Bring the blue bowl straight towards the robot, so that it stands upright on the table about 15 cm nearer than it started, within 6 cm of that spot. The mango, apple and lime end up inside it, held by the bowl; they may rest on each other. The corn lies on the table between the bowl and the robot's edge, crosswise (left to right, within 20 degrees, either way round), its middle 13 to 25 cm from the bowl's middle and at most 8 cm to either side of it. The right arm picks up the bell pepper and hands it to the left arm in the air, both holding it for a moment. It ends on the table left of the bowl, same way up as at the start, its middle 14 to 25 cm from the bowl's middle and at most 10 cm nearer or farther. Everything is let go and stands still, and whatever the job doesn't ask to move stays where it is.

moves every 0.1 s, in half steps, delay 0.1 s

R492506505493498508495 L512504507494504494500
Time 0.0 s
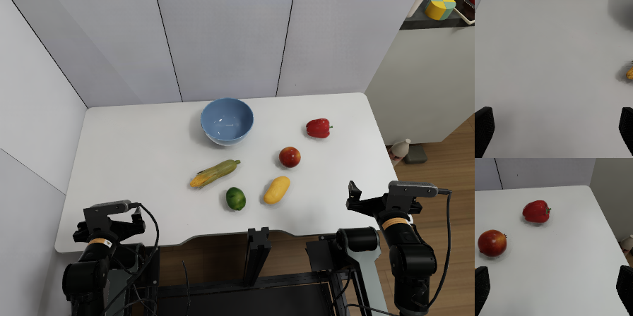C561 R587670328507548588600499493100 L422687315489565576599499514100

R483514511487494515495 L521510511487508485500
R473522516476492527500 L539516521477512476500
R465528520468492530500 L552518525472514468500
R461530521462496532500 L564518530468512466500
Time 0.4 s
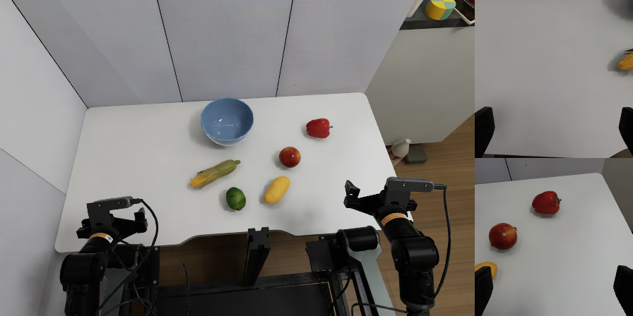C561 R584673330499555583600508496095 L425689316498572569599494510100

R459528521460498529500 L570518531466510468500
R456528523458502527500 L576516533462508471500
R454530523458506523500 L580516533462506475500
R454532525457512517500 L584518536463502484500
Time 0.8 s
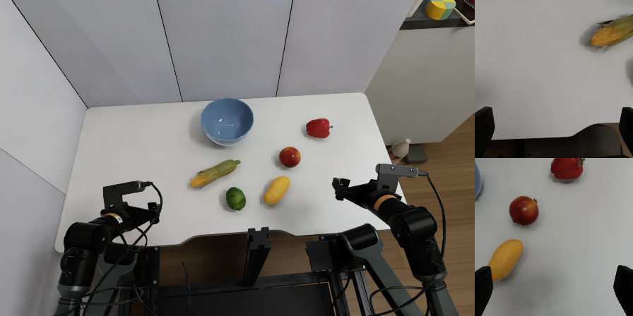C561 R577679333487573568597523494095 L436694320515585550598479505100

R452534527457514513500 L582518537465494490500
R444534530459518511500 L577520541470492496500
R444536532459524507500 L580520539474492498500
R445538537462528504500 L582522537476492500500
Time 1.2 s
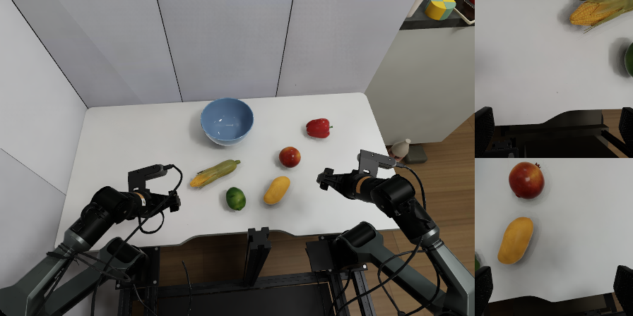C561 R568686336485587546594527479095 L449698325519593531597477510100

R441538540464528502500 L582522537478490501500
R435540540468528504500 L582522539480490503500
R431542540470528506500 L582522537482490503500
R431544540469526510500 L582524535482490503500
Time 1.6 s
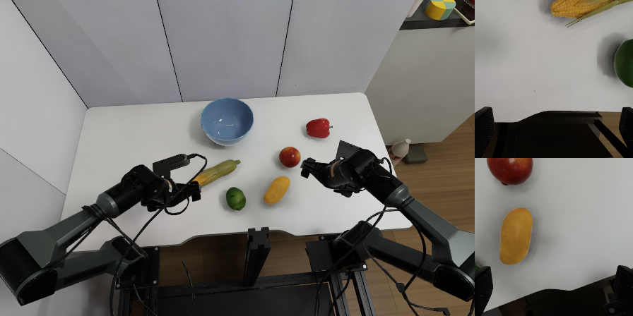C561 R560693342491596527589520459095 L461702330515597518597482518100

R431546538471524512500 L582526535482490503500
R433550538471520514500 L584524536480488501500
R437554538473520514500 L584526534480488499500
R443556536475518514500 L584526530480488497500
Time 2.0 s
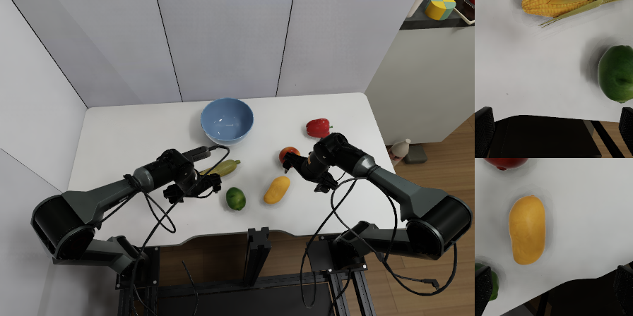C561 R549703346489599509582514444095 L474707337511599508596487524100

R450558533477516515500 L579524525478490497500
R466542526485510511500 L555516516484492499500
R477532521489506507500 L547514511484494497500
R483526517494504506500 L542514509486494499500
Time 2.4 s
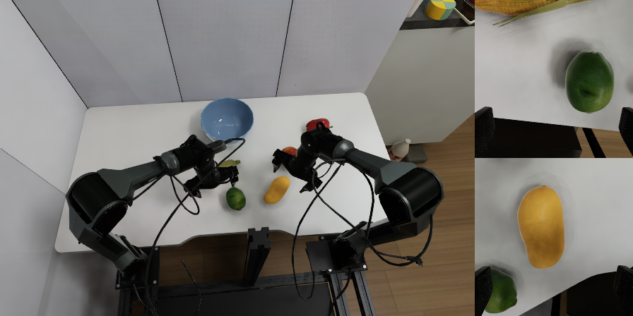C561 R542711350484599497576511436095 L485711342513599500595488530100

R487526515494504504500 L541514511486494497500
R489522513494504504500 L536512508486494497500
R493514512 L524508504490496499500
R495506510 L520506503492498499500
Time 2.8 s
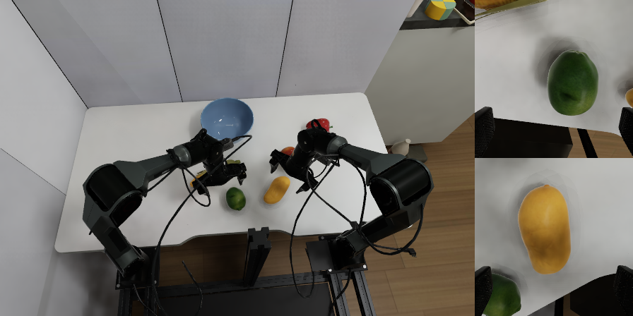C561 R540716351482598493574508433095 L491713344514599494594489533100

R497502508 L518506503492498499500
R497500508 L518506503492498497500
R497500508 L518506503492496497500
R497500508 L518506505492498499500
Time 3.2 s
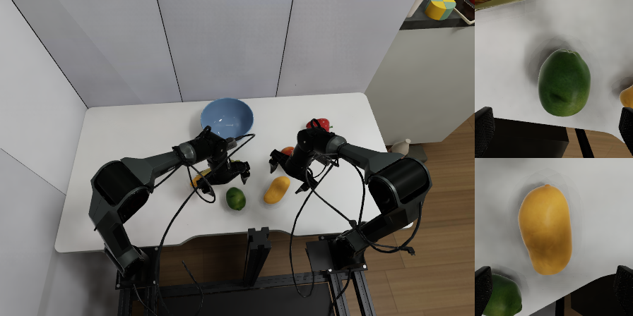C561 R540716351482598492574508433095 L494714345515599491593489534100

R497500508 L518504505492498499500
R500500504 L514504503494498500500
L508502499
L504502498
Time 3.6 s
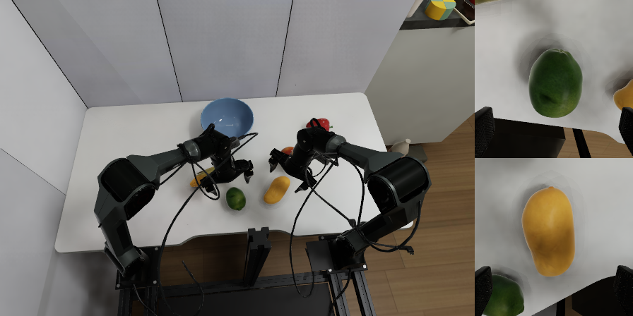C561 R540716352481598493574509433095 L497715346515598489593489535100

hold
hold
hold
hold
hold
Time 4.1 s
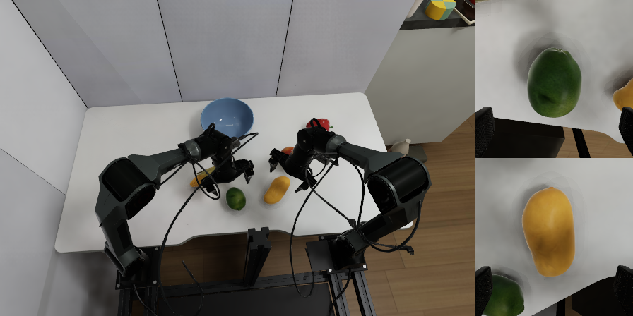C561 R540716352481598493574509433095 L497715345516598489593489535100

hold
hold
hold
R494522500500496500500 L504520494500506500500
R488544499502492500500 L511542489498510500500
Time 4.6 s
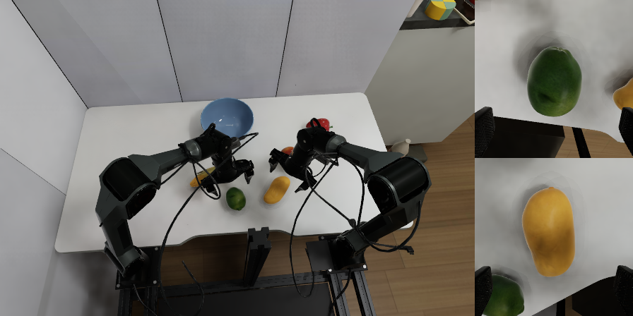C561 R540716352481598493574509433095 L497715345515598488593490535100

R484564495500490500500 L513562485498514500500
R485574489500488500500 L513574481498514500500
R487574485498492498500 L513574481500512498500
R487570485498494498500 L511572483502508498500
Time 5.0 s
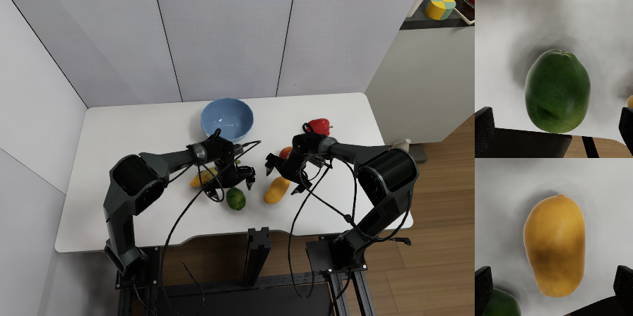C561 R537726353481598493577510437095 L498724343514598484595491530100

R491556485 L509558487
R495542486 L507544488
R497532488 L507534490
R497530488 L507530492
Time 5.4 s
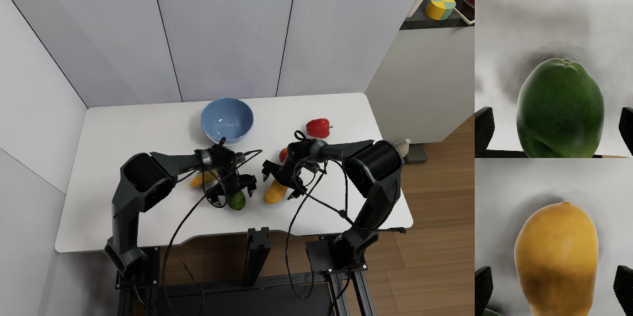C561 R536734352481598493577510437095 L500733342514598485595491529100

R499522488498498500460 L505522492500502500460
R501514488498498500460 L501514492500502500460
R503508486498498498460 L498508494500502500460
R503506488498498498460 L500506494502504500460
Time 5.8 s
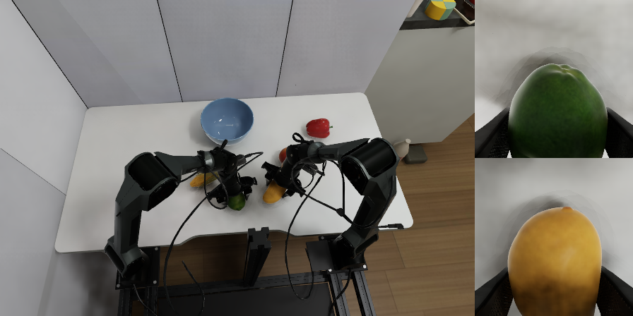C561 R535736352481598493577511438059 L500735341514598484595491529066

R503504486498498498460 L498506494502502500460
R503506486498500498460 L498506494502502500460
R505506488498500498460 L498504496
R505504488 L498504496
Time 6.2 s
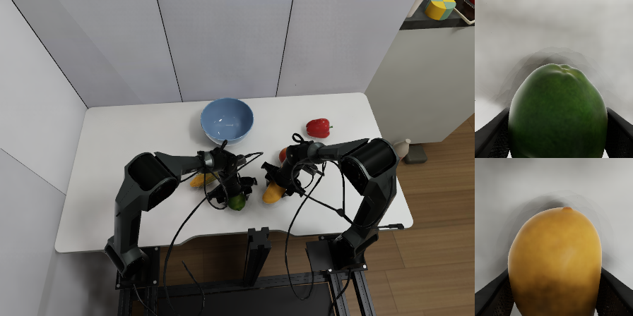C561 R535736352481598494578512438057 L500735341515598485595490529066

R505488488 L496488496
R507472488 L496472496
R509444491 L492444495
R506418496 L492414499
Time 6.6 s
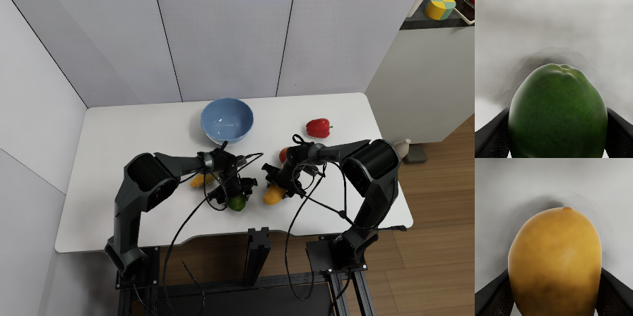C561 R535735350482598493578510438057 L500734341515598485595490528066

R504406502 L490400501
R501404508 L494398506
R501432510 L495428508
R499460510 L497456508
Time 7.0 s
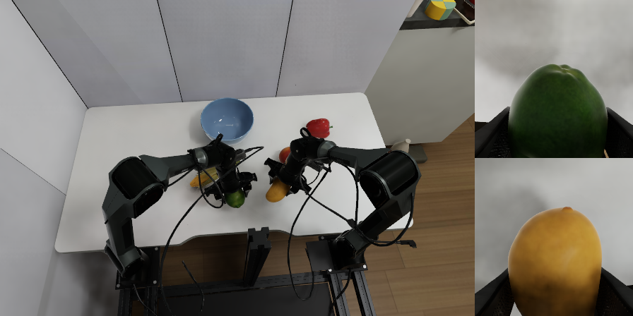C561 R537723349482598492578509438057 L499722340515598484596490527066

R497478512 L497476508
R497482514504500502460 L499480510
R495482514504500502460 L499480510
R495482514504500502460 L499480510
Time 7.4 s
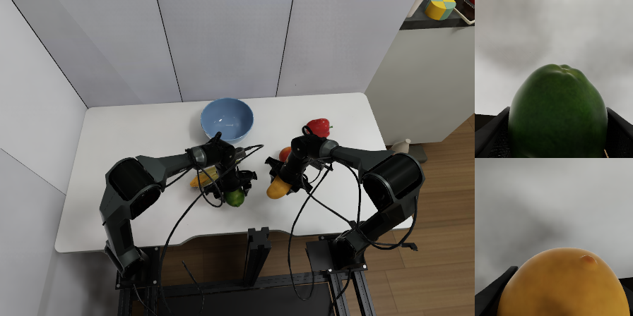C561 R537721348482598491578508438054 L499720339514598484596490527066

R497486512 L499484510
R499492508 L499490508
R500496504 L500494504
hold
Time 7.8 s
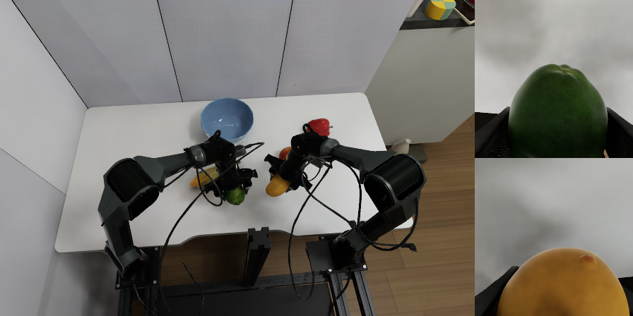C561 R536719350481598492578510438052 L499718340515598485596490527066

hold
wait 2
R502470502500498500490
R502438502500494500490
R499408510504490500490
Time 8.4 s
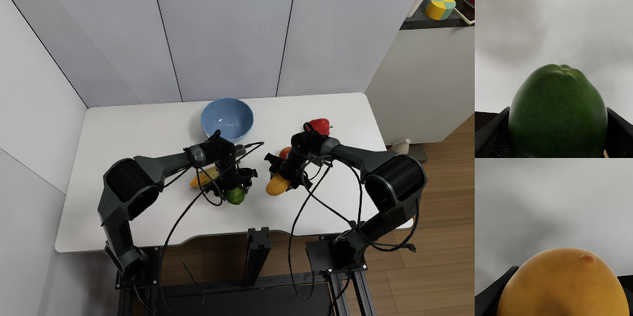C561 R536716350481598493579510439052 L499718340515598485596490527066

R499394516508490501490
R492396530512488503490
R487404541516486503490
R481422551516486503490
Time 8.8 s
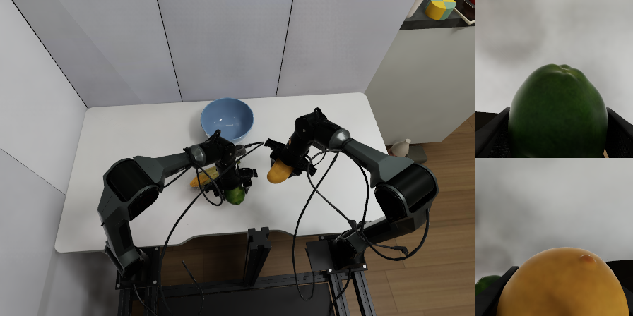C561 R535699355480598497582515444052 L499718340515598485596490528066

R478438555518486501490
R474456560516484499490
R470468564516484499490
R467476568516482497490
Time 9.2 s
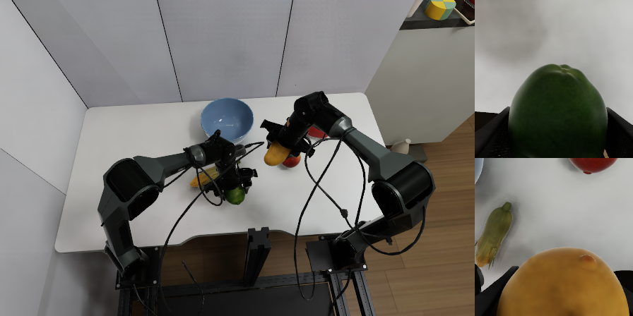C561 R531687365478597507585523452052 L499718340515598485596490528066

R465480570516480497490
R463486572518478497490
R459490571518478497490
R459494573518478495490
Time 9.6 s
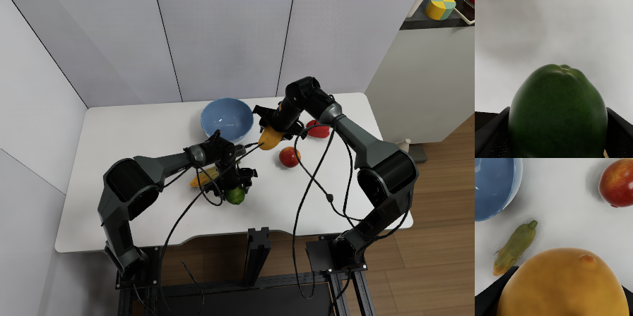C561 R526683377478596514589526462052 L499718340515598485596490528066

R457498575518478495490
R457502575518478495490
R455504575518476497490
R453508575518476497490
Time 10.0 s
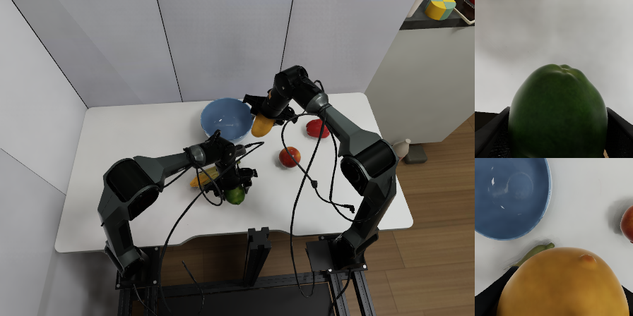C561 R520682389478595521593527474052 L499718340515598485596490528066

R453510575520478497490
R451514577522478497490
R449518577522478499490
R447524575522478499490
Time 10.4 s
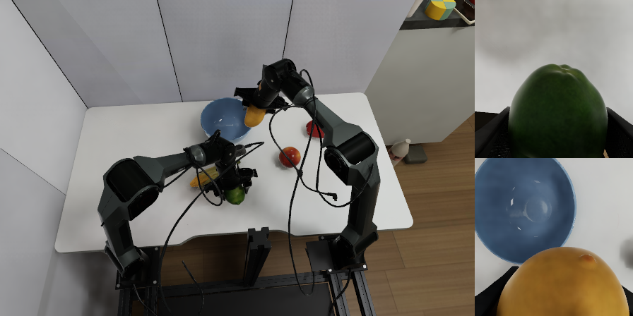C561 R514684401477593527595527487052 L499718340515598485596490528066

R445530571522480499490
R446536567520482499490
R446542565520482501490
R446548559518482501490
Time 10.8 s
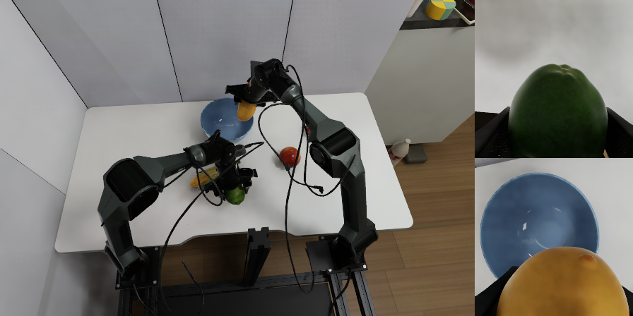C561 R507690412475591533596527499052 L499718340515598485596490528066

R446554553518482501490
R447558547516484501490
R447562541516486501490
R450564535514488503490
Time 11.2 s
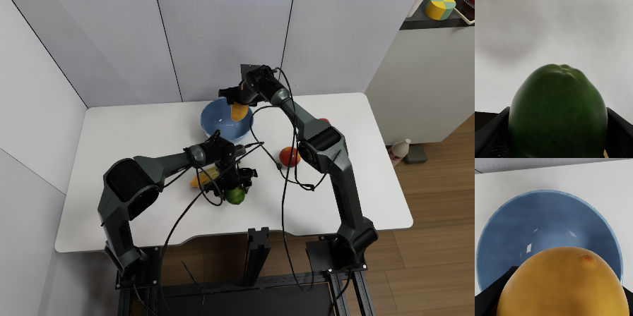C561 R500700420472589537596527508052 L499718340515598485596490528066

R450568531514490503490
R452568527512490503490
R452570523512492503490
R455572517510492503490
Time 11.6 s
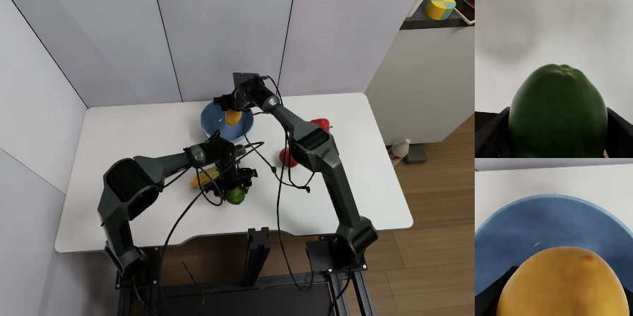C561 R495712424471587539596526513052 L499718340515598485596490528066

R457570513510494503490
R467548510508496503490
R472542506506496502490
R476538504506498502490
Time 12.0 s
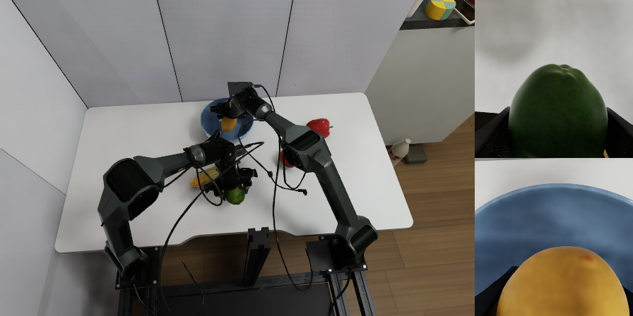C561 R491723425470587540595526516052 L499718340515598485596490528066

R474536504506498504490
R476532502506498504490
R478530501
R482528499
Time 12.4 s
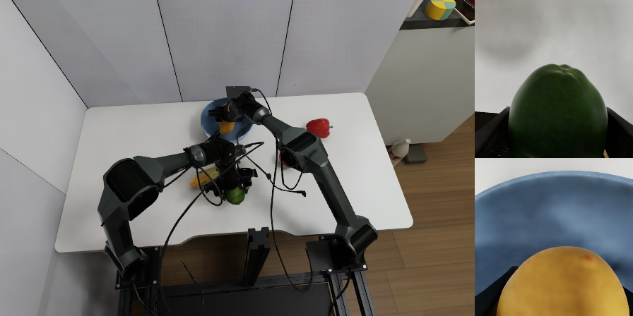C561 R489728426469586541595526516052 L499718340515598485596490528066

R482526497
R484520497
R484520497
R484522497
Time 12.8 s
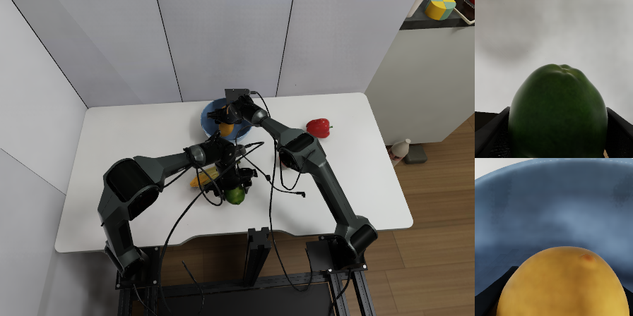C561 R488732426469586541595526516052 L499718340515598485596490528066

R484522499
R486516499
R486510499
R488504499504498502514
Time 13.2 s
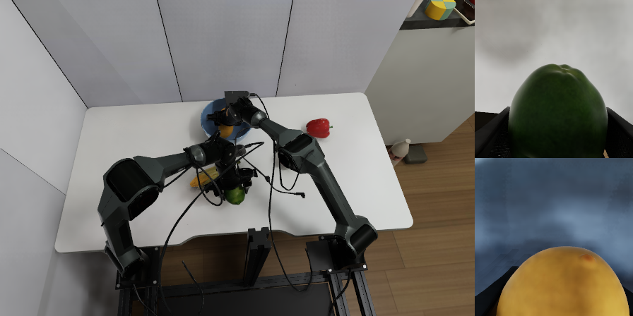C561 R487734426470586541595526516052 L499718340515598485596490528066

R488504499504498502513
R488504499504498502510
R488504497
R490506495
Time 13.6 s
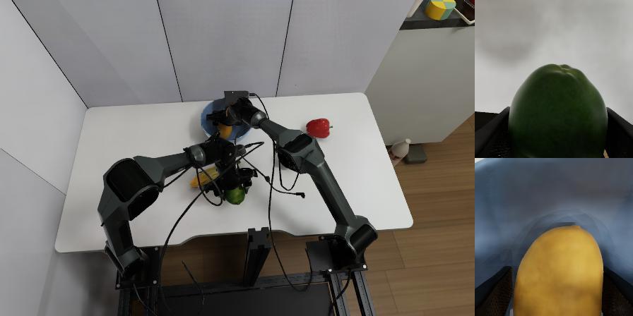C561 R487734426469585542595526517064 L499718340515598485596490528066

R494506496
R498504498
hold
hold
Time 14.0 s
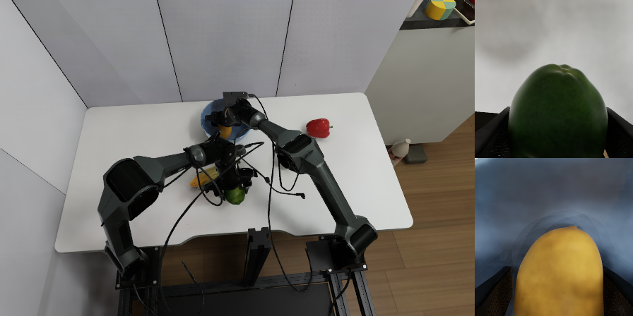C561 R486734425468585543595527517064 L499718340515598485596490528066

hold
R510474501
R518444503
R518444503
R526428502498500500500
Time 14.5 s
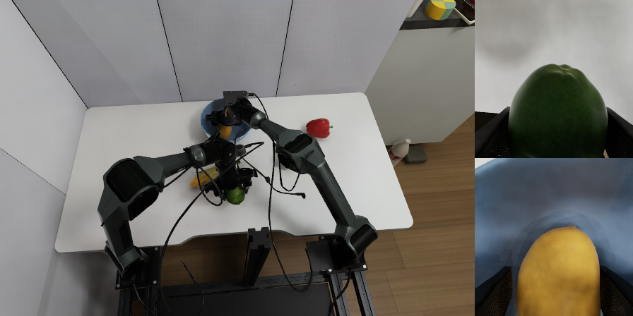C561 R486732425468585543595526518064 L499718340515598485596490528066

R532420498
R536420496496502498500
R545418491494502498500
R551422483490504495500
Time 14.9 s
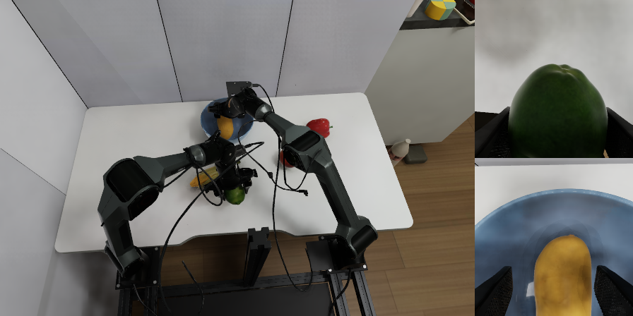C561 R490720425469585542595526518064 L499718340515598485596490528066

R545436483492504497500
R552444475488504495500
R560450468486504495500
R569456458482506493535
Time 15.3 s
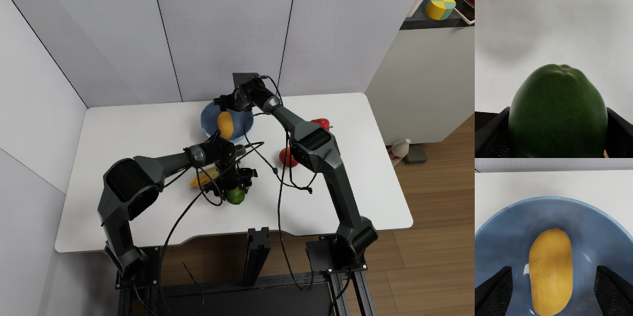C561 R497709423471587540596525515064 L499718340515598485596490528066

R573460455482508493535
R575470451481508491520
R578480447479508491500
R578490443477510490500
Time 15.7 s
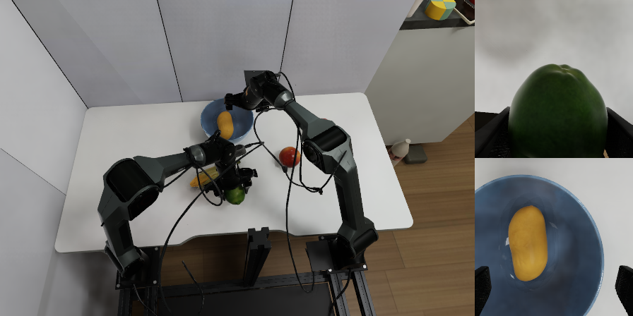C561 R508704416477591534597521509098 L499718340515598485596490528066

R576494441477510490500
R574500439477512490500
R572504439477512490500
R572508437477512490500
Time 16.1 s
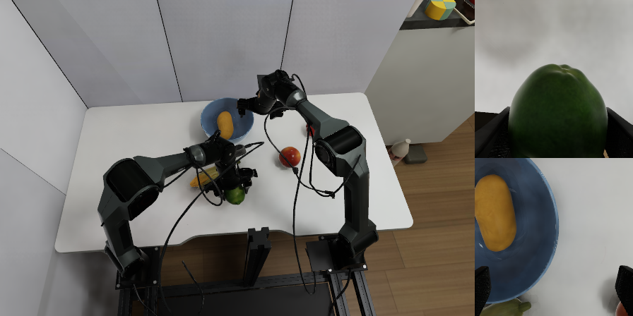C561 R519703408484596524599516503098 L499718340515598485596490528066

R574510437479512491500
R574510439479512491500 L501486520506508498490
R574512439481512491500 L503472542512516499490
R572514439481512491500 L504464562518524499490
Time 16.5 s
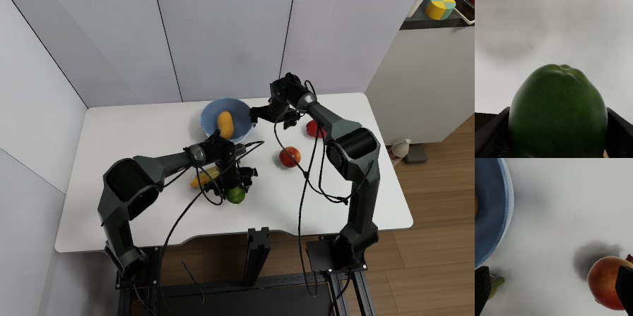C561 R531705398490598515599510496098 L500716342515598487596489526066

R572516439481512491500 L501464572522528503490
R572522441481512491500 L501474576522530505490
R572526443483512491500 L501482578522530507490
R563528450485512491500 L501488578521532509490
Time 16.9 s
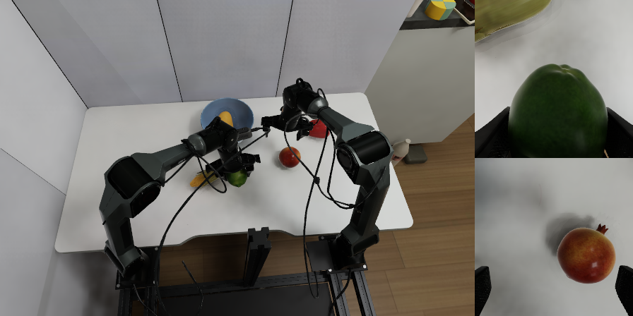C561 R541709389496600506599505489098 L501709354515599498598485511066

R553528457487510491500 L501490580521532509490
R534514474490506495500 L503490580522532507490
R517504489 L505490580522530507490
R508496497 L505490582522532507490
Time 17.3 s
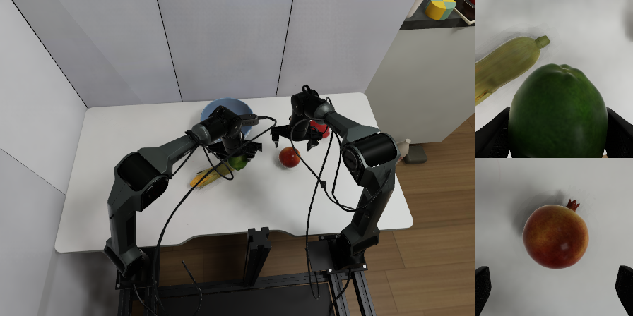C561 R549713382500600498599500485098 L502706368513599508599488492066

R506494498 L505490582522532507490
R506494498 L505492582524532508490
R506494498 L505494582524532506490
R504496496 L506496585524532506490
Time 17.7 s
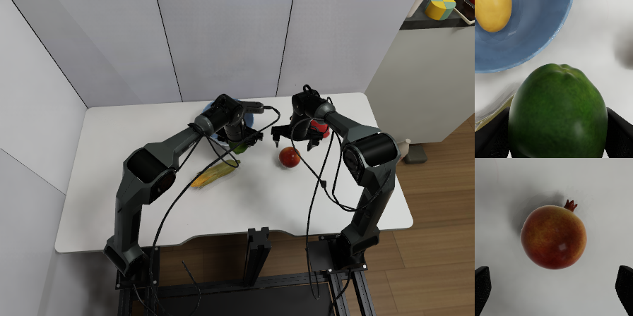C561 R549713383500600499599500484098 L503703382513597519596492474066

R502498498 L508498589526532504490
L510502591528532504490
L512504591530532504490
L512512591530532502490
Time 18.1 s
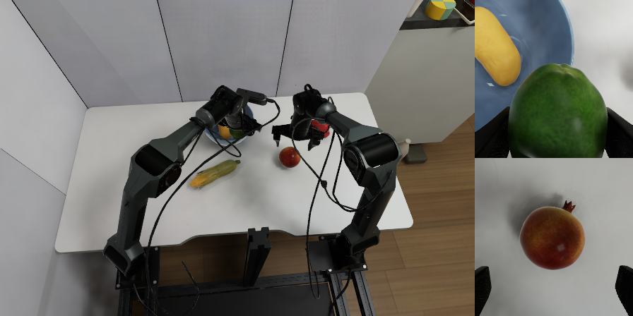C561 R550713383500600499599500484098 L504702396515594529591498458066

L512518591530530502490
L508532589528528502490
L508540585526526504490
L505554572522522503490
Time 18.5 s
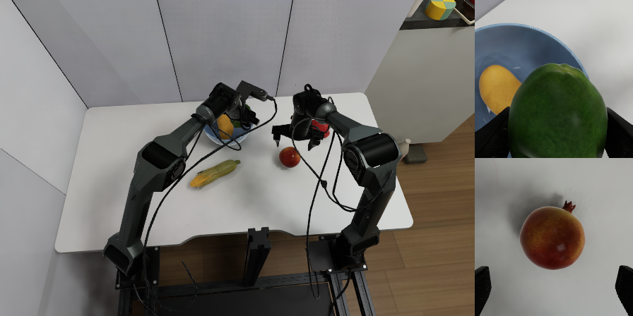C561 R550713383500600499599500484098 L505705410520589540583507444066

L506560561518518501490
L505546540512512501490
L504546528508508499490
L505544520504506498490
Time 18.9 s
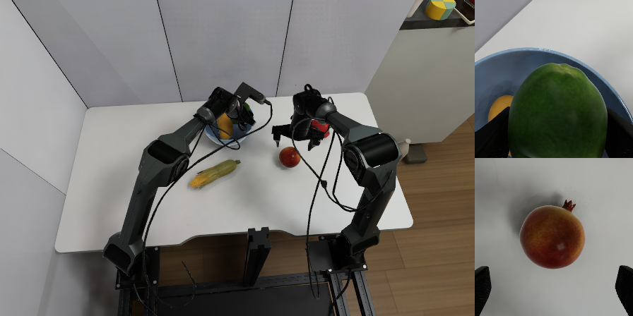C561 R550713383500600499599500484098 L504714418522586546577513438066

L505544516504504498490
L503546510
L502542506
L502536504
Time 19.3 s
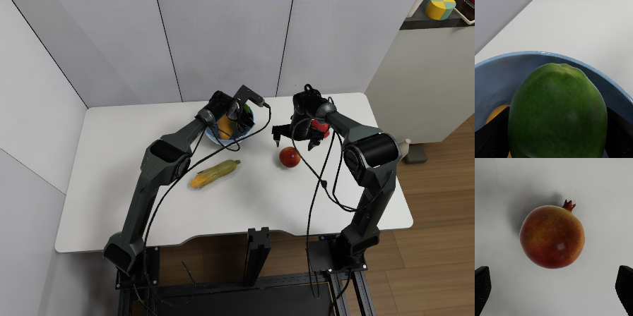C561 R550713383500600499599500484098 L505719421523585547576515437066

L502534502500502498490
L502528502
L502528500
L502530500
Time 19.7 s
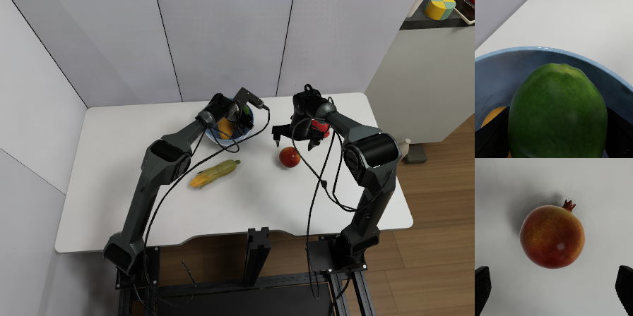C561 R550713383500600499599500484098 L504722422523585547576515436066

L502532500
L502528498
L504522498
L504516498498502498514
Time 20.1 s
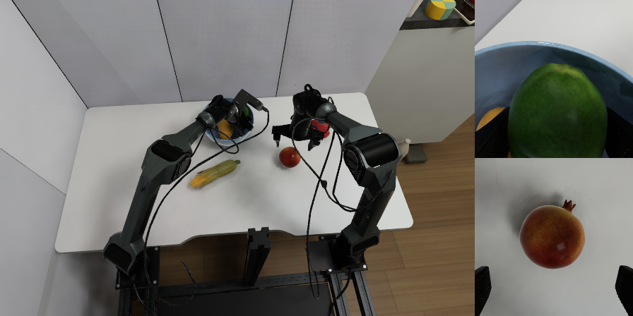C561 R550713383500600499599500484098 L504724422523585547575515436066

L504514498498502498513
L504514498498502498511
L504512498
L502512500
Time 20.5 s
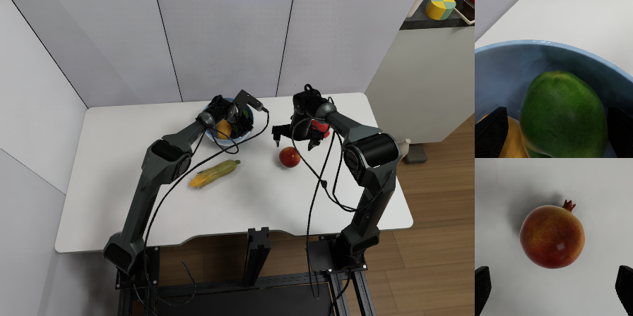C561 R550713383500600499599500484098 L504724422524585547575514435078

L500508500
L500506500
hold
hold
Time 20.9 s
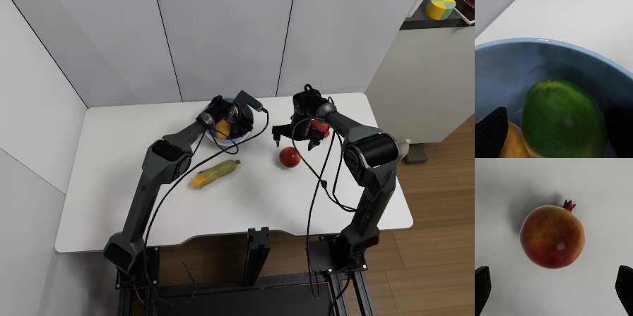C561 R550713383500600499599500484098 L504725422525585547575514435078

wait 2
R500522498 L502472494
R500546498502502500500 L505442490
R500542500 L503444492
R498550502 L503424482502500502500
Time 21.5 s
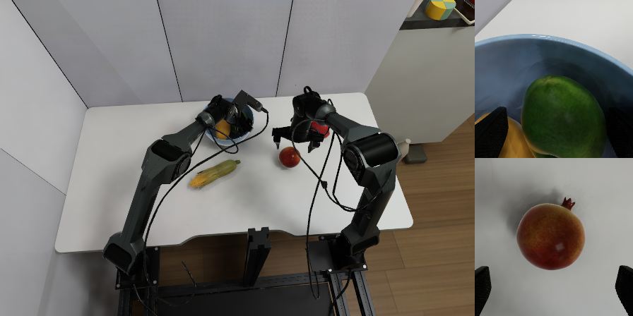C561 R550716382500600498599500484098 L504724421524586545575513435078

R500554504 L504412472502502504500
R500552504 L502420468
R500558502 L495430454495504510500
R500564502 L486442441491506513500
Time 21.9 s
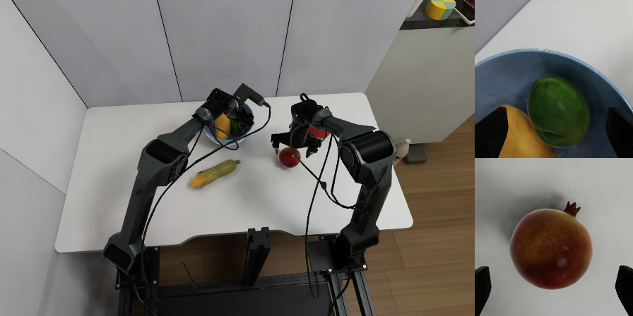C561 R550723381500600498599500484098 L504713418524586545574514435078

R502558504 L477456426487508519506
R502548504504502498500 L473464420487510521506
R502536504 L471474418486510523500
R502532504 L469480416486510523500
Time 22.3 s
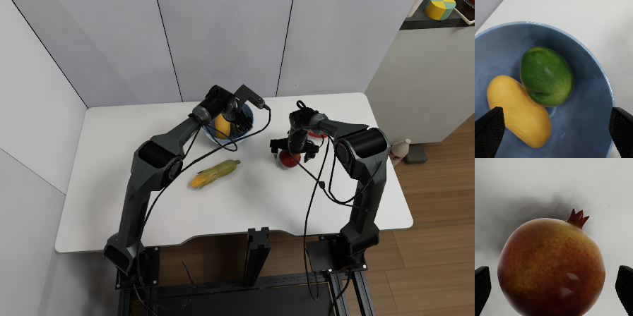C561 R550732381500600498599500483098 L501707407518591538571515431084

R502524504504500498460 L467486416488510523500
R502516502502500498460 L465490416488512523500
R502510502502500500460 L463492417488512523500
R502508502502500500460 L463494417491512521500
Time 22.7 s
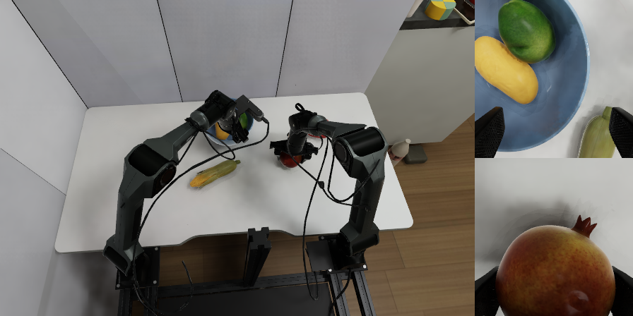C561 R550734381500600499598500483076 L496706394510595530565517426084

R502508502502500500460 L463496417491512521500
R500508502502500498460 L463496419491512521500
R500508502 L465500420493512520500
R500506502 L463502419493512520500
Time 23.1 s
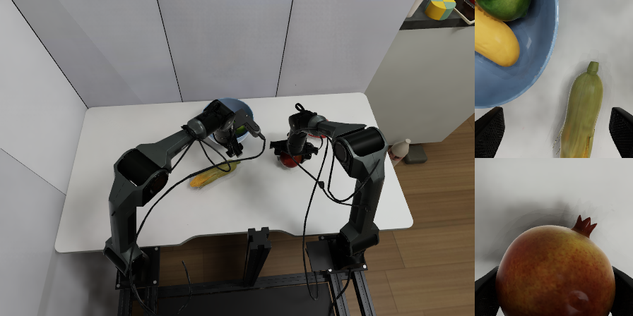C561 R550734381500600499598500483076 L491707381502597524559518421084

R502490502 L463510421493512520500
R502474502 L463514425493512520500
R502454502 L468514440495510518500
R502438502 L473510456497508514500
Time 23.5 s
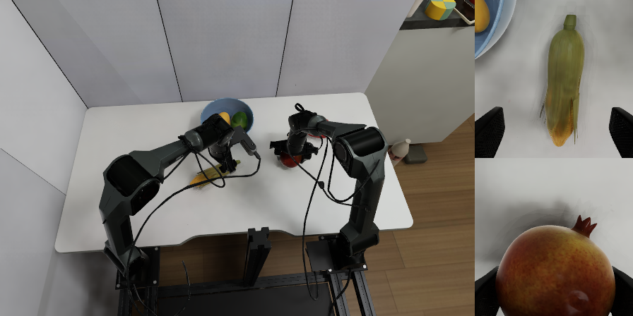C561 R550733381500600499598499483076 L486710368494598519551519416084

R500432504 L480506471499506510500
R500442504 L485500481502504506500
R500450502 L493496491
R498454502 L496492498
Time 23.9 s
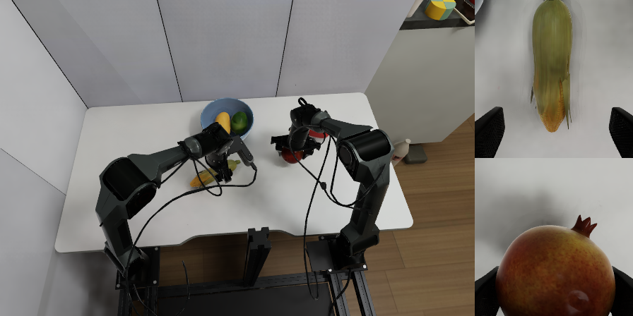C561 R550726382501600500598499482076 L483712363490598516547519414084

R498456502 L498490500
R498460504 L498490500
R498462502 L498490500
R496462502 L498490500
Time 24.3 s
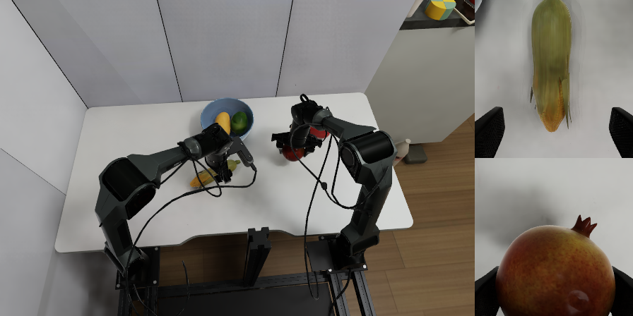C561 R550722382501600500598499482076 L483712363490598517547519414084

R496462502 L498492500
R496466502 L498496500
R496472502
R496476502
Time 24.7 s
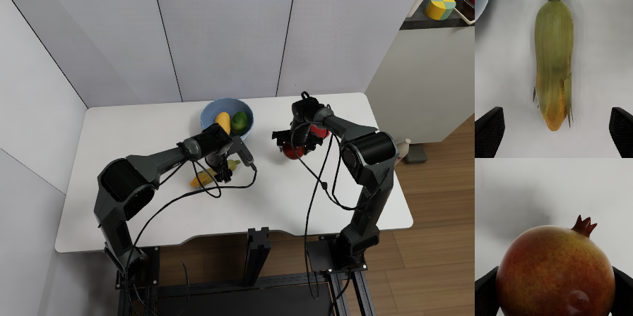C561 R551720382501600499598499482076 L483711363490598518547521414084

R496478502
R496480502
R496480502
R496480502
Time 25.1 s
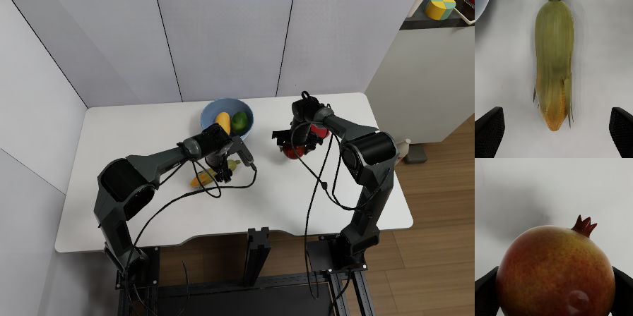C561 R551719382501600499598499482076 L483711363490598519547521414084

R496484500
R498490500
hold
hold
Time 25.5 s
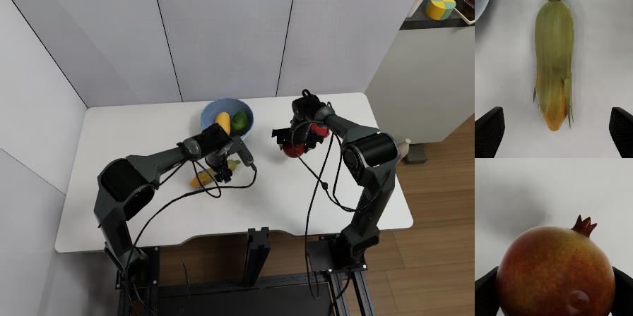C561 R550717382501600500598499482076 L483711363490598519547521414084

hold
hold
R479484509506494504490 L494526504503500492500
R461468519512488507490 L487550509507502484500
R440460526515482509490 L487572515511502479500
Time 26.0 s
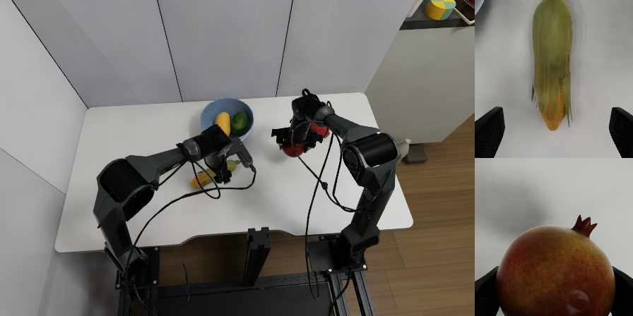C561 R549716383500600502599500484075 L482713362491598519546521414084

R432458530517480509490 L489580521514502477500
R428464529517478509490 L496580524511502481500
R426470531517478509490 L502582528509504487500
R424478533518478507490 L504574526505502492500
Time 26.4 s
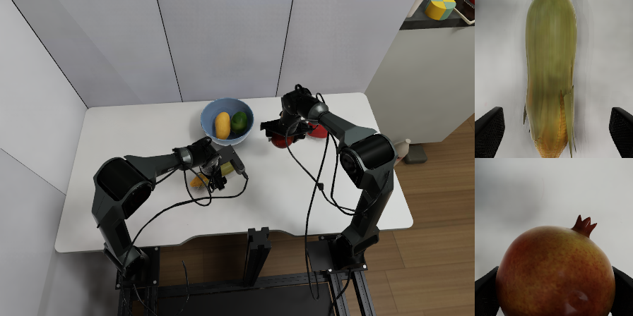C561 R538708388494599511600506496075 L480726364501597524548520415084

R422484535520478507490 L503562520
R419486539521478509490 L501548516
R419486543523478510490 L499540514
R421488545525478510490 L497528510500500498460
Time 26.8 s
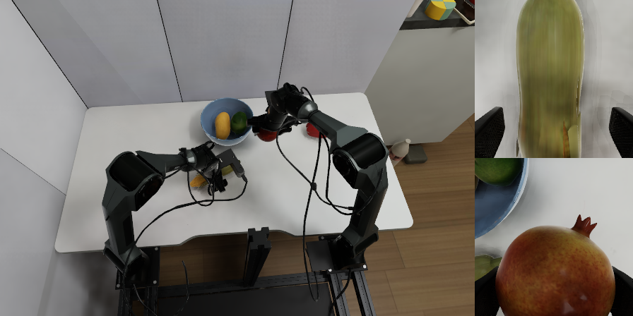C561 R525704392488597520599511509075 L481735366504597525547521414084

R419492545525478510490 L497518508500500498460
R419498545528478508490 L496512506500500498460
R417502545528478508490 L496510504500500500460
R417514543528480508490 L496512502498500500460
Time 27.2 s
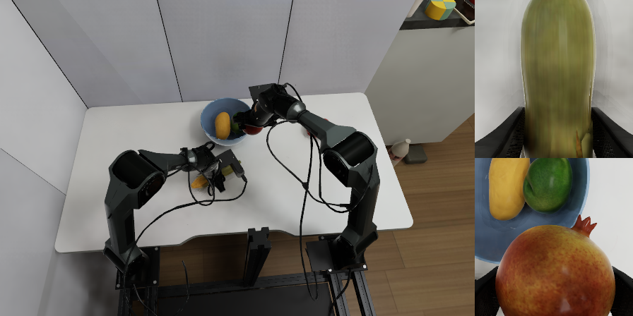C561 R512703398479593530596514523075 L481736367505596526547521414049

R419522541525480510490 L496512502498500500460
R426538535524482508490 L496510502498500500460
R432552532520484507490 L496510500
R448562525516488505490 L498496496
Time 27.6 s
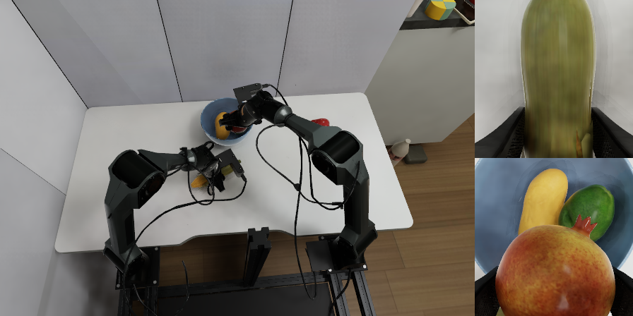C561 R500707403472588537593515535075 L481736368505596527547521414048

R463562518512492505490 L500486494
R475552512508494503490 L500480494
R486542507 L503468492
R492532503 L505458492
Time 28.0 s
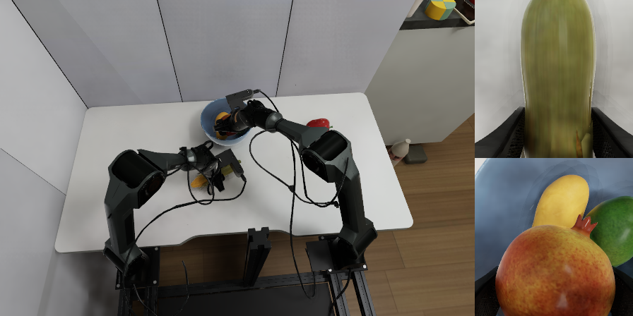C561 R494715405469586541591515539075 L480736368505597526546520414048

R496526502 L508452499
R496524502 L512450503
R496522502 L516452505506500496490
R498522502 L516456503504500496490
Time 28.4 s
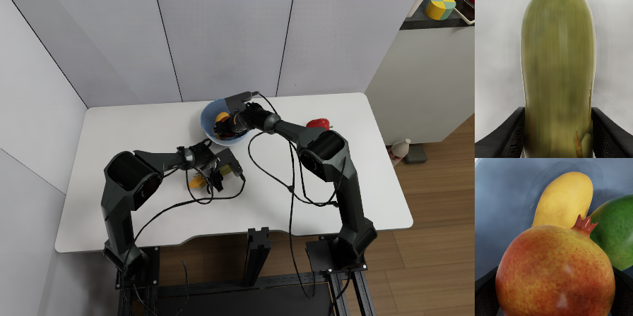C561 R493718406468586541591514540075 L479733366503597523548519414048

R498524500 L516464503
R498528500 L516468505
R496530500 L516472505504500496490
R496524500 L516472505504500496490
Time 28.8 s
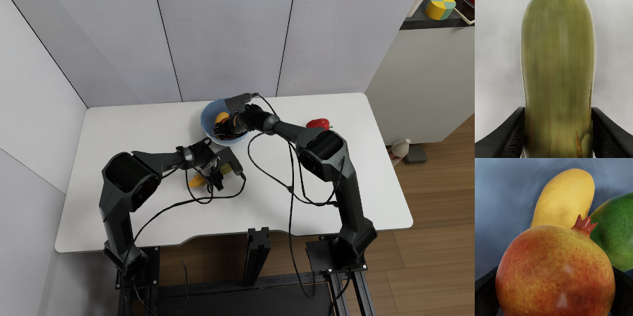C561 R493720406468586541590514540075 L479732366503597523548519414048

R498518500 L516472503504502496490
R498514500502500500514 L514472503504502496490
R500512502502500500513 L512478503
R500512502502500502510 L508486503
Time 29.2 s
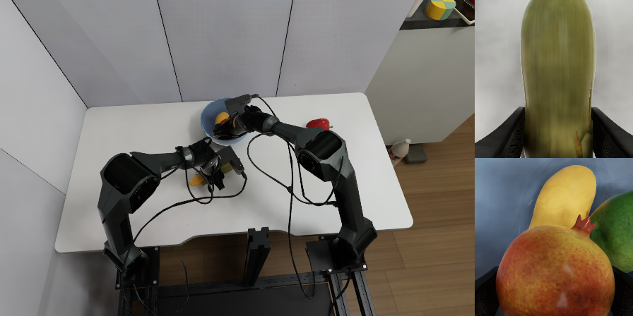C561 R493721405469586541591514540082 L480729366504597524548520414048

R500514500 L504494500
R500512500
R500508500
R502506500
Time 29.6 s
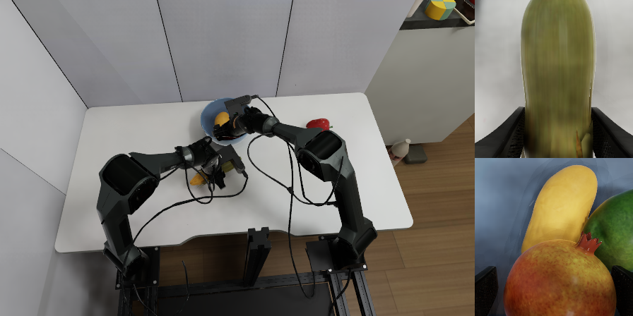C561 R493721406467585542590515541087 L481728366504597525548520414048

R502506498
R502506498
R502506500
R502504500
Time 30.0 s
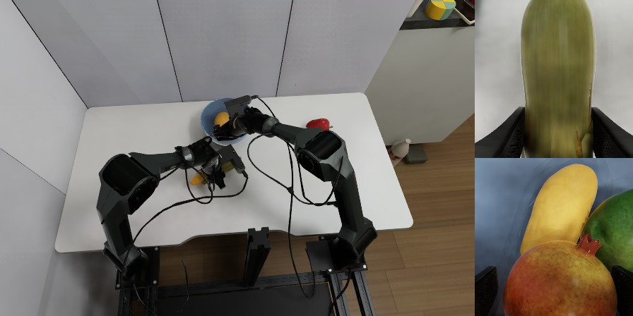C561 R493722406467585542590515541087 L481728366504597525548520414048

hold
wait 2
R508470503500504500500 L511502481500506502490
R514440503502506500500 L521502459500514502490
R512442503 L518502463500514502490
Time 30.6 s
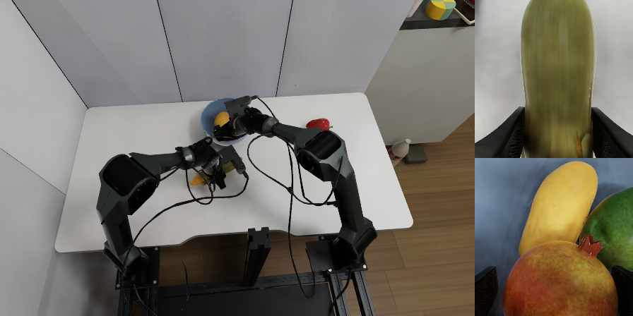C561 R493722405468585541591514540087 L483728365505597525546520414048

R528432506502512500500 L517506453500516504490
R544426509500520500500 L522506445500518504490
R563432510496532502500 L528508434500524502490
R577440511494542502500 L531508432502524502490
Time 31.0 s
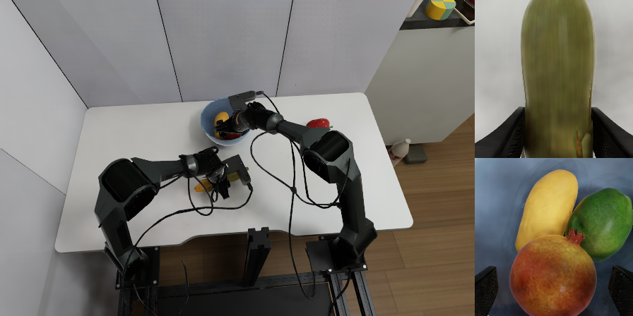C561 R498714405472586543593514533087 L487728357506597524537520409048

R582456509494546502512 L531508432502526500490
R586470506494548500512 L533508432502526498490
R586480504494550500506 L534510434502526496490
R584482504496550500500 L534514434502524496490
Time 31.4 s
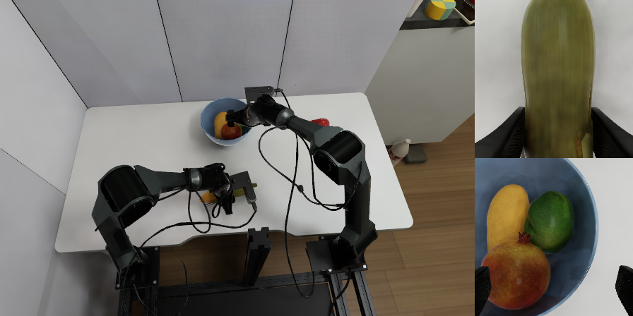C561 R510708407483587546599515508098 L493728345510597523523520405048

R584484502496550500500 L534524438502522496490
R584486502496550500500 L534530442500522496490
R584488502496550500500 L522534463500516496490
R584490502498550500500 L511540479500510500490
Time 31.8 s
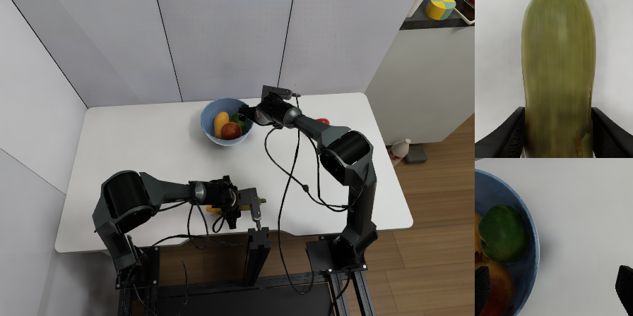C561 R523708408496589546597515479098 L499730335516596522511520403048

R584490502498550500500 L498540494
R584492502498548500500 L494538502
R586492500496550498500 L492530501
R586492500496550498500 L492522501
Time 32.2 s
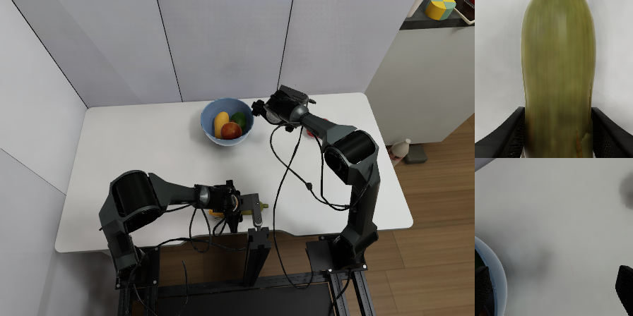C561 R535708408508589544587515454098 L500734334517596522508521403048

R584494498496550498500 L490516501498500504526
R584494500498550500500 L490516501498498504526
R582494501498550500500 L490516499498500504521
R582496501498550498500 L492514499
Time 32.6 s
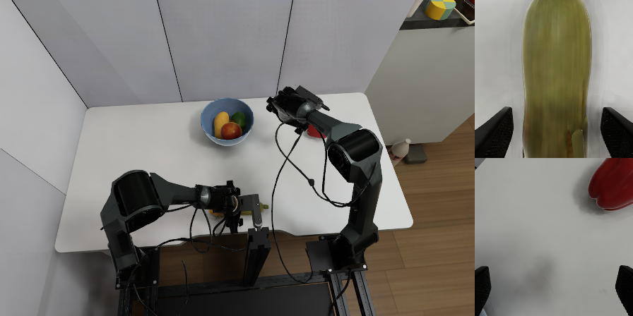C561 R548709408520590538571514431098 L500735334517596522507521402071

R582498501496550498500 L492510499
R576498503498546498500 L494508502
R556496504498534498500 L496506500
R546498503498528500500
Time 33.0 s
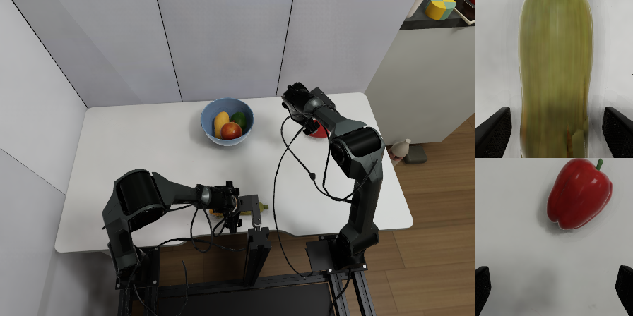C561 R561710408529591530551512415098 L500736334516596521507520402073

R540500505500524500500
R536502502500522500500
R532500502498520498500
R526498502498518498500
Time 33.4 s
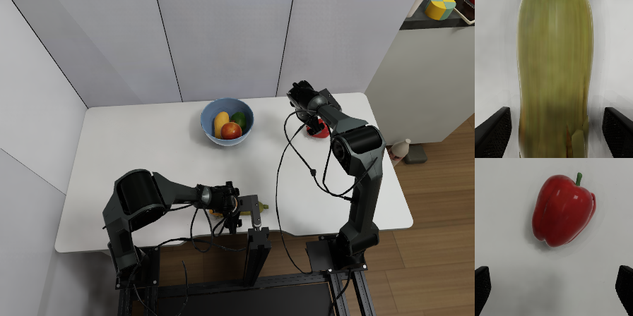C561 R567712409532591526540511409098 L499737334515597521507520402073

R522498501498514498500
R520498499498512500500
R520500499498512500500
R518500499498512498500
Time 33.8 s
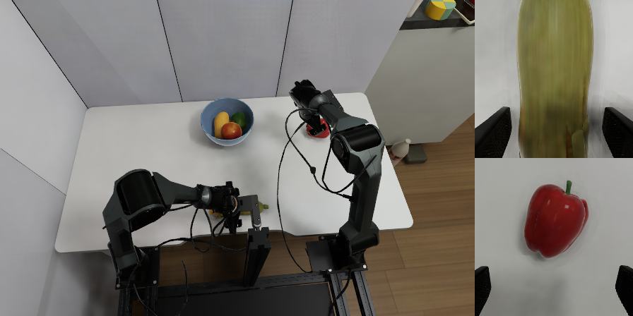C561 R570713409534591522533510406098 L499737334515597521507520402073

R512498499498510500500
R508494501500508500500
R506492500
R504492500
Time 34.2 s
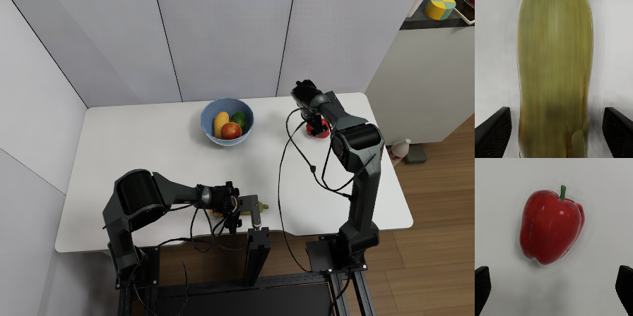C561 R572714409535591521530510405098 L499737334515597521507520402073

R502492500
R502492500
R502492500
R502494498
hold
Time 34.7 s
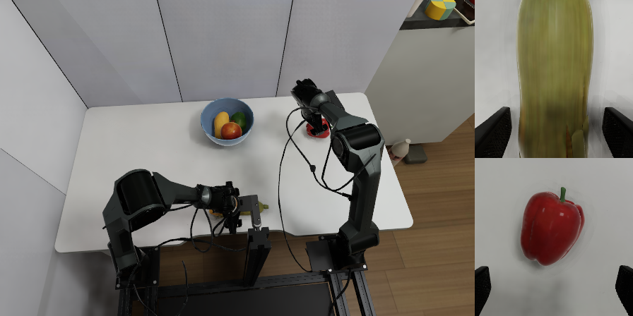C561 R572713409536591520529510405098 L499737334515597521507520402073

hold
hold
hold
R508520505500496500500 L500470496500498498500
R515540511500494498500 L498440494
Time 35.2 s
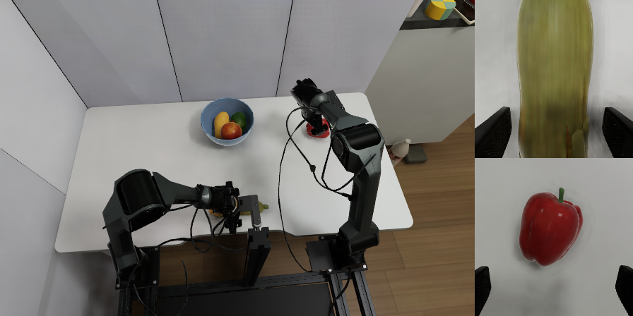C561 R572713409536591520528510405098 L499737334515597521507520402073

R513540511500494498500 L496442494
R515552511500492498500 L491436511500492496500
R517558511500492498500 L490430529499488492500
R515550509500492498500 L494436532501488492500
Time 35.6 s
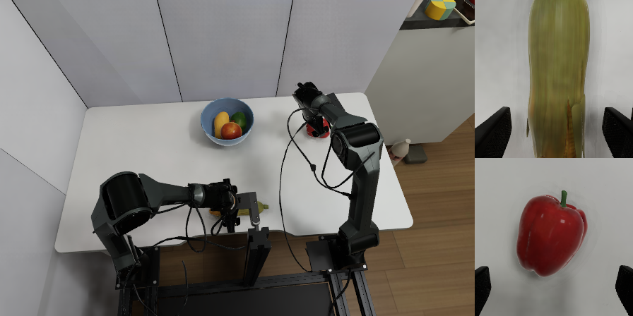C561 R575719410536591520530509405098 L498729334516597521509520402073

R515556511500494500500 L489442545501484492500
R517562511 L482448555499480490500
R517558509 L477450569499476488500
R516550507 L475452575499474486500
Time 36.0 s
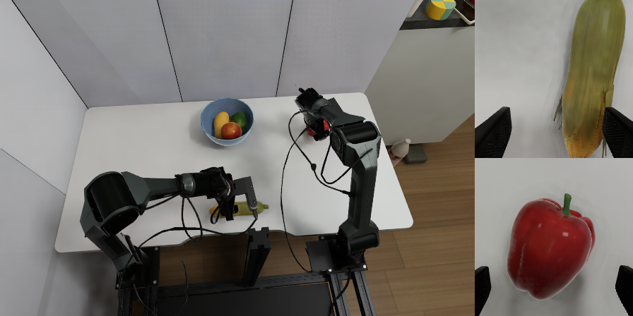C561 R578727412535591520531509405098 L495721341518596522520518404073

R510538507 L475456577499474486482
R510532507 L475458579499474486482
R506524502502494498460 L477460579499474488490
R504516500500494498460 L477462579499474488500
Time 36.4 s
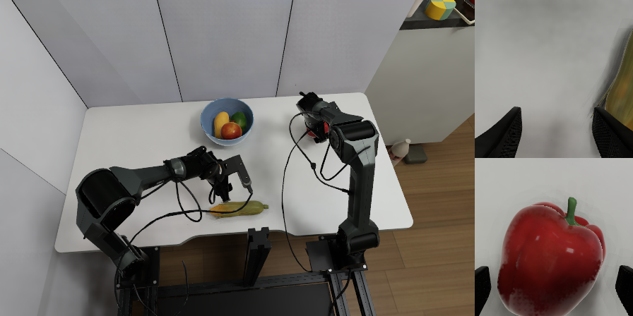C561 R579733413535591521531510405091 L490716354521595524535515408055

R500512500500496498460 L475470579499474488500
R500510498500496500460 L473476578497476488500
R500510498500496500460 L473480578497476488500
R500510498500496500460 L475480579497476488500
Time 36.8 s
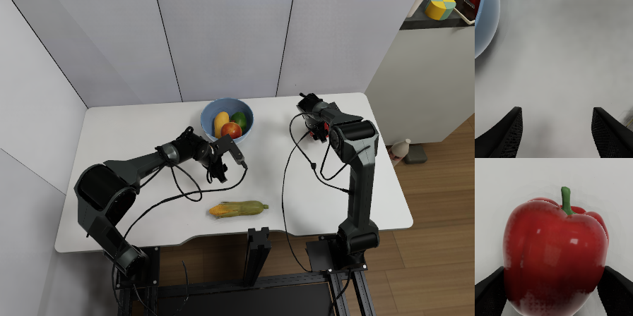C561 R580733414535591522531510406069 L485713367523594526550512414055

R500510496 L475480579497474488500
R500508496 L475480579497474486500
R500492494 L473480578497474486500
R500476494 L473482578497476486500
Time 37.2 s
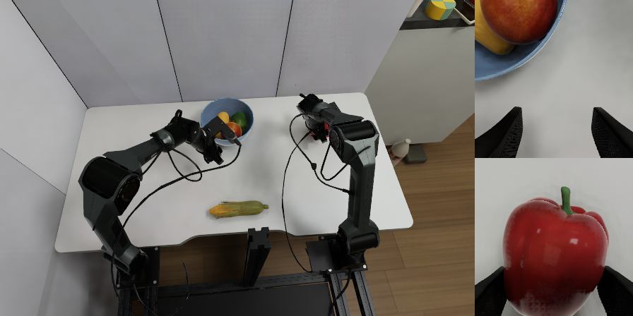C561 R580733414535591523533511406069 L481711380525592529563507423055

R503448490 L475482579497478486500
R503420490 L475484577497478486500
R503424492 L484486553497484490500
R502420496 L484486553497484488500
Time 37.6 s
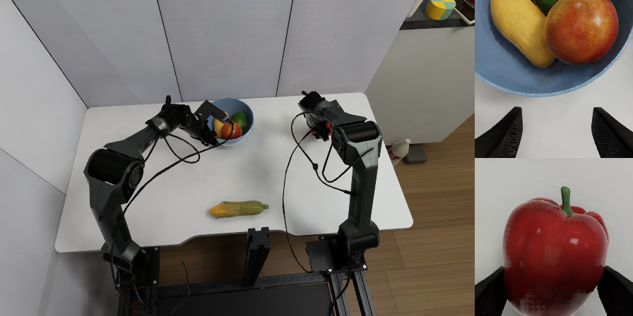C561 R580728412535591522534510406069 L476710393528591531573501432055

R500412498 L480484563497482488500
R500428500 L479482573497478484500
R500450502 L475482577499476484500
R498470504 L485486551499482488500
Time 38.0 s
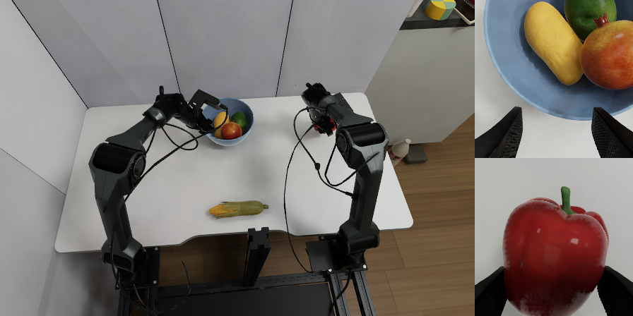C561 R581719411535591521533509406069 L472709404530590533580496440055

R498476504 L489486543499486488500
R498476504 L489486541499488488500
R498476506 L491484542499488488500
R498480504 L490484535499488490500
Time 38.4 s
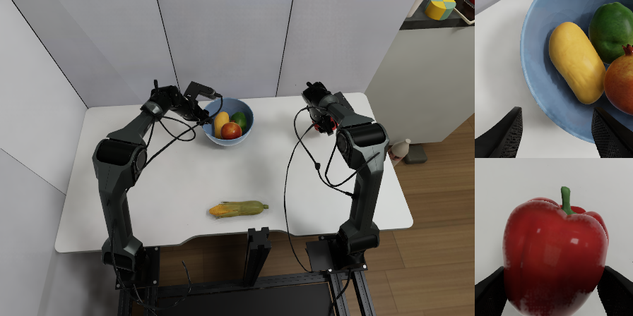C561 R580718412535591521533509406069 L470709412532588535584491446055

R498486504 L495486522499492492500
R498492502 L497488518500494494500
L497488518500494494500
L497486520500494494500
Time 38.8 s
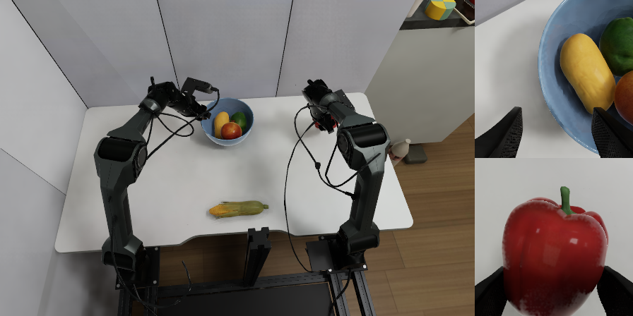C561 R580716412535591522533510406068 L468708416533587536586488450055

L497486520501494492500
L497484518501494492500
L497486518501494492500
L499486514500496494500
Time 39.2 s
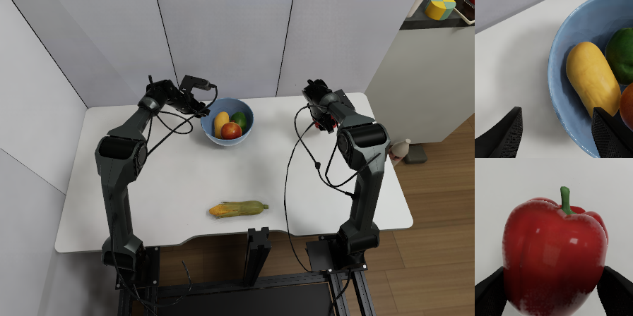C561 R580716412535591522533510406068 L467708418534586537587486452055

L501486508
L502486504
L504486502
L504486502
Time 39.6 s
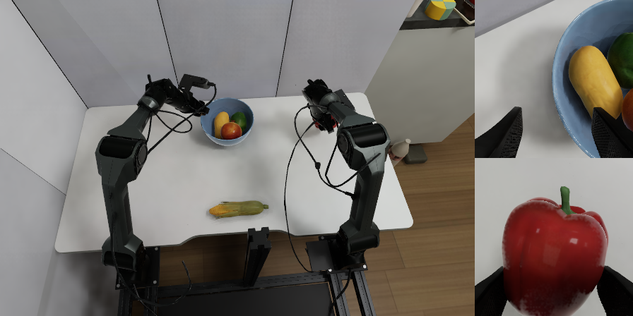C561 R580716412535591522533510406068 L467708419534586538587486453055

L504486502
L502490502
L500492502
L500496502
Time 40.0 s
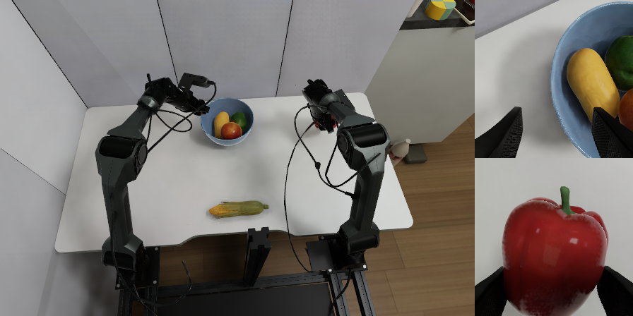C561 R580716412535591522533510406068 L467707420535586538587485454055

hold
hold
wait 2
L507520509
L515540519
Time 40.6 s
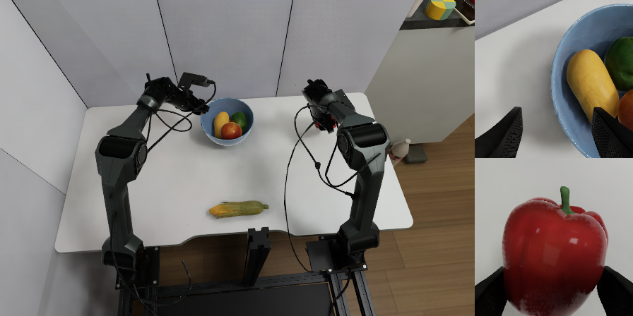C561 R580716412535591522533510406068 L467707420535586538587484454055

L522560528
L526566534
L525544524
L523532520
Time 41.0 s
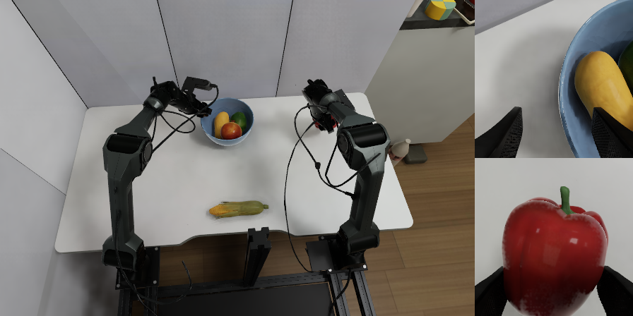C561 R580716412535591522533510406068 L469716424535586537588484455055

L521526519
L521524519
L519524517
L515514511502500500460
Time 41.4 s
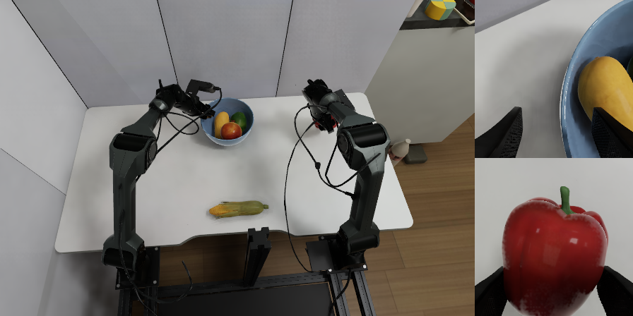C561 R580716412535591522533510406068 L471722426535586537588484455055

L512504507502500500460
L510498505504500500460
L508498503504500502479
L506500502504500502495
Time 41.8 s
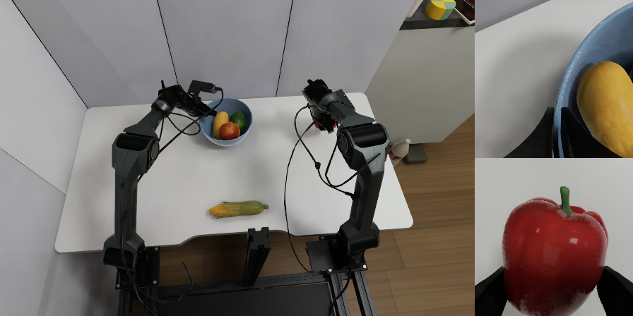C561 R580716412535591522533510406068 L472723427535586537588483455005

L506500502504500502495
L506498502504502502495
L502490502
L498480502
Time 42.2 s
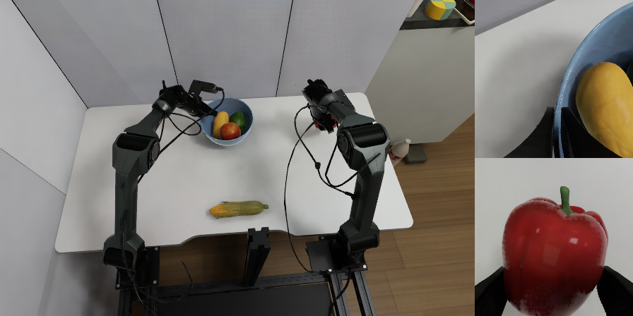C561 R580716412535591522533510406068 L472723427535586538588484455005

L496466502
L494452504
L496454504
L498460504
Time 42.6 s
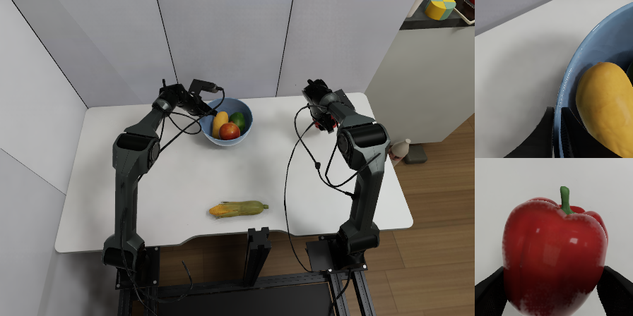C561 R580716412535591522533510406068 L472721427534587537588485454005

L498466504
L498468504
L498468504
L498468504
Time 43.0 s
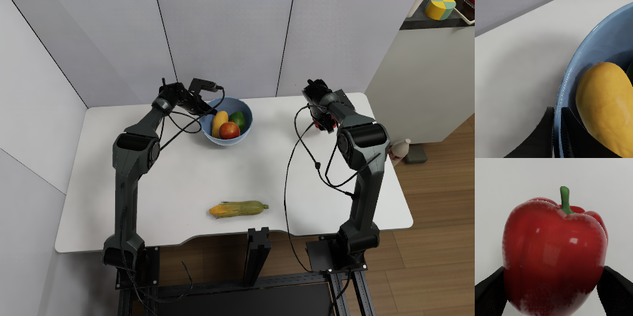C561 R580716412535591522533510406068 L472721427534587536588485454005

L498472506
L498482506
L498492502
hold
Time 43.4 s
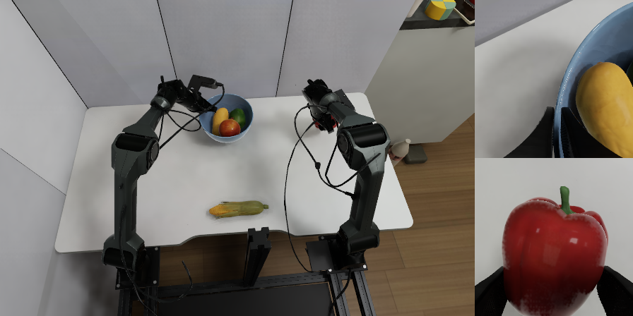C561 R580716412535591522533510406068 L472717427534586538587485454005

hold
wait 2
L502502472
L506504444498500500495
L509506426
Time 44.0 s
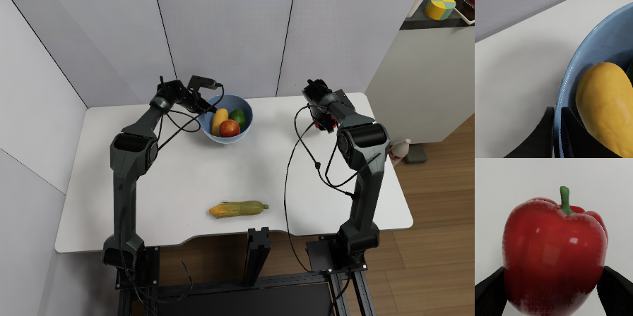C561 R580716412535591522533510406068 L472717425534586537588485455005

L513504423
L519504419
L521504417
L519504417
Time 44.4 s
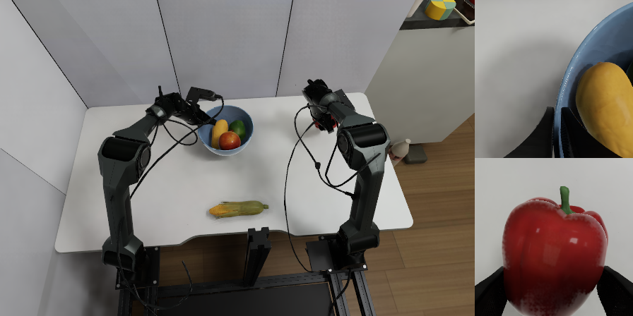C561 R580716412535591522533510406068 L472717411534587536588484455005

L517504419504502498495
L514504447
L511508453
L511510457
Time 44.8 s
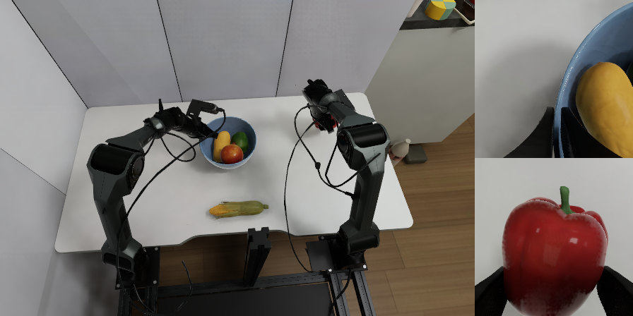C561 R580716412535591522533510406068 L474717399535586537588484455005

L511514453502504500495
L510512465
L508518474
L507522482
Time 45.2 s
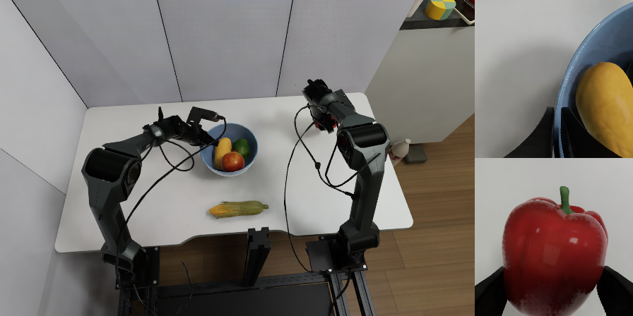C561 R580716412535591522533510406068 L475717392536586537587483454005

L507524484500500502495
L507524486
L505522488
L503524492
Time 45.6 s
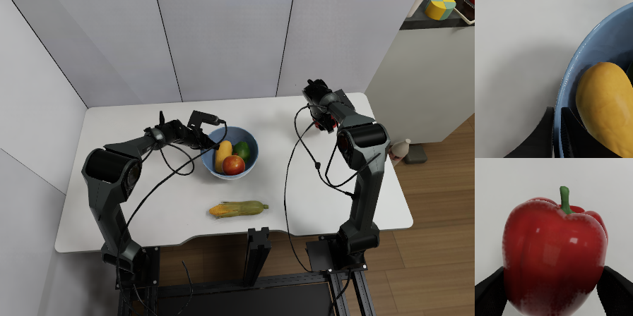C561 R580716412535591522533510406068 L475719390536585537588483455005

L502526494
L502528496500502504495
L502526496
L502526494
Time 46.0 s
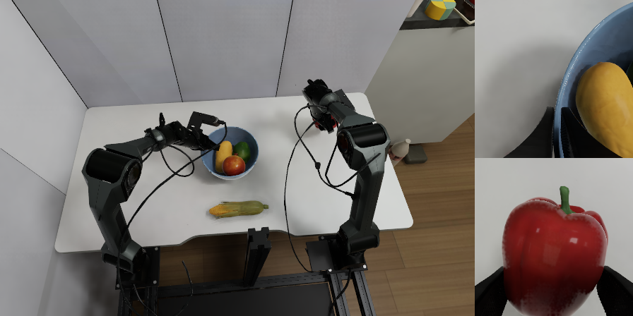C561 R580716412535591522533510406068 L475720391536585539588483455005

L503522492498502504532
L503522492498502504532
L503522492498502504523
L503522490498504504500
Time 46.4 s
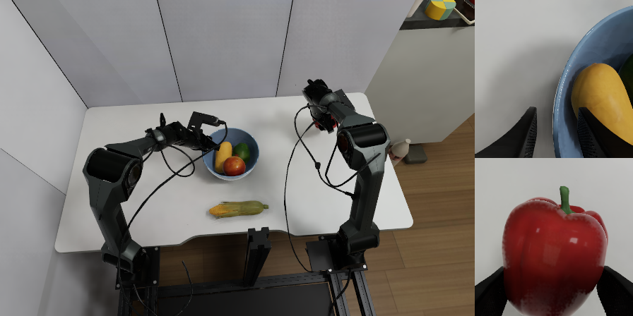C561 R580716412535591522533510406068 L476720391536585539588483456034

L501522490496504504500
L499520490496502504500
L498516494
L498508496
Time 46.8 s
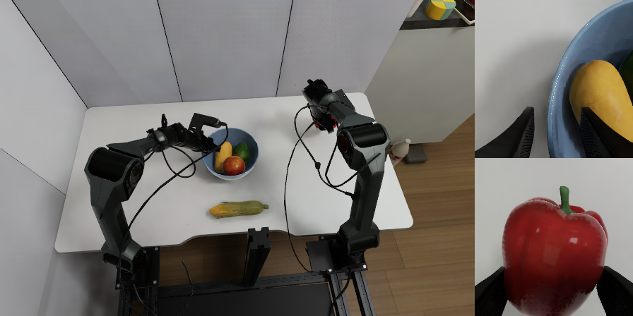C561 R580716412535591522533510406068 L476722390535585538588483456036

L498504498
hold
hold
hold
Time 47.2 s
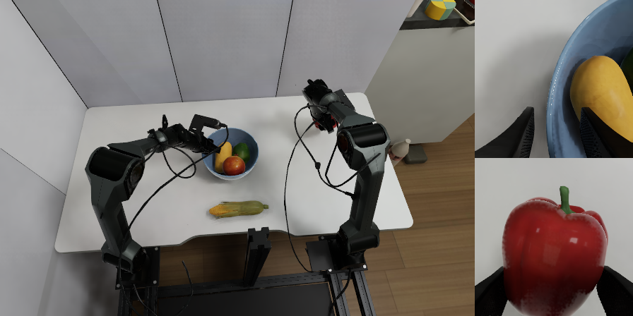C561 R580716412535591522533510406068 L476723390535586538588484455036

hold
R487490491500490494490 L496468502
R471480484503480490490 L492440503
R473484484503482490490 L492440503
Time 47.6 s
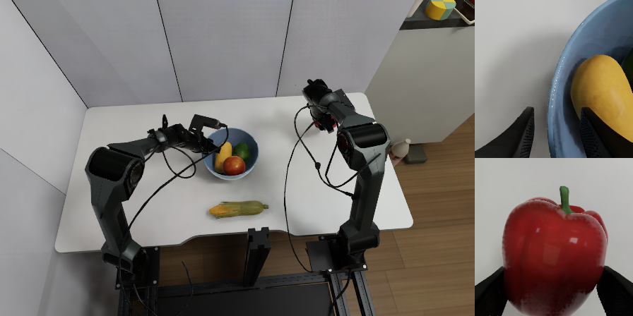C561 R579715412535591523534511407068 L476722389534586537588484455036

R467488482501476488490 L492424505498496494500
R461492479501472486490 L490414503495492492500
R459492477501470486490 L486412501495488490500
R448492475503464484490 L484414493487480489540
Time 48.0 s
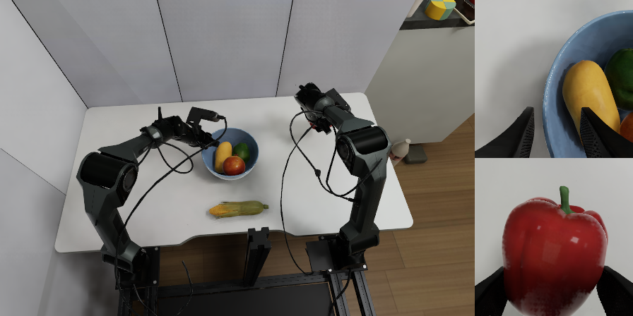C561 R574711408538588528546509412068 L475712389535586536588482457036

R442492472503458482490 L485420483479474487540
R434492470505452480490 L489436477471468482540
R432492471505450480490 L490450475469466482529
R432492471505450480490 L492458473469464480516
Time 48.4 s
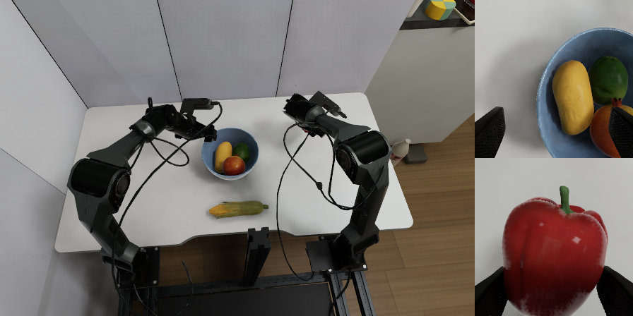C561 R564709404538584538565505424068 L473702386536588530592471473088

R432492471505450480490 L494460474471464478505
R432494469505450480490 L496458476472464476500
R432494469505450480490 L500458476474464474500
R430496469505450478490 L500456474474464474500
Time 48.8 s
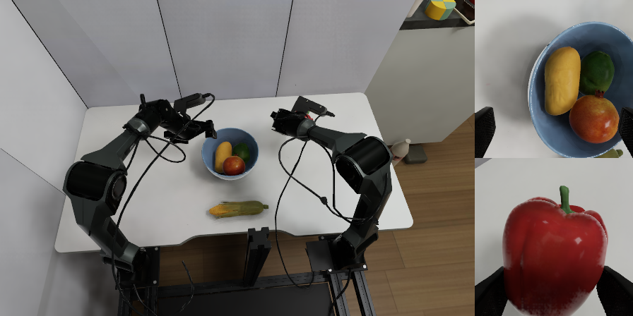C561 R553707399534579551583500445068 L472698382539589523592460497099

R430496467505450478490 L500456474474464474500
R430496467505452478490 L498456472472464472500
R430496467505452480490 L498458472472464472500
R430496467505450480490 L500460470472466472500
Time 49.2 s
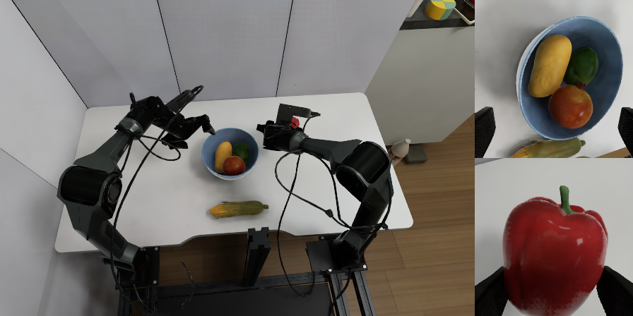C561 R541705394527574561594492468068 L472693378546587518584451522099

R430496467503450480490 L500462468472466474500
R430498467503450478490 L500464466470466474500
R430498465503450478490 L498464466470466472500
R430498465505450478490 L498464466470466472500
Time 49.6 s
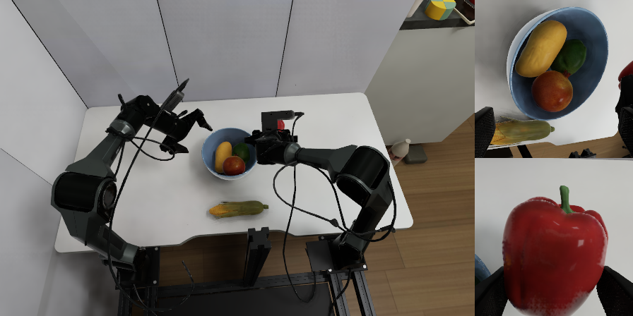C561 R530704389517570569598482493068 L472689374553583516571446545099

R430498465505450478490 L500464466472468474500
R428498465505450478490 L502468472477474478500
R428498463503450478490 L502472476481480483500
R428498463503450478490 L501480484489490487500
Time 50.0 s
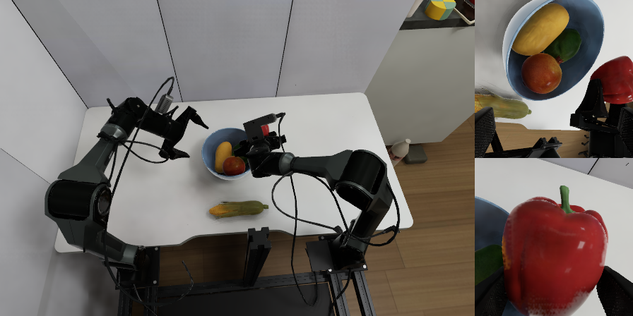C561 R518702384506567574594472518068 L471685370560579514555447564099

R430498463503450478490 L501484490495496492500
R428498463505450478490 L503488492498498494500
R426496465505450478490 L502488494
R424496465505450480490 L502488494
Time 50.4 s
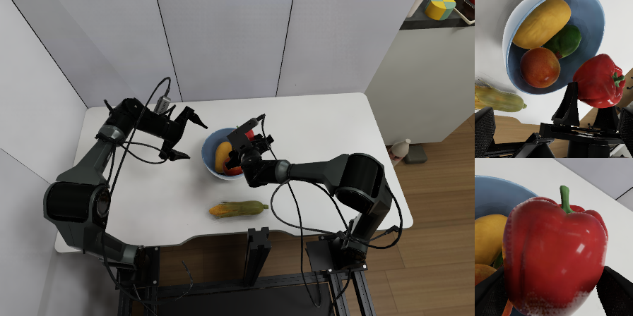C561 R507701378493565575582461541068 L471684369561578514552447568099

R428496469505454482490 L502488496
R444500474505464486490 L500490496
R453502479505470488490 L500494496
R459504481503474490490 L500496498
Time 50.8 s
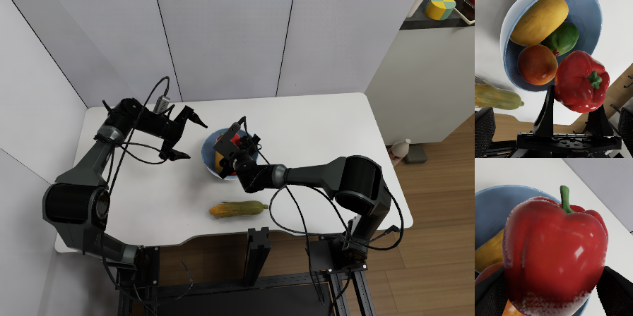C561 R498699374482564574568453557068 L471683369563577514550446568099

R461504483503476490490
R463504484503478492490
R469506486503482492490
R475506488502486496490
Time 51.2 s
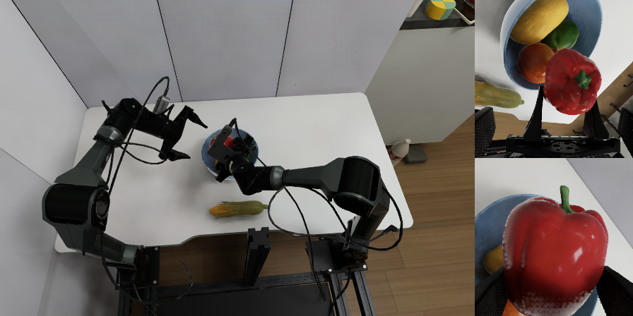C561 R493699372477564573559450563068 L471682369563577514550446568099

R477506488502486496490
R477506488502486496490
R475506488500484494490
R475506488500486494490
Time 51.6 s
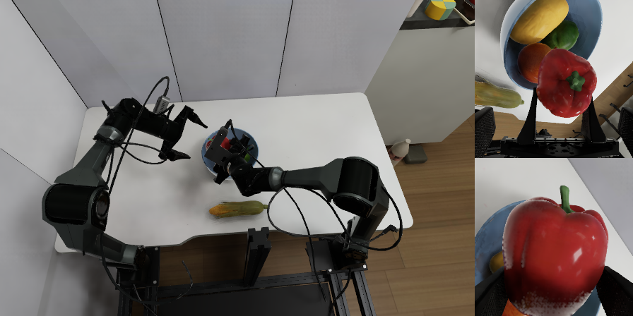C561 R491699370474564573555448565068 L471682369563577514550446568099

R481506491500490496490
R487508491500494498490
R490510493
R490510493
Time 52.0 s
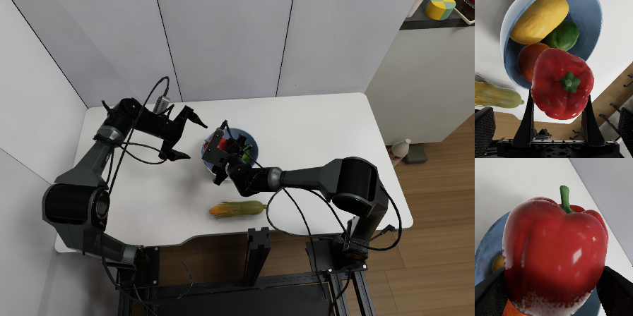C561 R489698370472563572551446567068 L471682369563577514550446568099

R492510493
R492510493
R492508495
R494506498
hold
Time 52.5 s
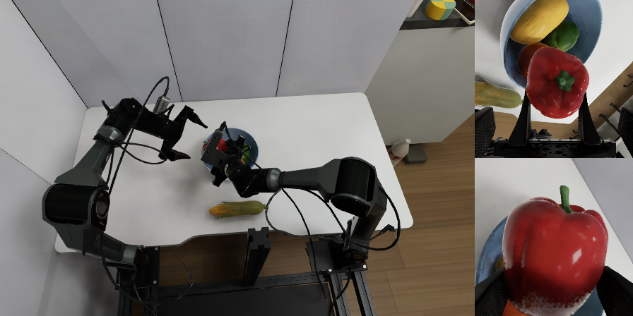C561 R488699369472564572550446568068 L471682369563577514550446568099

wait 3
L512516503
L526534506
L538550508
L544560509
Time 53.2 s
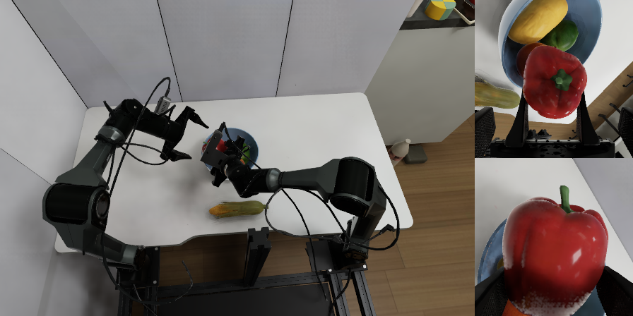C561 R488700369472564571550446568067 L473684369563576514550446568099

L532550506
L528544506
L524538506
L524538504
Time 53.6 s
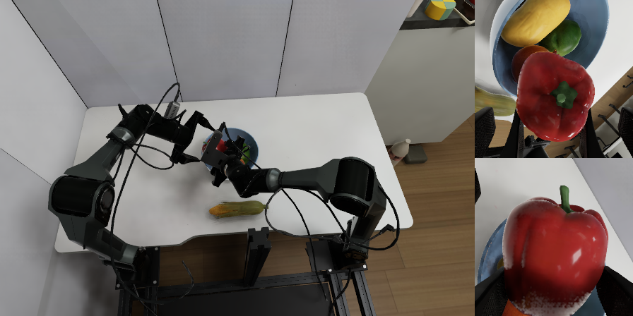C561 R488700369472564571550446568067 L478690370563576514549446568099

L520534503
L516532501
L516530501
L514526501
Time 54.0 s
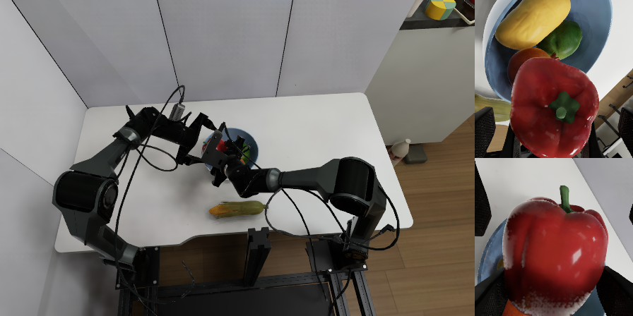C561 R488700369472564571550446568067 L481693371563576514549446568099

L514526501
L512528499
L512528499
L510524499
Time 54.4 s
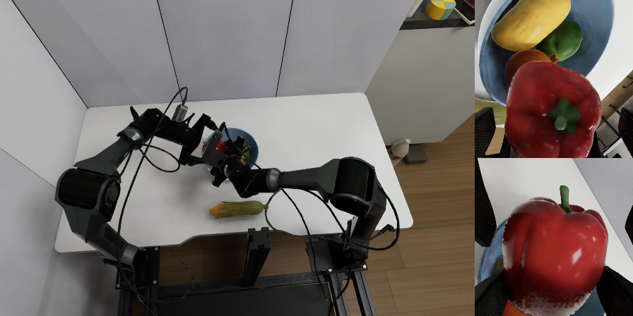C561 R488700369472564571550446568067 L483695372563576514549446568099

L506520496
L504516496500502502460
L502516496500502502460
L502516496500502502460
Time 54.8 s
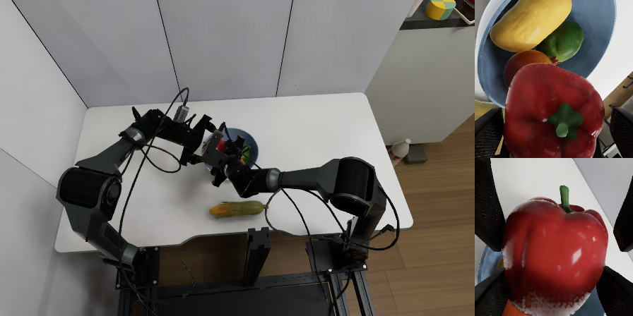C561 R488699369472564572550446568067 L483696372563576514549446568079

L504512498500502502460
L504512498500502502460
L504510498500502502460
L502508498
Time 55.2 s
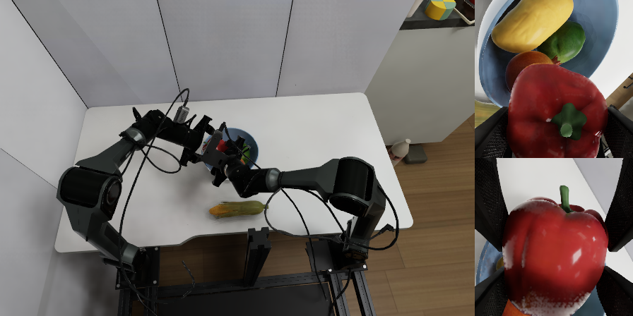C561 R488700369472564572550446568067 L483697372563576514550446568072

R500496498 L502506498
R498496498 L502506496
R498494498 L500506498
R498494498 L500504498
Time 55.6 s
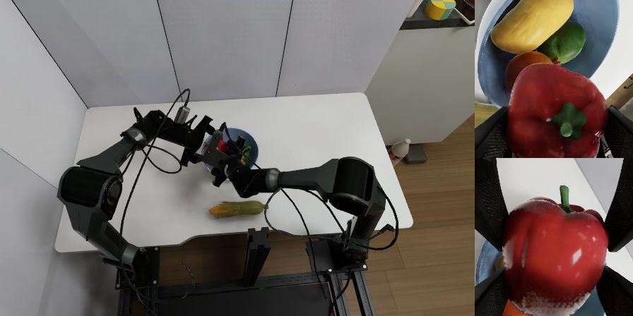C561 R489700369473564572550446568067 L484697372563576514550446568072

R498494500 L500504498
R498494500
R498494500
R498494500
R498494500
R498494500
R498496500
R498496500
R498496500500500502533
R498496500500500500533
R498496500500500500526
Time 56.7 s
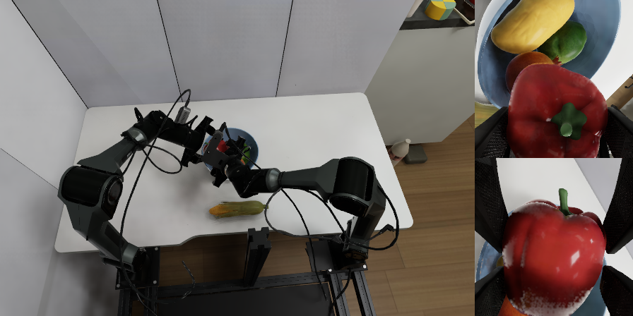C561 R488699369471564571550446568083 L484699371563577513551447568072

R508512505498502498506 L496488504
R514520505496504496500 L496484506
R514518505496504496500 L496484506
R512518503 L498486506
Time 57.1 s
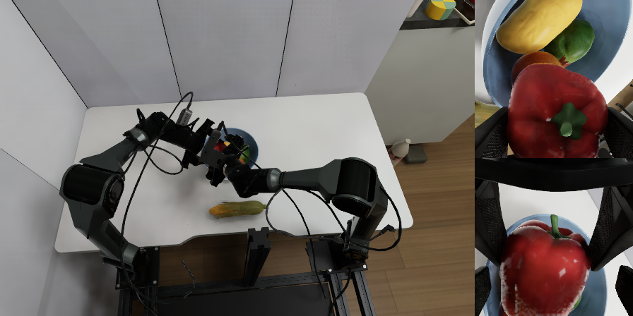C561 R486697369469563571550447568098 L484700370562577512552448567072

R517500483 L498488506
R523482461 L500490504
R535464450498502500500 L486496505494492498490
R542450447498504504500 L471502508486486497490
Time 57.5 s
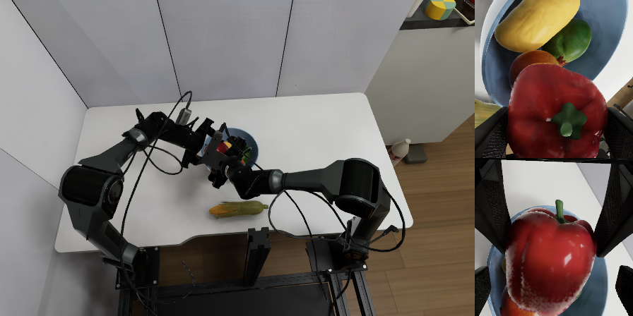C561 R489697366470564571549447569098 L484699371563577513551447568072

R561458458491510507500 L453510509476476496490
R574470469488514507500 L445516506468472496490
R586482480484516507500 L442522504464470496490
R589490488480516507500 L442526504462470496490
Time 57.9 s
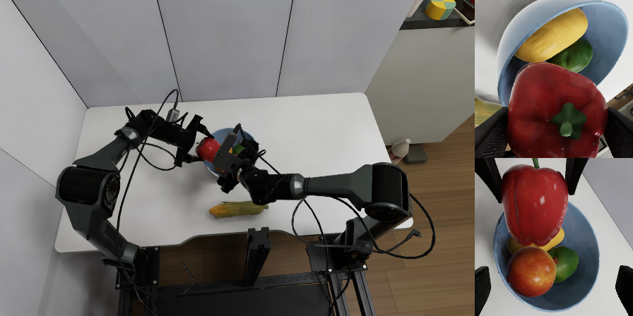C561 R498690359470566569555453569098 L476699373562577513539455580072

R590496496477516511500 L442526504462470494490
R590498500477516513500 L442524504462470494490
R586500500477516517500 L442524504464470492490
R580500499477514521500 L442526504464470492490
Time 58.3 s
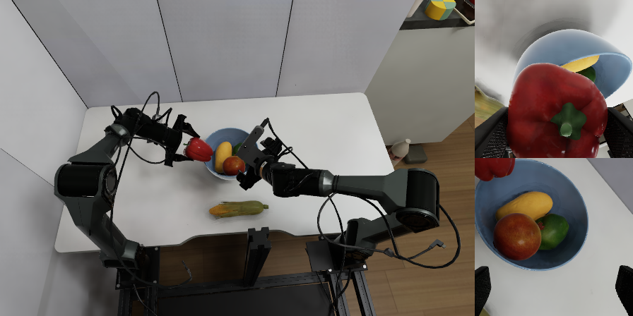C561 R513688359473573564564464568098 L466702375562578511522470593072

R578500501478514523500 L440530502464468492490
R576500501480514525500 L440534502463468490490
R576500503486514527500 L440542502465468490490
R576498503490516527500 L442550502467470488490
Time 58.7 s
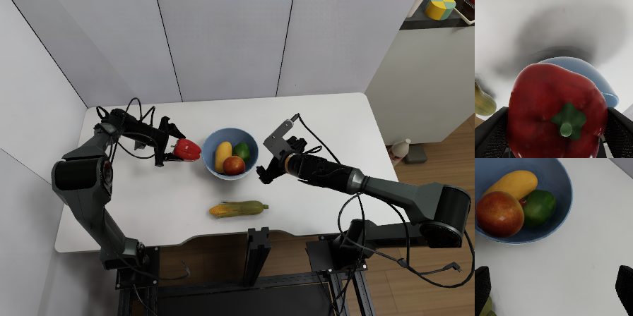C561 R528689359471577557575481564098 L455706376563577509502487599072

R574496505496518528500 L450560499471472490490
R574496505498520528500 L456566497473476490490
R560494504502518524500 L468574496477480490490
R542494503505514518500 L476578492481482491490
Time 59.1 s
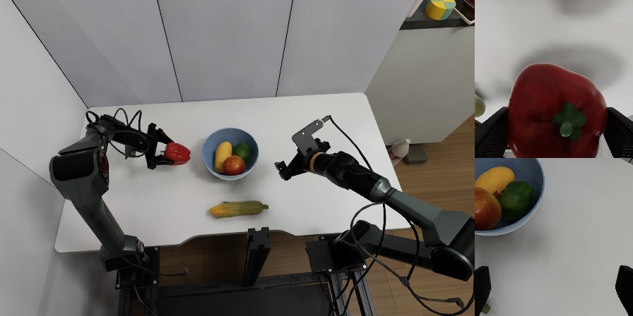C561 R542689360467575558584494554098 L445715377565576508487501599072

R522492503505508512500 L488560493486488493490
R508492505506504506500 L497554492490494495490
R500492504 L501550492494496496490
R498494502 L503550490494496496490
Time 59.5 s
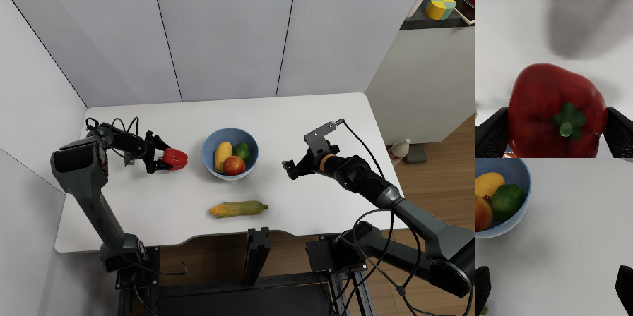C561 R546689360466572560587499550098 L442723377566575507481507598072

R498494502 L503544490494496496490
R496494502 L505538490494498496490
R496494504 L505534490
R498494502 L505530490
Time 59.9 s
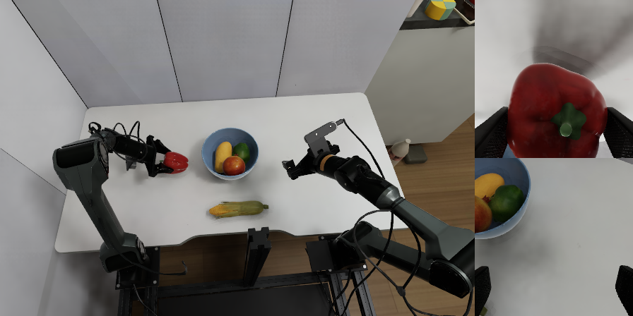C561 R547689360466572561587499550098 L442729377566575507479509598072

R498496502 L505524490
L505524490
L507526488
L507526488
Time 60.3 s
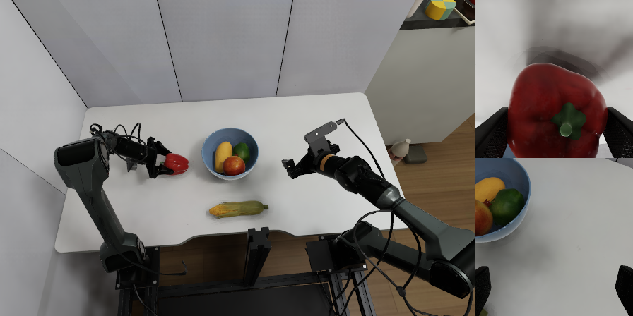C561 R546688361466571562587499549098 L442731377566575507480508598072

L507524488
L505522488
L505522486494500500528
L505522486494500500528
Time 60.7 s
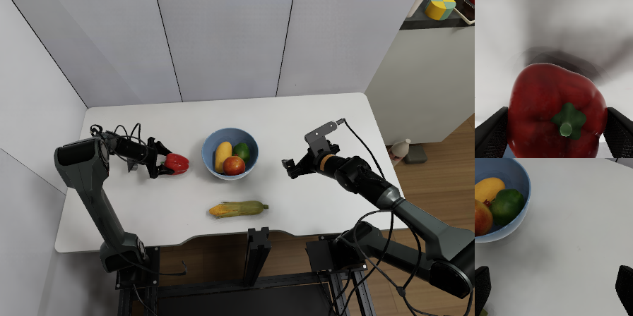C561 R546688361466571562587499549098 L442731377567574508479508598074

L505522486494498500522
L505518486494500498500
L505512490
L504504496
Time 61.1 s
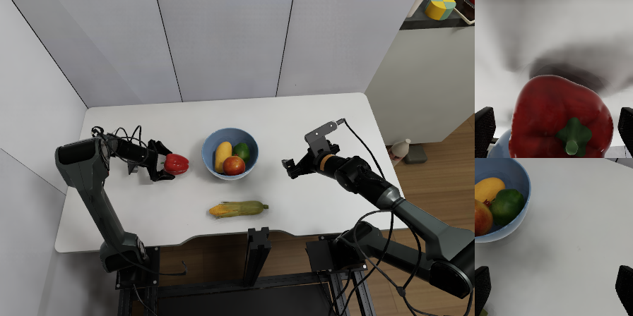C561 R546688361466571562587499549098 L442734375566575507479510597098

hold
hold
hold
hold
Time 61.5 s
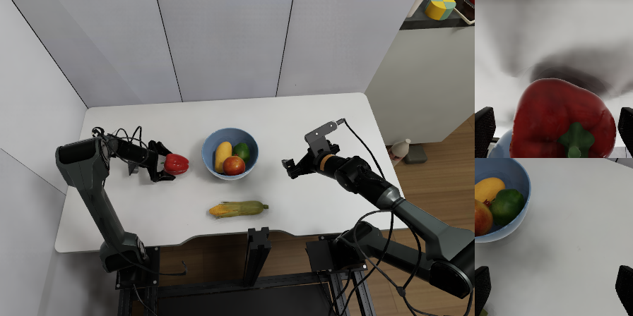C561 R546688361466571562587499549098 L442734375567574506479510597098

hold
L494472500
L490444501502500498500
L482412505508500499500
L473392508514500499500
L467386512520500501500
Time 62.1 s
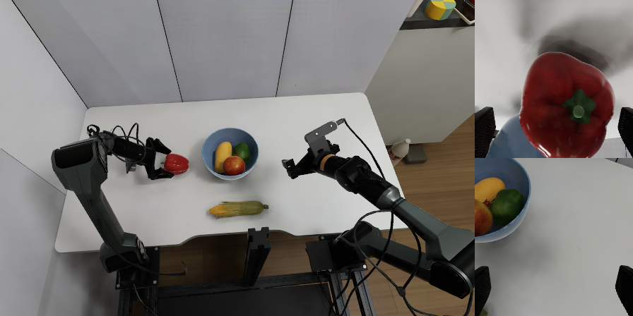C561 R546688361466571562587499549098 L442726375568573508479509597098

L465386510524500502500
L471406508522500501500
L478424507520502503500
L486454505514502503500
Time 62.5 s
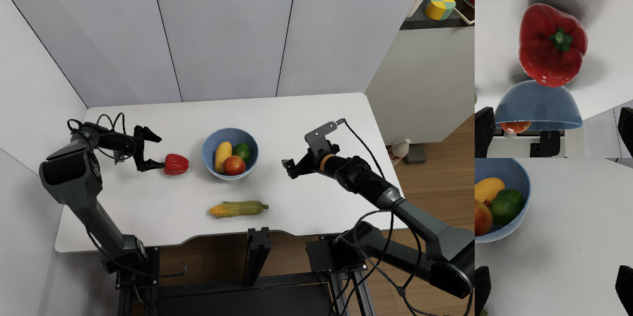C561 R546688361466571562587499549098 L437711376569571516478499598098

L490472503508502503500
L492484503506502502500
L494486506
L494488506506502504500
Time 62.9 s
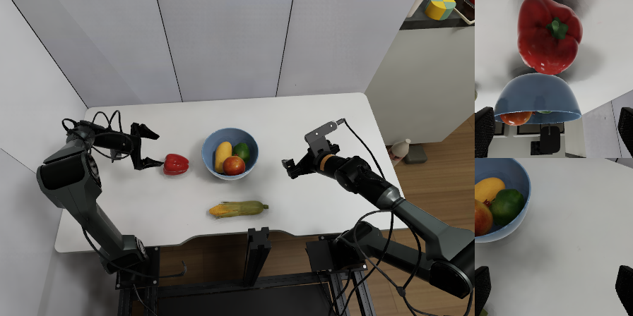C561 R546688361466571562587499549098 L437707376569570518478497598098

L494488506504502504500
L494490504
L496494502
hold
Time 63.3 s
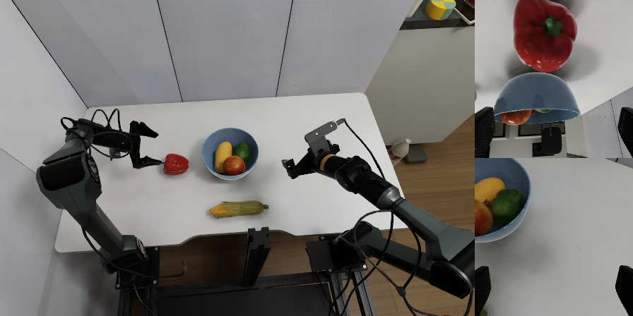C561 R546688361466571562587499549098 L436706377568571519479494598098

hold
hold
hold
hold
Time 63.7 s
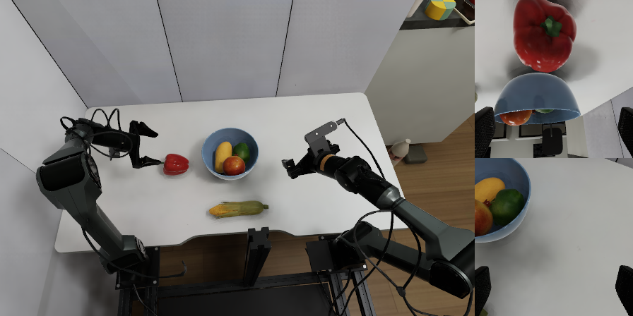C561 R546688361466571562587499549098 L436706377568571518480494598098

hold
hold
hold
hold
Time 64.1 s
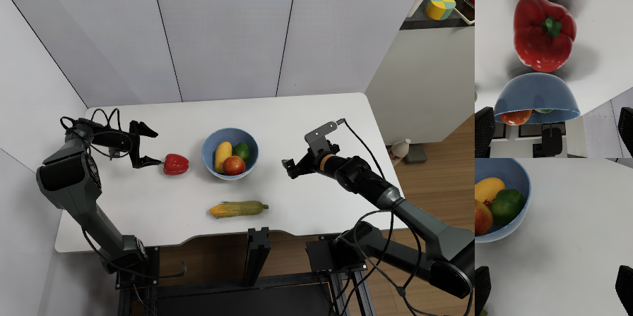C561 R546688361466571562587499549098 L436706377568571518480494598098

hold
hold
hold
hold
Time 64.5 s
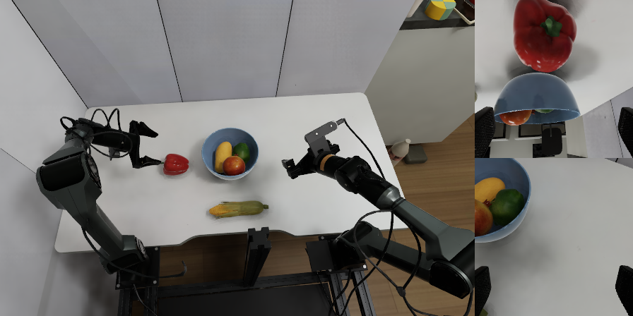C561 R546688361466571562587499549098 L436706377568571518480494598098

hold
hold
hold
hold
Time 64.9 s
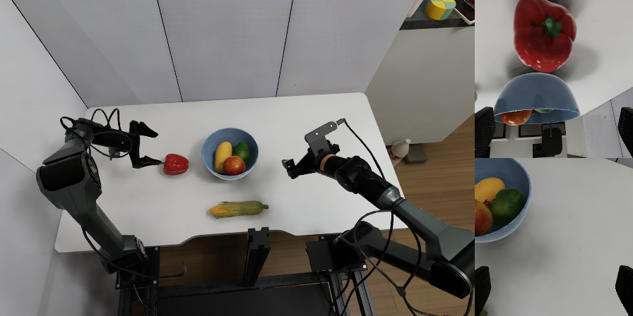C561 R546688361466571562587499549098 L436706377568571518480494598098

done
